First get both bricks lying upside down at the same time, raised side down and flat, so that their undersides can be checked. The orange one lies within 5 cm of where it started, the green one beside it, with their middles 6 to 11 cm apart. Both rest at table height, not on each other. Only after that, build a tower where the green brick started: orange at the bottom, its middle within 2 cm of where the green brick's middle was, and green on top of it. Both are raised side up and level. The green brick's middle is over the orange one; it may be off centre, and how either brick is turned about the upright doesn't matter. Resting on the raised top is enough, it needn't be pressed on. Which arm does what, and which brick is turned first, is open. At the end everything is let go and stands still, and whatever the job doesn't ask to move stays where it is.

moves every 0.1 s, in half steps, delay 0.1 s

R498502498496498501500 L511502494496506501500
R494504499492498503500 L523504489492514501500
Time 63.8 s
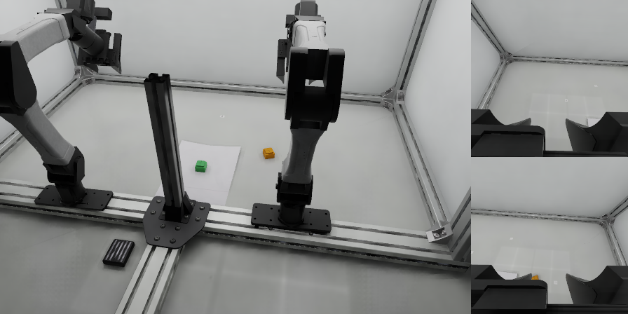C539 R544617486507568573600499491073 L400617502509567574599500488073

R488512498480494505500 L549512473480530503500
R481526497470492504500 L573522463473544506500
R476544499464488503500 L593538458467558511500
R471554498462486503500 L601552455466564513500
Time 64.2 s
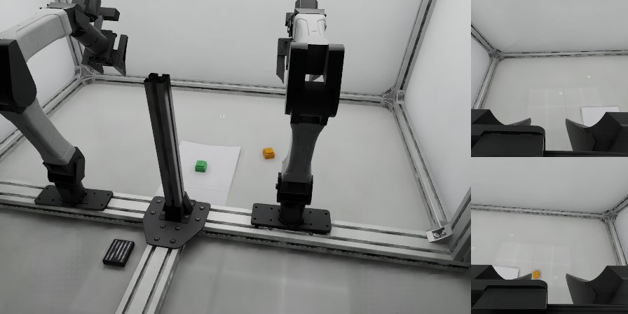C539 R543619484505577564600500492073 L409618496519576563596500471073

R469558498460484504500 L602560451464566517500
R469562496460484502500 L602562451464566519500
R469566496460482502500 L600564449469566523500
R469570494460482500500 L596568450469566525500
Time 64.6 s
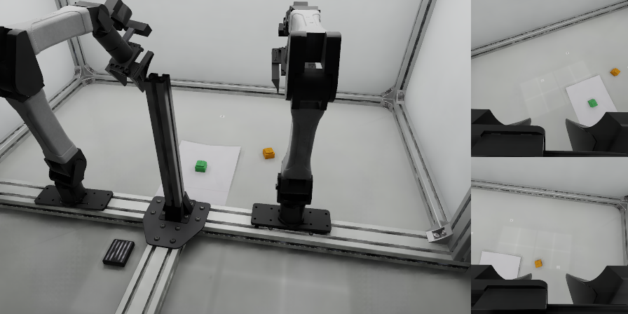C539 R539627483501589546600500499073 L426627488528588538580500440073

R471574494460484500500 L593572446472566528500
R471578494460484500500 L592576448474566530500
R473584492459484498500 L591582446476566532500
R472586490459484498500 L588584449479564535500
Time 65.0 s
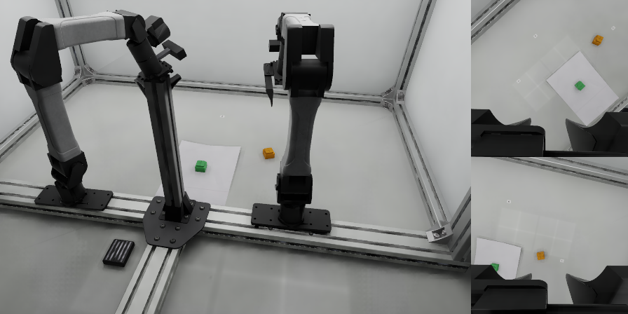C539 R535638482498596527600500506073 L442638478524596514554499416073

R472588488457484496500 L584588449483564539500
R474590488457484494500 L582592450488564540500
R476594487459484494500 L578594452494564541500
R476596485459486494500 L576596455496564543500
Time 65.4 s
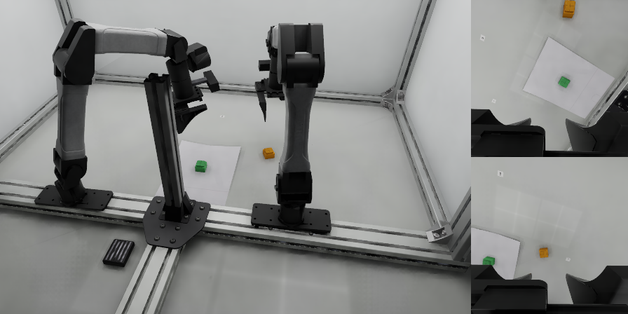C539 R530652482498600506599502513073 L459652469508600499522498402073

R481590483460486492500 L563590463500558540500
R484582484464488491500 L556584468503552538500
R490562487473490492500 L536562481504538530500
R494546489481492495500 L521546491505528523500
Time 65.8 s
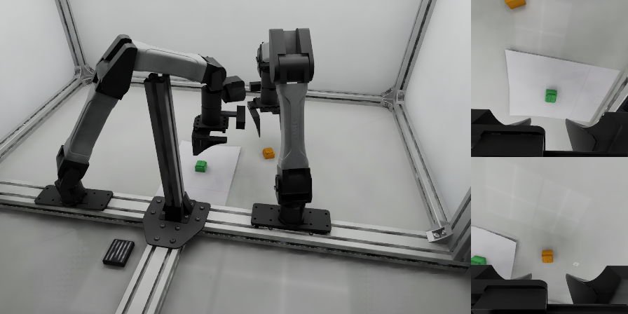C539 R527665480500599488598502518073 L471664461491600499494498400073

R499526490487494496500 L504528501504518516500
R501518492491494495500 L495520507504510512500
R501514492492494497500 L490518503501506510500
R501516490492496497500 L490518501499506510500
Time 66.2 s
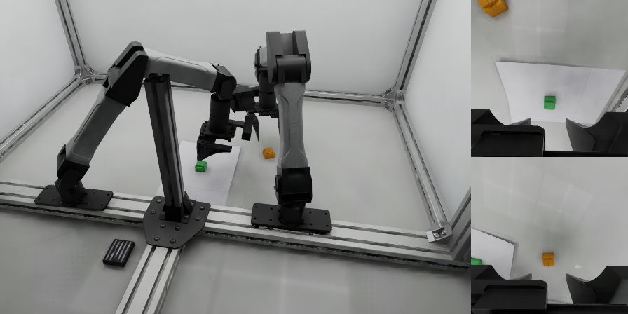C539 R527666480501599486598502519073 L473665461489599501489500401073

R501516490492496497500 L490518499499506510500
R500516488490496497500 L490518499499504510500
R501514490492496497500 L492518499499504508500
R499508494 L495512497499502506500
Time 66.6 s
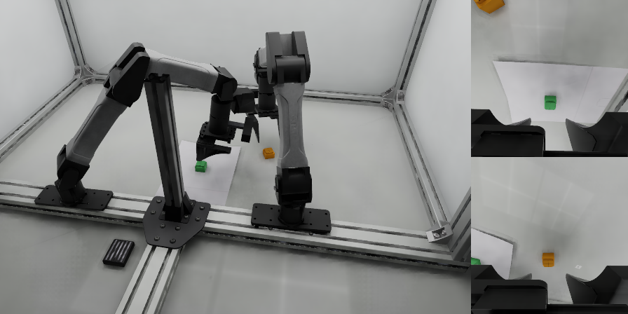C539 R527668479502598483598502520073 L472667462485599501487500401073

L497504496
hold
hold
hold
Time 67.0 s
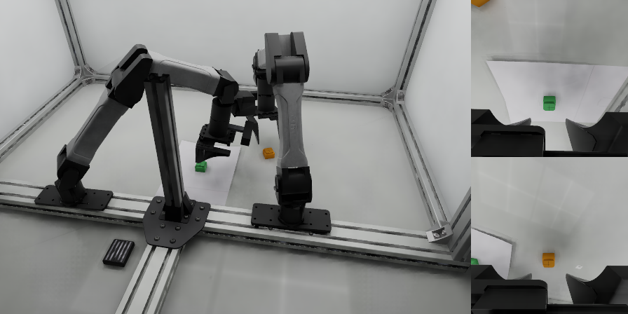C539 R527668479503598482598501521073 L471668461484599501486499401073

hold
R500516500494498499500 L504516499501500506500
R498534500485496496500 L506534497502500512500
R498548500481496495500 L505550495502500516500
R498554498479496495500 L501556494503500520500
R500542500483498496500 L499544496504498516500
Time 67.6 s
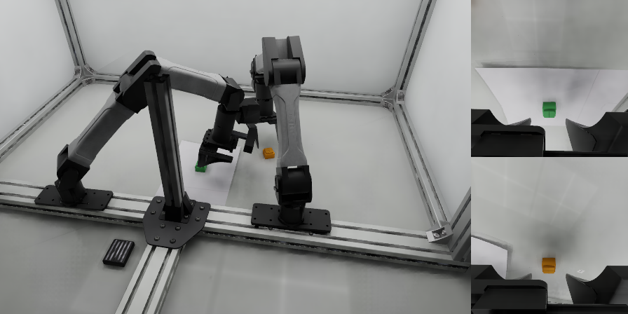C539 R527675479505596472597501523073 L473675461476597502484498401073

R500532502490500497500 L500534500506496511500
R500518502494500499500 L500518502505496507500
R500510502 L500510502505496503500
R500506502498500498460 L500504500502496502460
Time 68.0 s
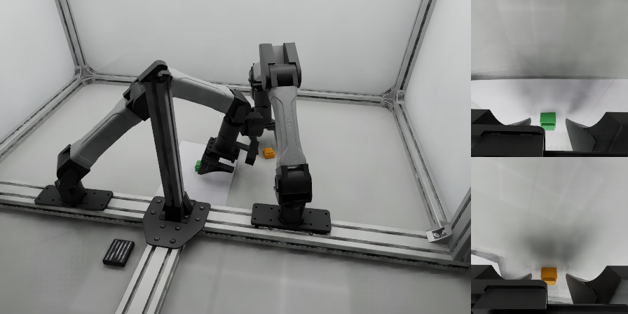C539 R527679479506594467597501523073 L473679461471596504484499401073

R500504502500500498460 L500502500502496502460
R500504500500500500460 L500502498500496500460
R500502500500500500476 L498504498500496500475
R500502500500500500484 L498504498500496502483
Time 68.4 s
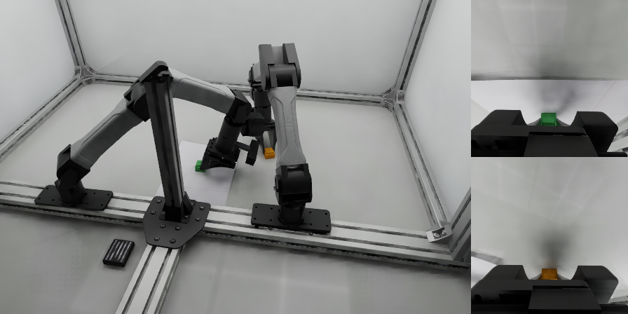C539 R527679479507594467597501523027 L473679461471596504484499401028

R500502500500500500485 L498504498500496502484
R500502500500500500486 L498504498500498500485
R500502500500500500486 L498504498500498500485
R500484500 L498486498
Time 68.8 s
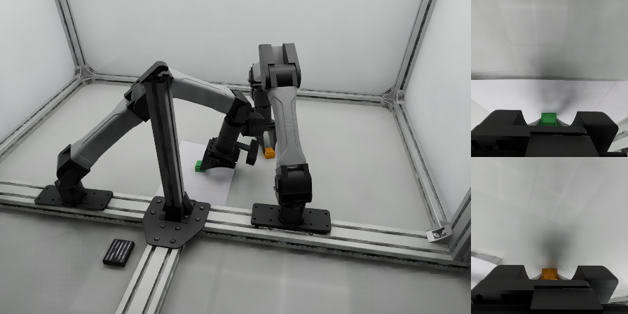C539 R527679479507594467597501523027 L473679461471596504485500401028

R500466500502500502490 L496466499498500498490
R501454504517496504490 L500454500497504482490
R499446510534492509490 L508446503495506466490
R501442510551486515490 L508442501491510449490
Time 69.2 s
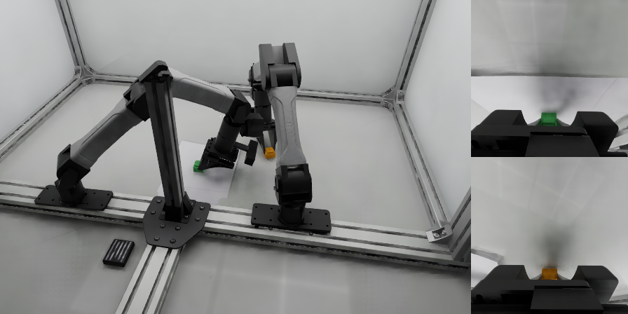C539 R527677479506596471597501525027 L472678460473596504485500401028

R503446508557480518490 L510442501487516437490
R504458499556476522490 L502450502482518434490
R507472493554474524490 L496458501479520436490
R504480487550472527490 L493468495477524437490
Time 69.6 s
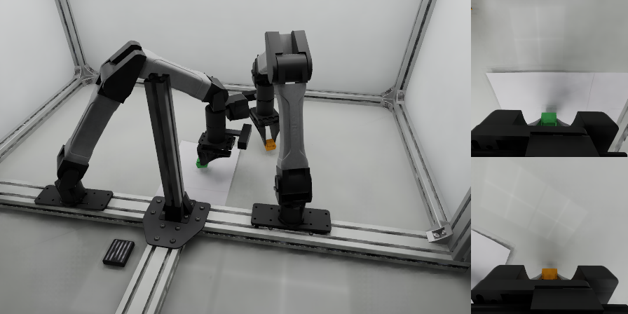C539 R527672482499600508593498536027 L474673461508600501480502402028

R506480485551472529490 L495472491474526435490
R502482488551472533490 L496472486474526435490
R498482486552470535490 L500468486474526433490
R496486484550468537490 L502468484472528431490
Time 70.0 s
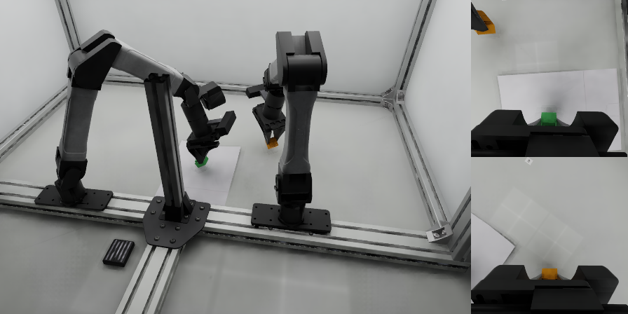C539 R529671483483591538589498546027 L473673462538592489472500404028

R491488483548466539490 L501468482472528431490
R489494481548466541490 L503472479472528429490
R485498482549464545490 L503474477471528427490
R481508479547464548490 L503482477469528428490
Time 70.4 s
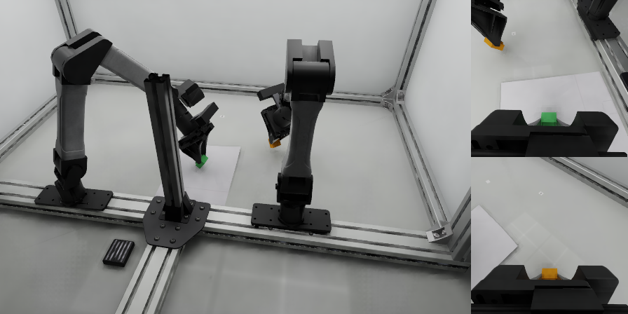C539 R532671484463572559583498556027 L473675463564572473464497407028

R476516477548464550490 L503490477469526428490
R470528472539468547490 L500504474471524438490
R466538459526472543490 L491518467468520448490
R466528459513478536490 L492510471476516461490
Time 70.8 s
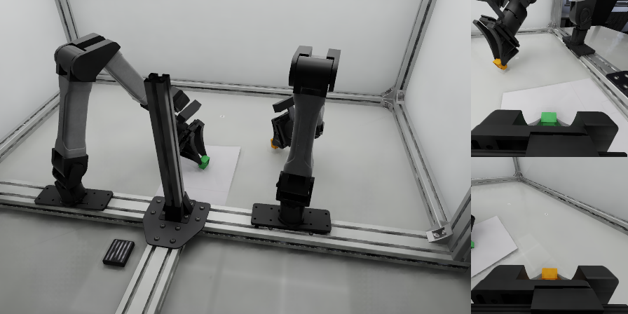C539 R533675486444544570576495564027 L474676463581543460455500411028

R471516466506484529490 L490510473480510475490
R476506473501490520490 L486508476486506486490
R482506472496494515490 L485508480489502496490
R486504474494498511490 L484508486492500499490
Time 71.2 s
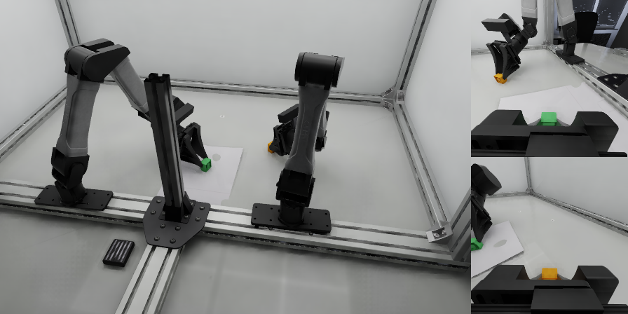C539 R530677485436535568572497569027 L475676461583530453451500413028

R490504475493500509490 L485506492
R493504477493500509490 L485506494
R493504479495500507490 L485506494
R495504482495500505490 L487506496
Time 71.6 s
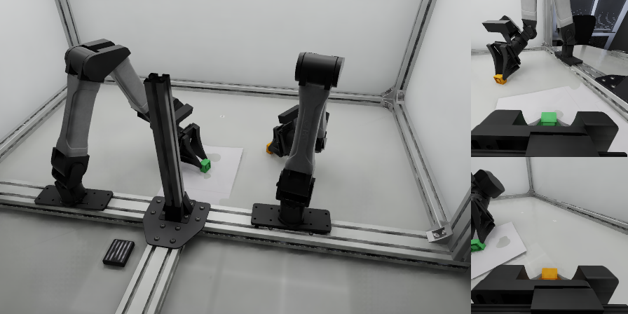C539 R529677483434534568572499570027 L474676460583529452451499413028

R498504488 L492506497
R499502494 L494506501
R499502496 L496506503
R501502496 L496506503
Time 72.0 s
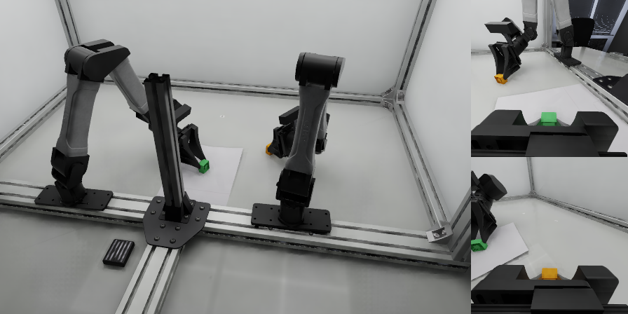C539 R529677482434533567571500570027 L474676460583528452451498413028

R499502496 L496506503
L496506503
L496506503
L498506500
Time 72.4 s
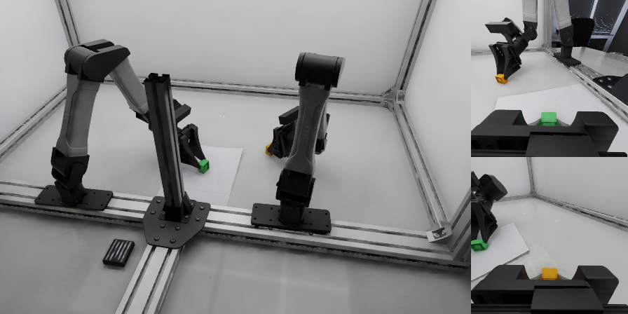C539 R529677482434533567571501570027 L474676460583528452450498413028

L498504500
L498504500
L498504500
L498504500
L498504500
L498504500
L498504500
L498504500
L498504500
R502500500500500500540 L498504500501498504540
R502500500500500500540 L498504500501498504540
R501498504502500500538 L501500504502500502538
R502488514510498499517 L513482506503504492516
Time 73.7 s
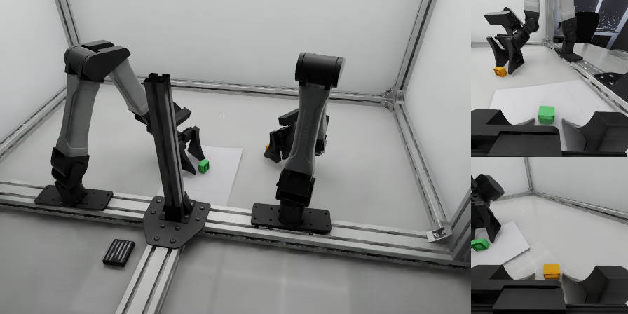C539 R529679480435536567573505568064 L471680459583533454453495412065

R502488514510498499500 L515478508503504490500
R499492508506496501500 L515478506503504490500
R499494504 L515478506503504490500
R501484508500496498500 L516470510503504495500
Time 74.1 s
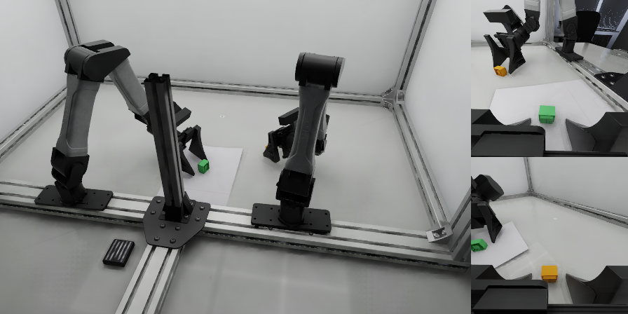C539 R529678481435535568573502568072 L472679460583533454453496412073

R506472513495498493500 L516462514504504501500
R511462523489498477500 L518464516517502518500
R520456538486498460500 L521466519531504530500
R520466542482496446500 L521474521542504540500
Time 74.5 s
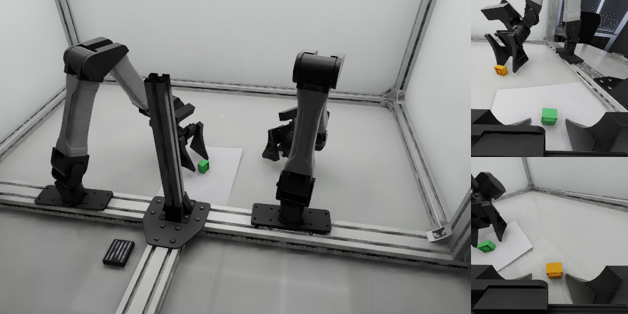C539 R528676478434548558572515568072 L472676460578540452453488412073

R524478541479496436500 L519484521551504547500
R527488534474498433500 L511494521552502553500
R529490532472498433500 L503500522551500557500
R531490532470498434500 L502498526551498557500
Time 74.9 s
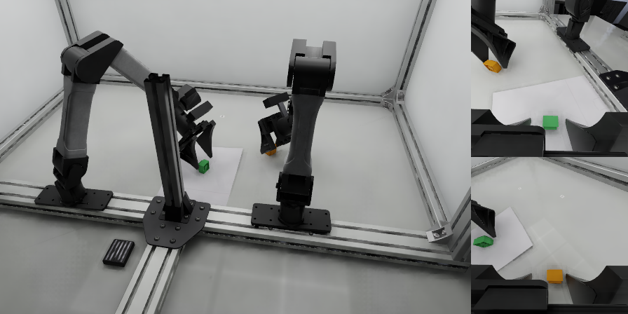C539 R527675480448575541571512569072 L475675460560568458451491414073

R530498528466500436500 L500496526551498557500
R529506520463500437500 L498500525549496560500
R526506514461502437500 L493508523547496562500
R525502517461502439500 L489518520546494564500
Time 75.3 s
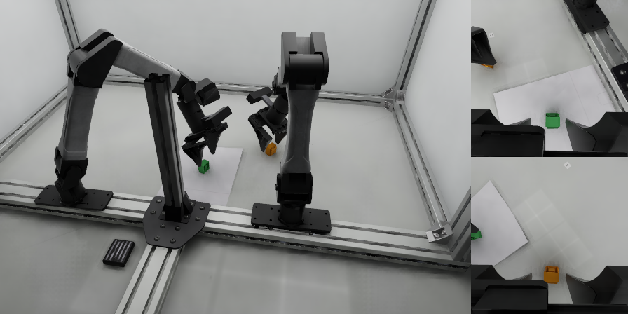C539 R528675481472594517571509570072 L477672461536589474450495414073

R523498517463502441500 L487518520544494564500
R521504517463502441500 L486520518545496562500
R518510514463502441500 L490520518547496560500
R514516512466502444500 L488522512544496554500
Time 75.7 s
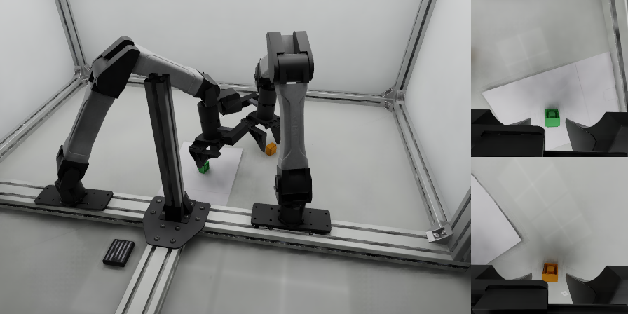C539 R529676481499599489572508569072 L475675460503599491451493413073

R509516509470500450500 L487522508542496551500
R505512507480500460500 L486516504534498538500
R501508506490500471500 L488512500528498526500
R501500508497500482500 L492504499520498515500
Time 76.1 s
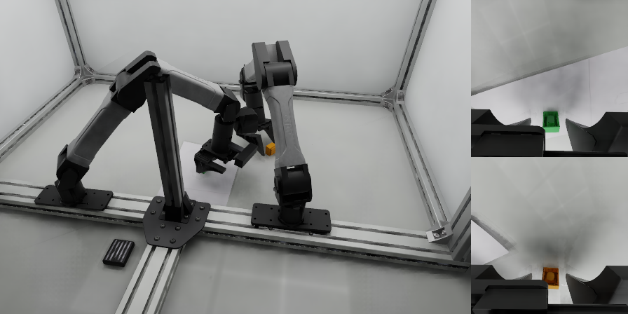C539 R529679480520594472573505569072 L474679460481598506452496412073

R501498508501500490500 L496500501513498508500
R501496508503500493500 L498500502509500505500
R501498506 L498502500507500505500
L498504498505500505500
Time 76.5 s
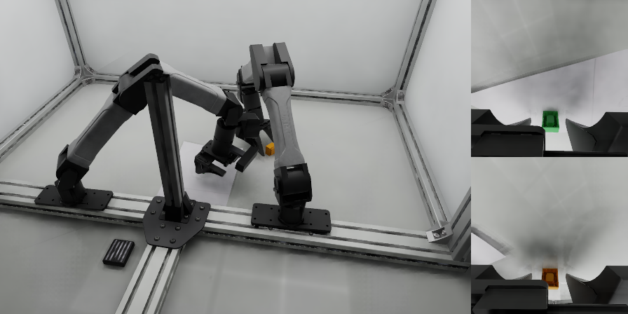C539 R529679481522594472573503568072 L474678460480597509453499412073

L498504498505500505500
L497504496
L499502496
hold
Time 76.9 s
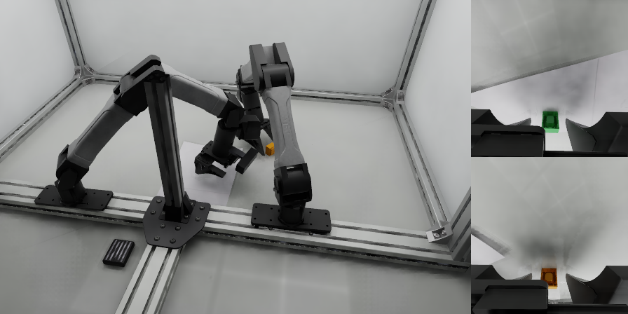C539 R529679482524593473573501568072 L473679460478597511453499412073

hold
hold
hold
hold
R500500500498500500460 L500500500498500498460
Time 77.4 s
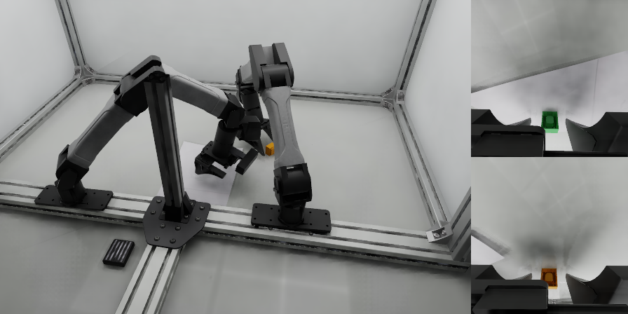C539 R529679481524593473573501569072 L473679460477597512453500412073

R500500500498500500460 L500500500498500498460
R500502500500500500460 L500500500498502500460
R500502498500500500475 L500500500498502500475
R500500498500500500484 L500502500498500500483
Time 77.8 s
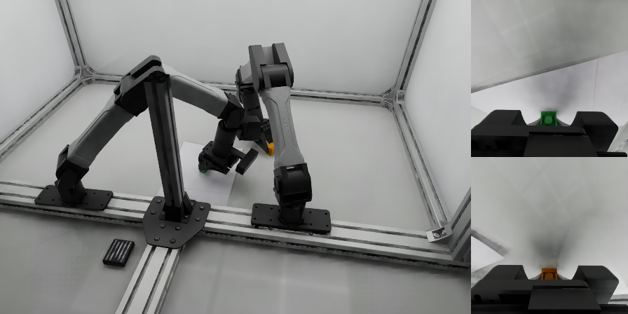C539 R529679481524593473573501569028 L473679460477597512453500412029

R500500498500500500485 L500500500498500498484
R500500498500500500485 L500500500498500498484
R500500498500500500485
R500482498 L500482498
R500464498502500502490 L500462498497500496490
R500452500512500510490 L514442500494494485490
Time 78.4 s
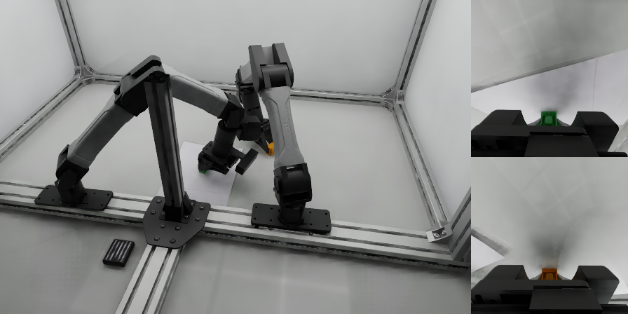C539 R529678481524593471573502569028 L473678460476596511453498412029

R499442508525502521490 L535426503490486471490
R499442510537502531490 L555420506485472454490
R499450510542502540490 L566416513483462440490
R505468503539502545490 L570428512482454434490
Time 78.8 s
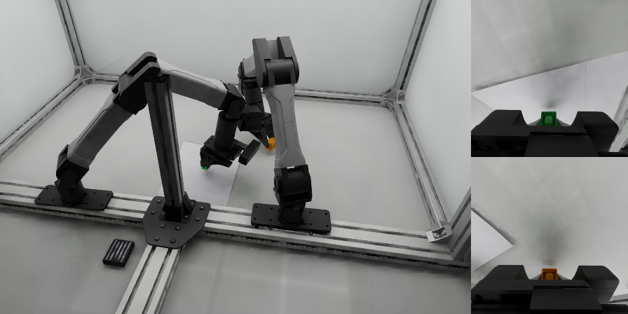C539 R529672483514598488574498567028 L478672460488599502460497408029

R504478497537500545490 L572440506482452434490
R499484496537498545490 L564452497483452438490
R495484495539496545490 L551464491481452442490
R495482495539496547490 L543472490482452444490
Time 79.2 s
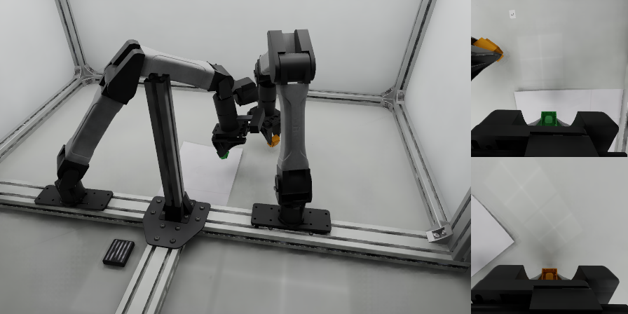C539 R531671484494599511576498564028 L492667463526596499482504402029

R495482493541496547490 L539474492484452444490
R493482493541496547490 L537476493488452445490
R491482491541494545490 L536476495490452447490
R491484491543494544490 L532482495492450447490
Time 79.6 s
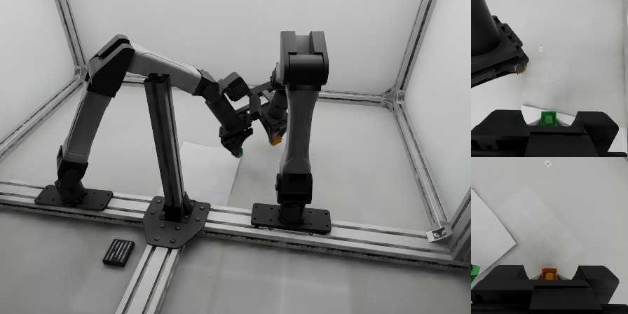C539 R532671485474590535578499562028 L503667464557582506505504400029

R491484491545494544490 L532490495496450448490
R490490489543494544490 L528508498501450451490
R486496488543492544490 L530522500505448453490
R486508486543492544490 L526538498508450454490
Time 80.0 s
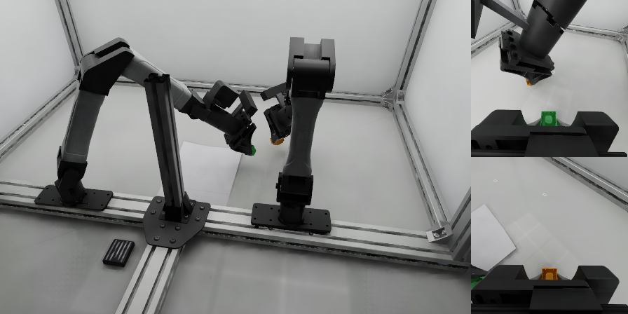C539 R534672486459570558580498560028 L513666466580556524527502404029

R483518480541492545490 L519564503508452458490
R480528477532492542490 L497592507506458473490
R477542465518492540490 L483598507506464483490
R475536465507492533490 L477570507505474491490
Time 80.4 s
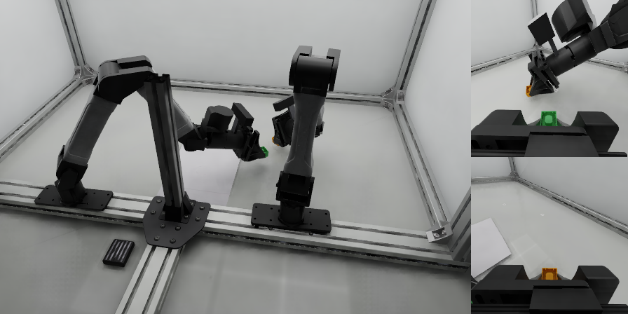C539 R534675488448544573580493560028 L520673466586530542544500410029

R480524471502492526490 L479542507503482493490
R485510478501494518490 L481522507501488496490
R489502483500496512490 L482516503498490500490
R494500485499498508490 L482518499496492503490
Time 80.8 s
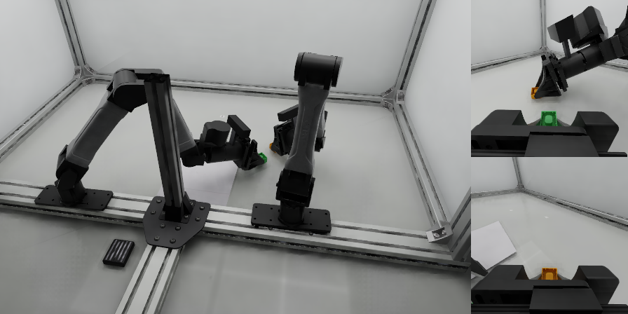C539 R532678486443538573579499562028 L520676467585525547548500412029

R496498488 L481516497496494503490
R498500488 L483518496497496505490
R498502488 L483518496497496505490
R499500492 L489510496
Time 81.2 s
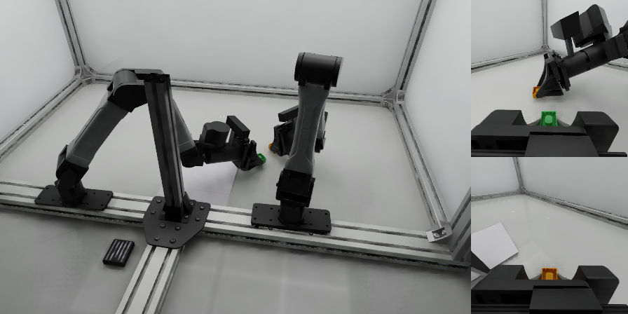C539 R532678485442537573579501562028 L518677467584526548550500413029

R499500494 L493506497
L496504499
L498500500
hold
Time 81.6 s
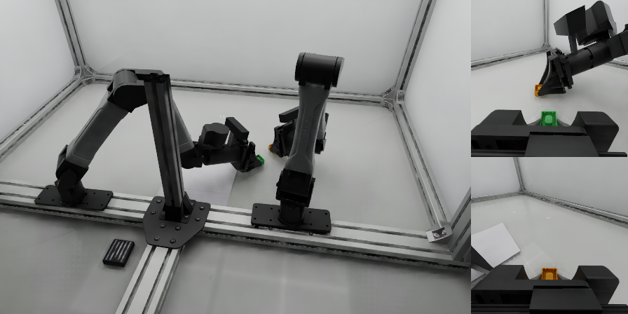C539 R532678484441537572578502562028 L517678466583527549551500414029

hold
hold
R500500502500500498539 L500498500500500500538
R500500502500500498539 L500498500500500500538
R500498502500500498530 L500498500500500500531
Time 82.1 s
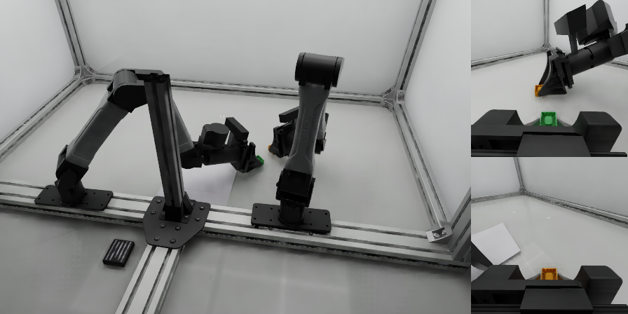C539 R532678484441537572578502562057 L517678466583527549551500414057

R500498502500500498509 L500498500500500500509
hold
R503496504
R503496504
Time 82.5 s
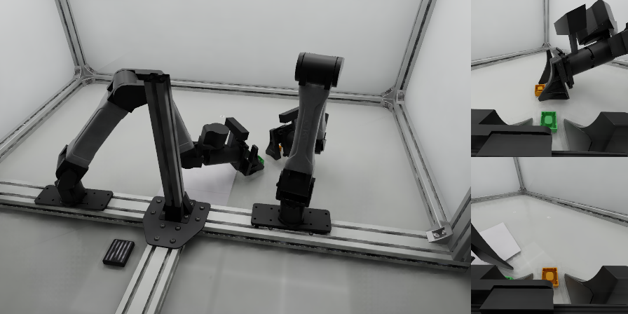C539 R531678484441537572578503562067 L517679466583527549551500414066

R503494506
R503494506
R503494506
R503496506
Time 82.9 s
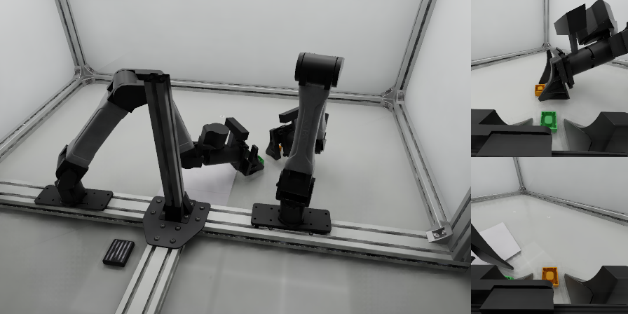C539 R532678484442537572578503562067 L517679466583527549551500414066

R503498504
R503498504
hold
R501498504
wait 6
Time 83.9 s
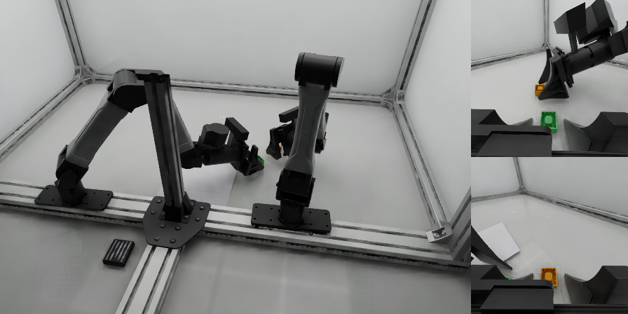C539 R532678484442537572579502562067 L517679466583527549551500414066

hold
R500500500500500502460 L502498500502500498460
R500500500500500502460 L502498500502500498460
R500500500500500500461 L500498500500500500461
R498500500500500500483 L500500500500500500483
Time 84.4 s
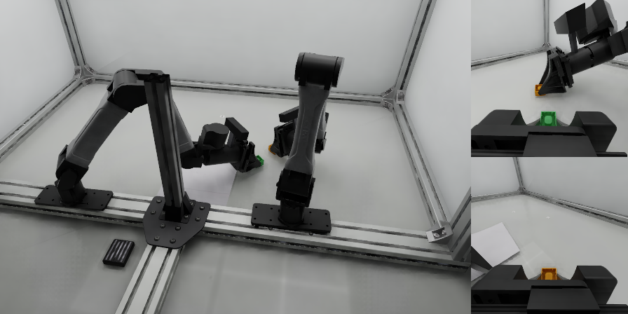C539 R532678484442537572578502562029 L517679467583527549551500414029

R498500500500500500485 L502500500500500500484
R500500500500500500485 L500500500500500500484
R500500500500500500485 L500498500500500500484
R500482500 L500480500
R500464498498500498490 L500462500498500502490
R498450502488500488490 L472440502492504515490
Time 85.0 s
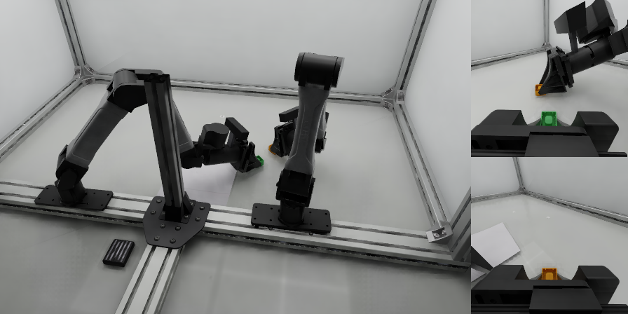C539 R532677483442539571579504562028 L517678466582530549551501414029

R499442510480500477490 L448420506485508522490
R501452520472498462490 L417410510478516531490
R506466527467498450490 L394412519473520536490
R510484527462500445490 L376434522472524542490
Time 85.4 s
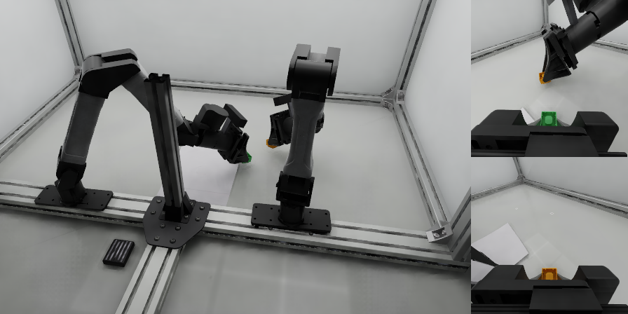C539 R528669483445560558577511563028 L500670466571557540548502412029

R513494522459500441490 L375452516474528544490
R517504520455502440490 L387460514476532544490
R516516514451502440490 L396456519480534541490
R518524510449502441490 L399460527484534541490
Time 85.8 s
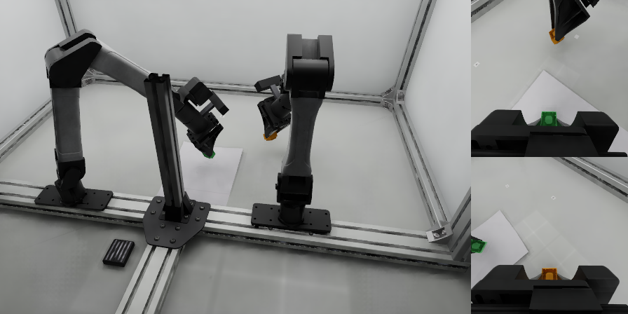C539 R527666485463585536577506563028 L472669466545587519540500408029

R517522508447504443490 L394470534486536542490
R515526508448504445490 L388492536488536544490
R511530508450504445490 L382516539489534548490
R509542505448504445490 L382542535490532556490
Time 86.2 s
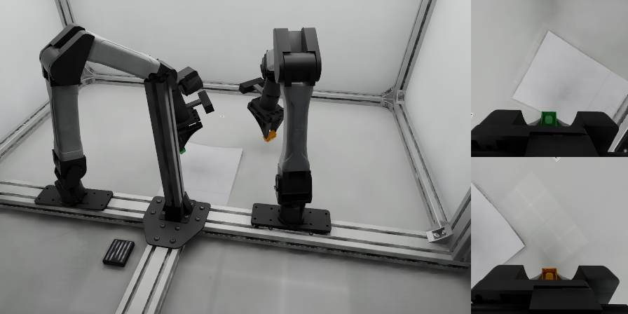C539 R527667486485598510577506564028 L452666468522597504528498404029

R508548501448504445490 L378556534491530564490
R510552501455504452490 L402550534494526557490
R510552501463504457490 L422542536497520551490
R510540499475504467490 L458528532501514536490
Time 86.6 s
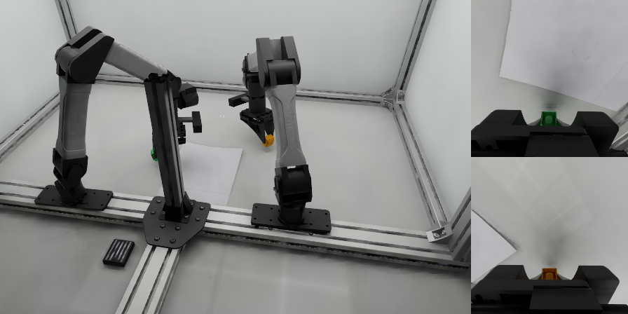C539 R526674487512597478578505563028 L432675469486599494515496401029

R508532497482502476490 L480518529504508526490
R505520495488502486490 L496508527504504514490
R503514493493502491490 L501504522503502506490
R503512492493502495490 L502502516
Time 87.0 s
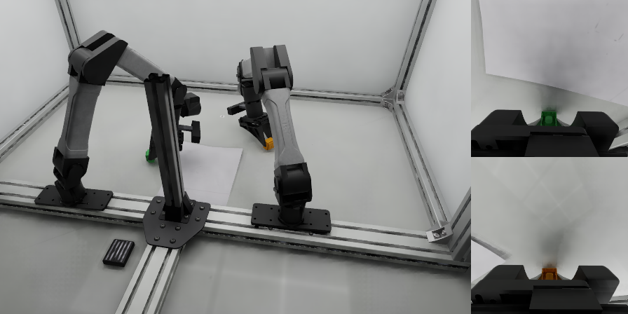C539 R527677488520594473579501562028 L429677471476597496513499401029

R500514488493500495490 L504502514
R500514488493500495490 L506504511
R500514488493500497490 L506504511
R500514488493500497490 L503504510
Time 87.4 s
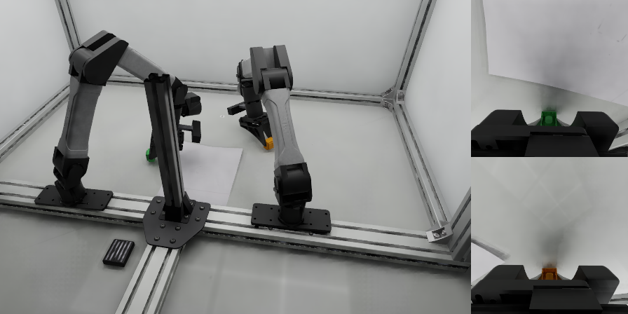C539 R528677488520594473579500562028 L430677472476597496512499401029

R501510490494500499490 L501502506
R499506492
R499502496
hold
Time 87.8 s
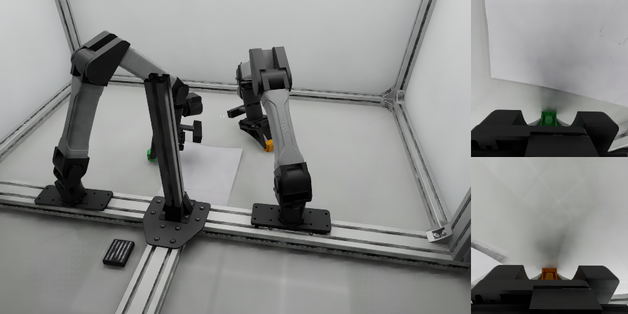C539 R528678486521593471579501562028 L430677473475597496511499401029

hold
hold
R500500498500500500540 L498500500500500500540
R500500498500500500540 L500500500500500500540
R500500498500500500538 L500500500500500500538
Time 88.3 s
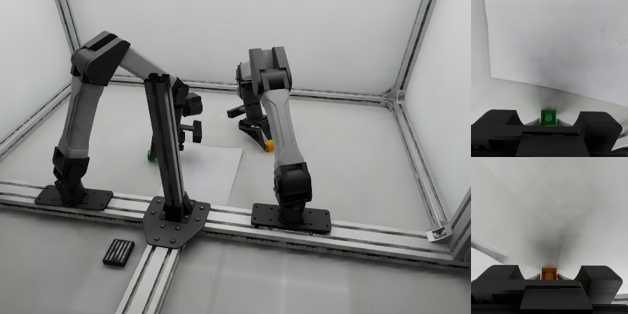C539 R527678486521593471579501562057 L430677473475597496511499401057

R500500498500500500517 L500500500500500500516
hold
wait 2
R497488494505500503500 L501488496501500494500
R493476493509500507500 L501478490503500490500
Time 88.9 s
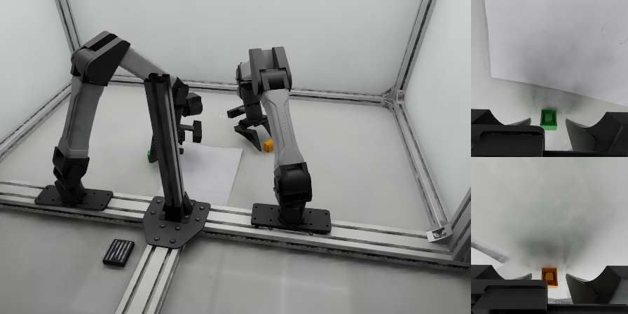C539 R528678486521593470579501562073 L430677473475597496511499401073

R488470498527500522500 L502474488503500467500
R483458509550500535500 L504472485506500447500
R484452512559500546500 L508476487506500430500
R489458510558498552500 L510484484503502427500
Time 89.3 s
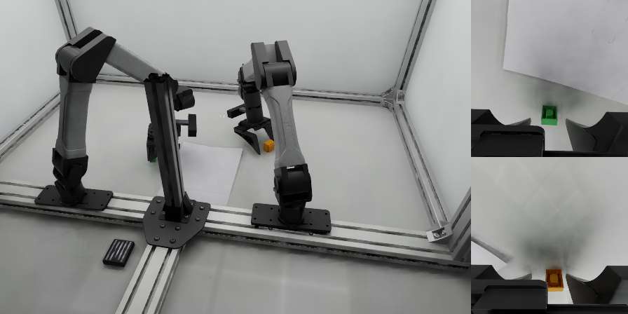C539 R526679484513598485579499561073 L429675473491600501513503401073

R497472505556496554500 L511494476499506425500
R497480496554494553500 L512498472499510423500
R493480493554492553500 L514496470499512421500
R489476496556490554500 L518492469500514419500
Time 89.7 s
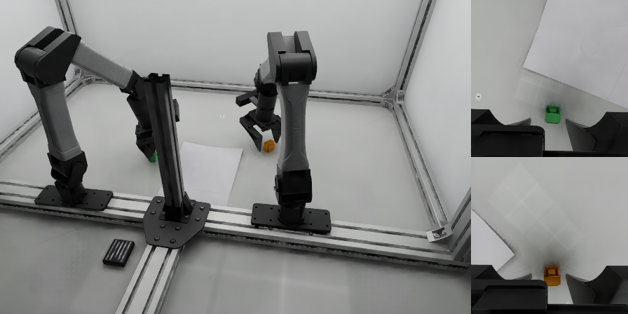C539 R527677485485596524581498559073 L428675475533594508517503401073

R490474497556490554500 L522490471502514417500
R489476496556488554500 L524490468502516417500
R487484494558488554500 L525494466504516415500
R486490490558488552500 L525498466506516414500
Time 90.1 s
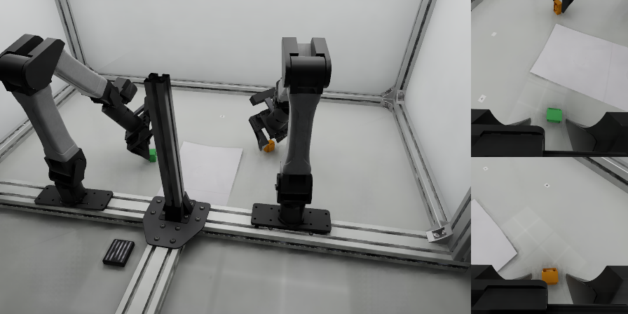C539 R528677487462574556581498558073 L427676476567573513518501402073

R486496486550486549500 L525500466504516419500
R486500486543486548500 L525504462499518425500
R488510486528488540500 L523502462497516440500
R489518479511490533500 L522494469499514452500
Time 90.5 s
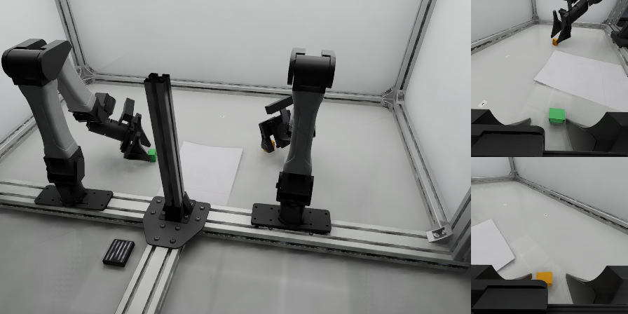C539 R529677488448543574580495559073 L428679476588545515516500401073

R488508484503490522500 L520486473499512468500
R493496493502494514500 L516486473499510480500
R495490497503496508500 L513488476498508486500
R500492500 L507492479499506490500
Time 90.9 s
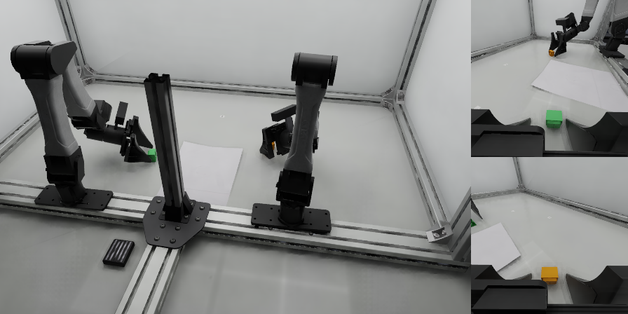C539 R527678486443538572579501562073 L430678475593535512513499401073

R502494500 L505496481499504492500
R504494501 L506496483499504494500
R504496499 L504498485
L503498490
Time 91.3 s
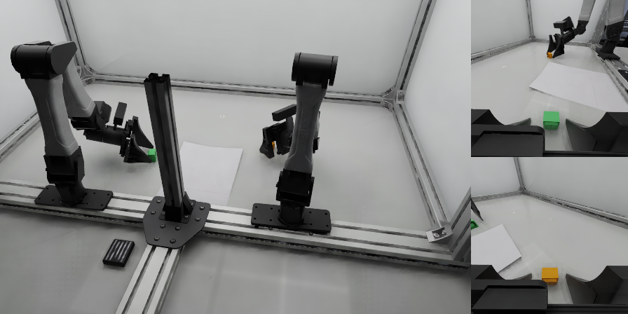C539 R527678486442537572578502562073 L430677474594532510511498401073

L501498494
L501500496
hold
hold
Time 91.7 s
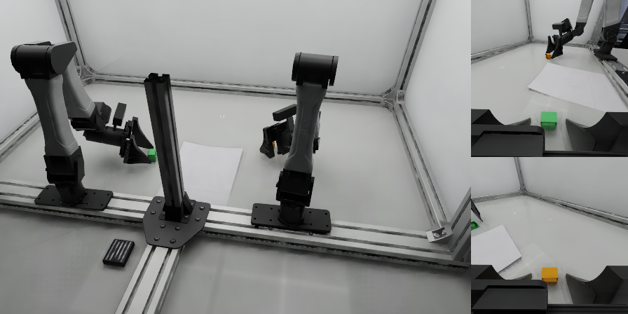C539 R527678486442537572578502562073 L430677473594532510511498401073

hold
R500500500500500500460 L500500500500500500460
R500500500500500500460 L500500500500500500460
R500500500500500500460 L500500500500500500460
R500500500500500500475 L500500500500500500475
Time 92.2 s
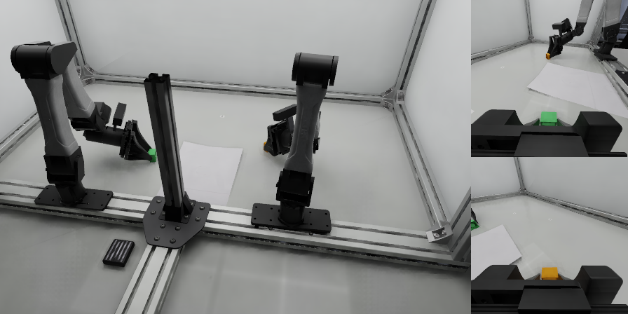C539 R527678486442537572578502562029 L430677473594532510511498401029

R500500500500500500484 L500500500500500500483
R500500502500500500485 L500500500500500500484
R500500502500500500485 L500500500500500500484
R500500502500500500485 L500500500500500500484
R500480500498500498490 L500476500
R500462500 L500452500
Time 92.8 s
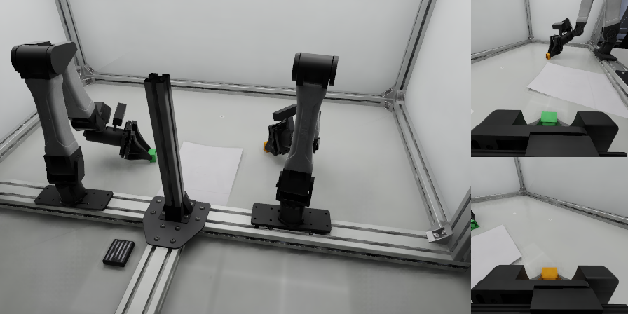C539 R527678486442537572578503562027 L430677472594532509511495401028

R486440498490506487490 L501428508
R474422504487512478490 L501416520512500502490
R455416509481522466490 L504424526513504508490
R450422515474534459490 L508436527512508514490
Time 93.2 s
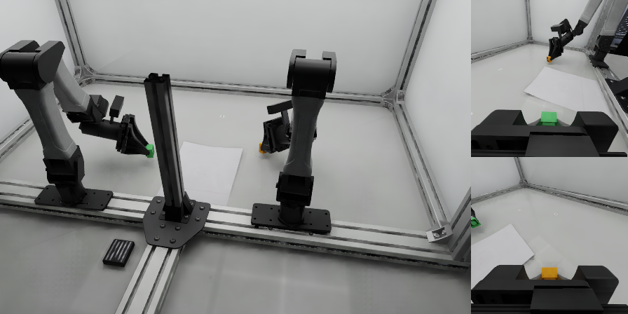C539 R520671479444553564579510561027 L430666469594533507511491401028

R447442510465544457490 L510460527513512522490
R452454507463552457490 L513474522514516528490
R454462507462558459490 L511484521517516532490
R451466507462558463490 L511488523519516534490
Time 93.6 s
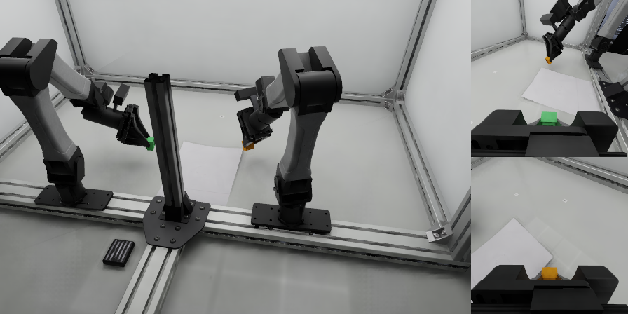C539 R506666473466581548587507549027 L433662469591542499503490401028

R442478502459558468490 L509492523519516534490
R435484495458556472490 L509494523517518534490
R424490495459554480490 L509496521517518536490
R416496494458552486490 L509502521517518536490
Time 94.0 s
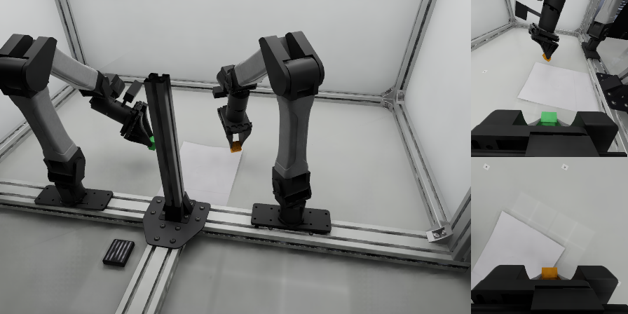C539 R496665468492597523596501527027 L435661468583556491494493400028

R409512489456550490490 L509508519515516536490
R404526482453548495490 L507510517513516534490
R403536476449544499490 L509508517513516534490
R405542471446542506490 L509508519515516534490
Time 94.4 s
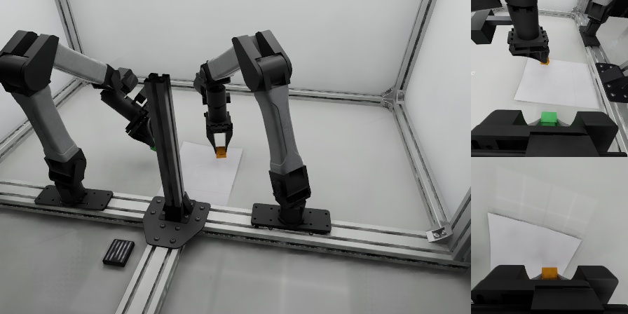C539 R484671465504600493600496504027 L437662468571568485485494401028

R418536478451534509490 L509506519515516532490
R430530480457526510490 L507506519514514528490
R450516489469516511490 L503504520513510522490
R465508497481510511490 L503502520513508518490
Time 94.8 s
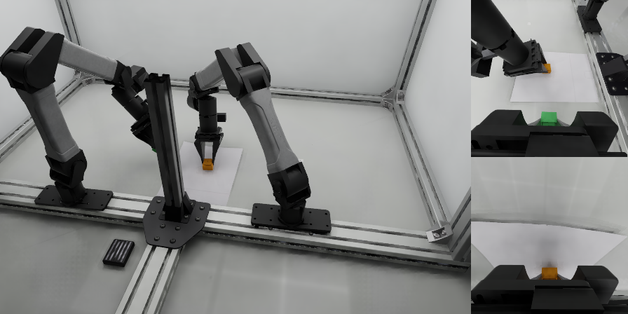C539 R475678461500595468599497490027 L438663467561578483478495403028

R476498501491504507490 L503500518510504513490
R482498503495502505490 L503498518507504507490
R488498504 L503496518507502505490
R490496503 L505496518507502503490
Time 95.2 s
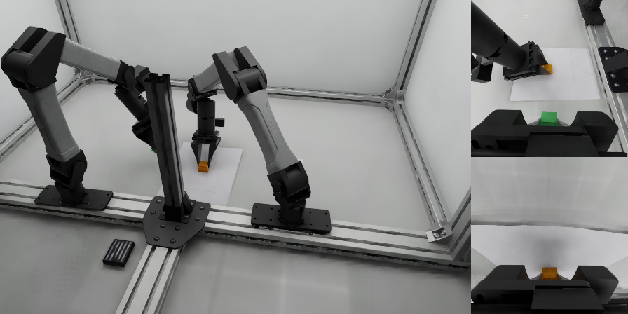C539 R473679460496593464599499488027 L438664468557580483477496403028

R493496505 L505494518507502503490
R493496505 L506496511
R494498503 L503498506
R496498501
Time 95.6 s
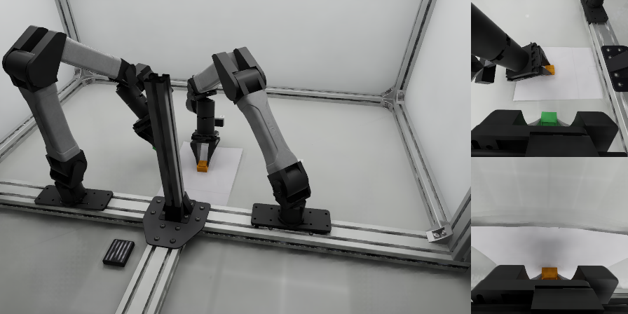C539 R472678461496593464599500488027 L438663470556581485476498403028

hold
hold
hold
hold
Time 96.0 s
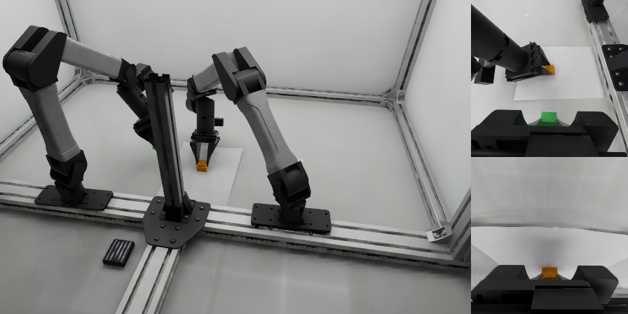C539 R472678461496593463599500488027 L438663470556581485476498403028

R500500500500500500540
R500500500500500500540
R500500500502500500539
R500500500502500500518
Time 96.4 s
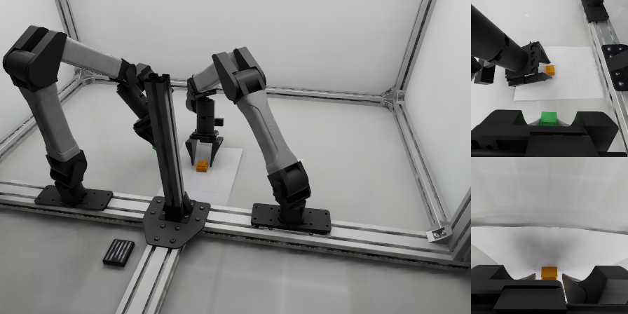C539 R472678461496593463599500487072 L438663470556581485476498403028

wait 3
R502476500
R502452500
R504424501 L502500500
R502402512509500505500 L504500499500502502490
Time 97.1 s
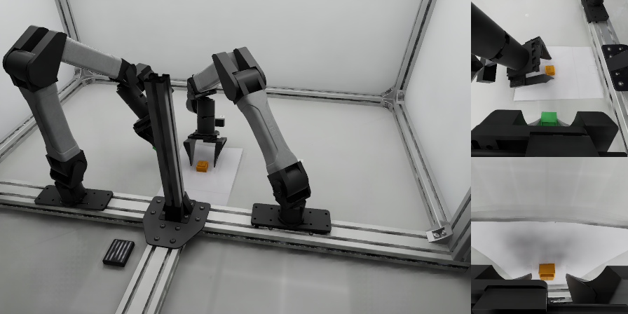C539 R474675459499591459599496487073 L438663470556581485476498403028

R531398522519498507500 L525502492504510516490
R563402529529498506500 L543504488508518529490
R612422530535498501500 L560508485517524544490
R647446525536496495500 L563512487522524555490
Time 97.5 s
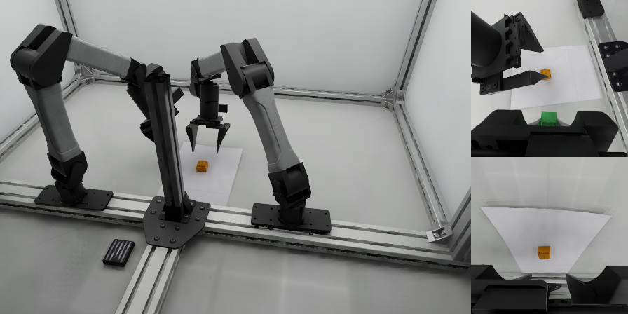C539 R480661462494595468599501484073 L447663466544587480463497407028

R661468523535492493500 L563516491531524560490
R665478521535490491500 L562516495537524561490
R664484519535488491500 L561516501543522558490
R664488517537486491500 L561514505549524556490
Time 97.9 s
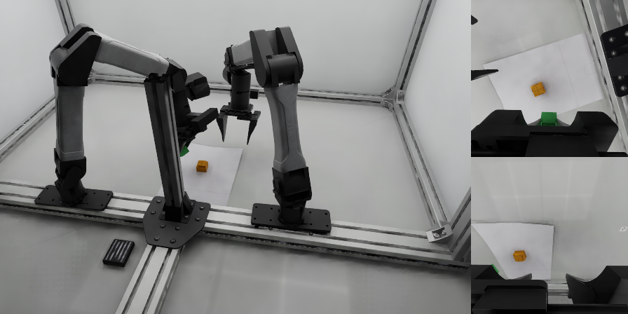C539 R505658466495599486598502481073 L461666461511598486444494417028

R649490513533484489500 L556512508547522548490
R632492507527484490500 L550510511546520542490
R595494502519484491500 L533504515537512529490
R570496496513486492500 L521502519529506518490
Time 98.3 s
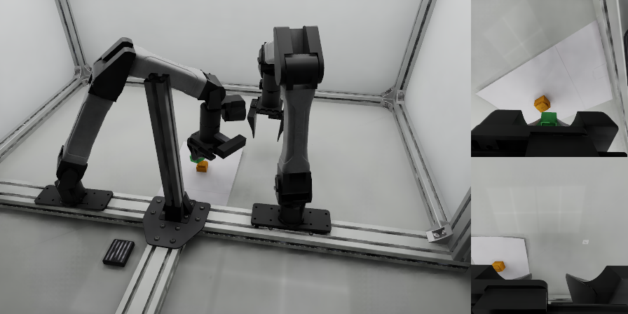C539 R527658470498600501598503482073 L472668458487599506432496427028

R540494494509486495500 L505498520520500509490
R521492493505488495500 L499498518513496506490
R513492494505492495500 L496500511509496505490
R511492494505494495500 L497504507507496503490
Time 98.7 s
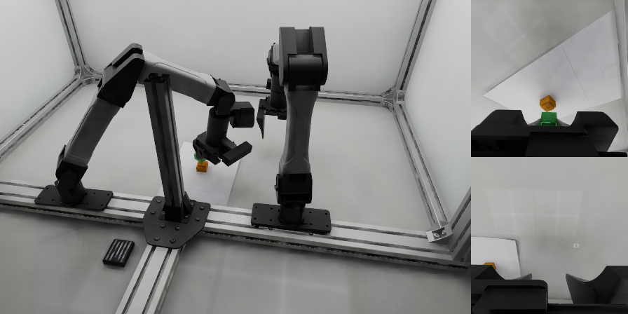C539 R530658469498600503599502486073 L473667460484598513431498427028

R509492495505496495500 L495504505
R509492495506496497500 L496504503
R507492495 L496504503
R506496497 L498504500
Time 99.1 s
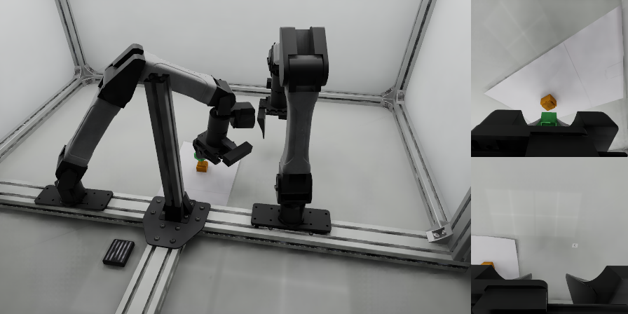C539 R531657469499600505599501487073 L473668461482597515432499427028

R504500497
hold
hold
hold
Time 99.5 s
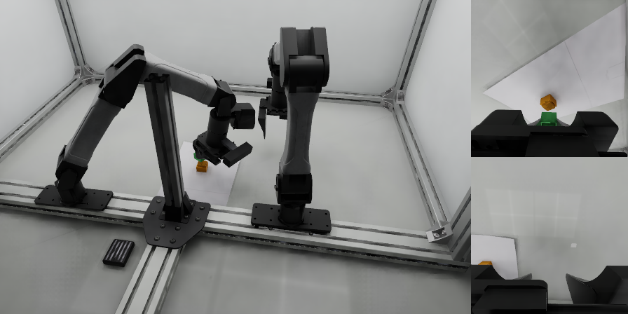C539 R531657469500600505599501488073 L472668461482597515433499426028

hold
L500508500503500504490
L502516500507500509490
L504520499510500511490
L506518501510500511490
L505510503507500505490
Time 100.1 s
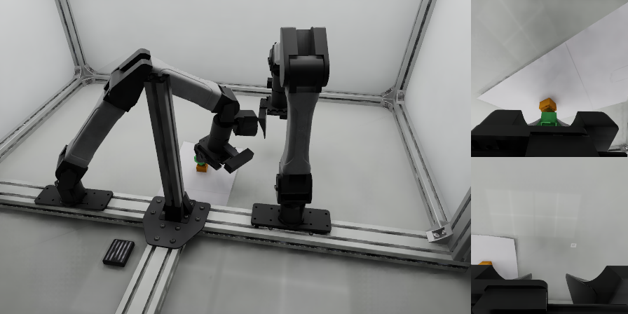C539 R531657469500600505599501488073 L473672460476595518432497427028

L505506505
L503502506
L501502504
hold
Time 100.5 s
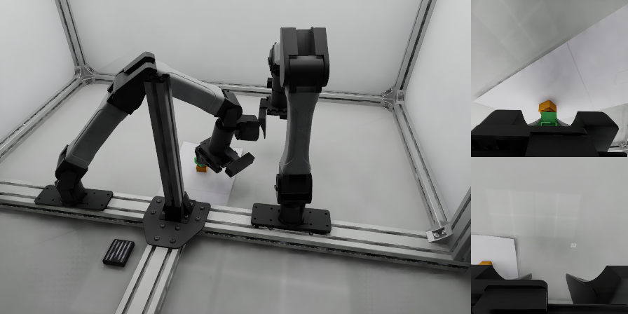C539 R531657469500600505599501488073 L473672460475595520432498427028

hold
hold
hold
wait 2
L498502500500500500540
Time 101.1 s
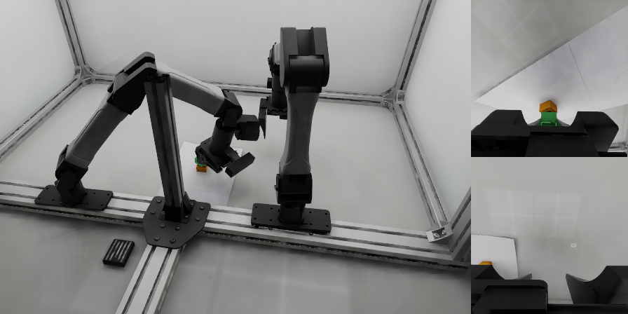C539 R531657469500600505599501488073 L473672460476595520432498427028

L498502500500500500540
L496502501500500500538
L496502501500500502517
L496500499
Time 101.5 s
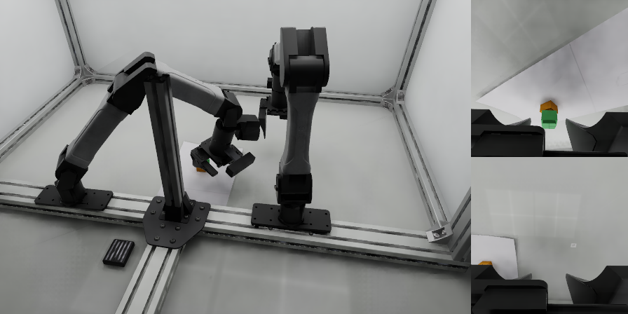C539 R531657469500600505599501488073 L473672461476595521432499427073

L496500501
hold
L496478499
L496454499
L502434500
L517418504503500490500
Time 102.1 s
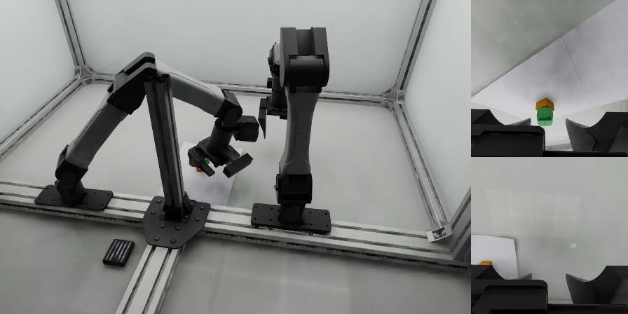C539 R531657469500600505599501488073 L470670460470593519432493427073

L525418506504498485500
L523420507504500483500
L523430507504500483500
L521440505504500483500
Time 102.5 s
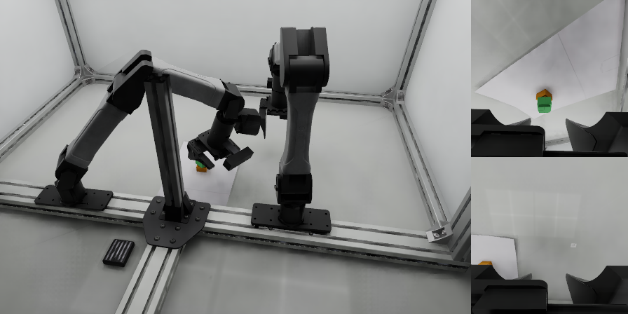C539 R531657469500600505599501488073 L471664460470593519433493427073

L519450505504500483500
L517454506504500485500
L517456504504500485500
L517456504504500485500
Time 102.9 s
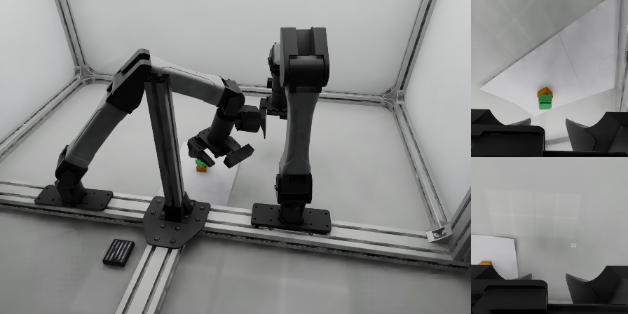C539 R531657469500600505599501488073 L471663460470593519433493427073

L517456506504500485500
L517456506504500485500
L515462504502500488500
L508476503501500492500
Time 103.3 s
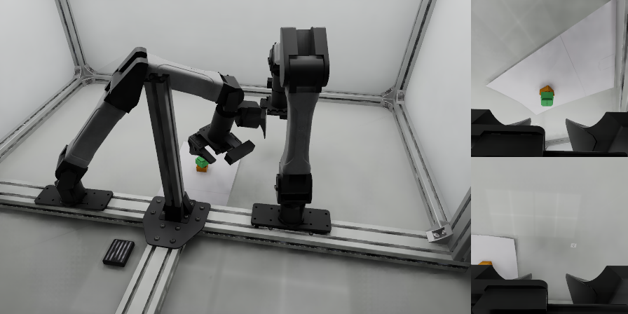C539 R531657469500600505599501488073 L473658461475595521432498426073

L502494502
L498504500
L498506498
L500506498
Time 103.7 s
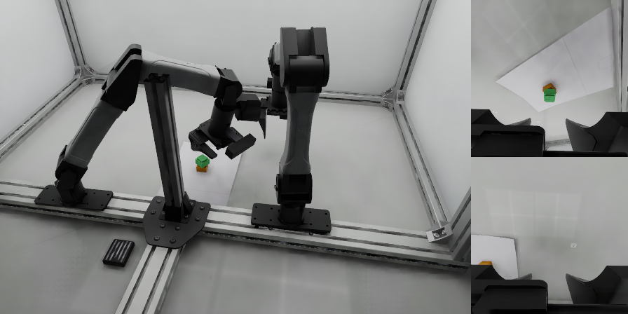C539 R531657469500600505599501488073 L473657461477595521432500426073

L500506498
L500506498
L500506498
L500506498
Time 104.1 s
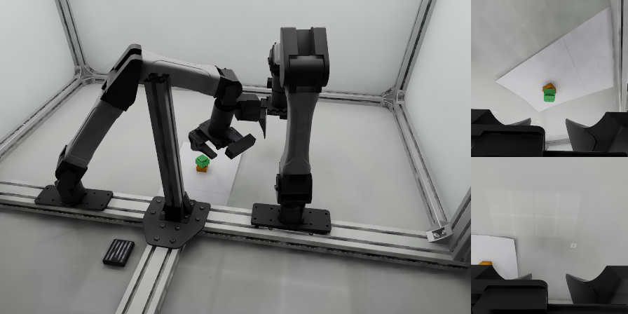C539 R531657469500600505599501488073 L473657461477595521432499426073

L500506498
L500506500
L500506500
L500506498
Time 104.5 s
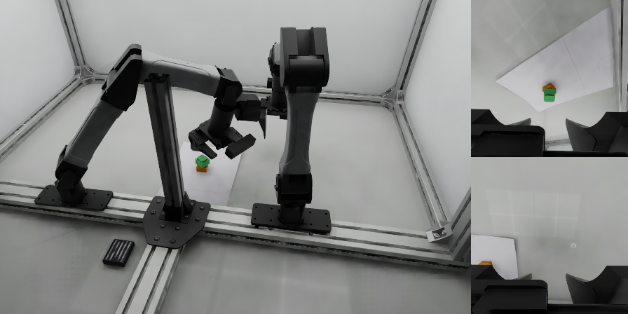C539 R531657469500600505599501488073 L473657461477595521432499426073

L500504498
L500504498
L500504500
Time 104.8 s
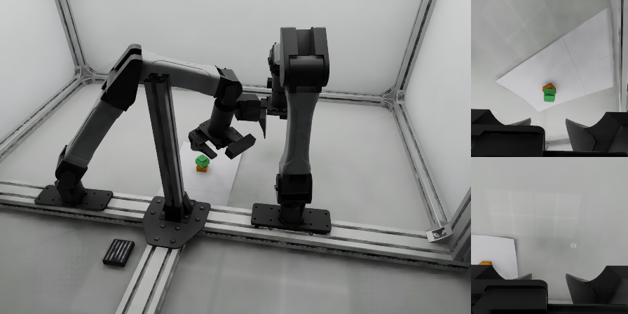C539 R531657469500600505599501488073 L473657461477595521432499426073

L500504500
L500504498
L500504498
L500504500
done
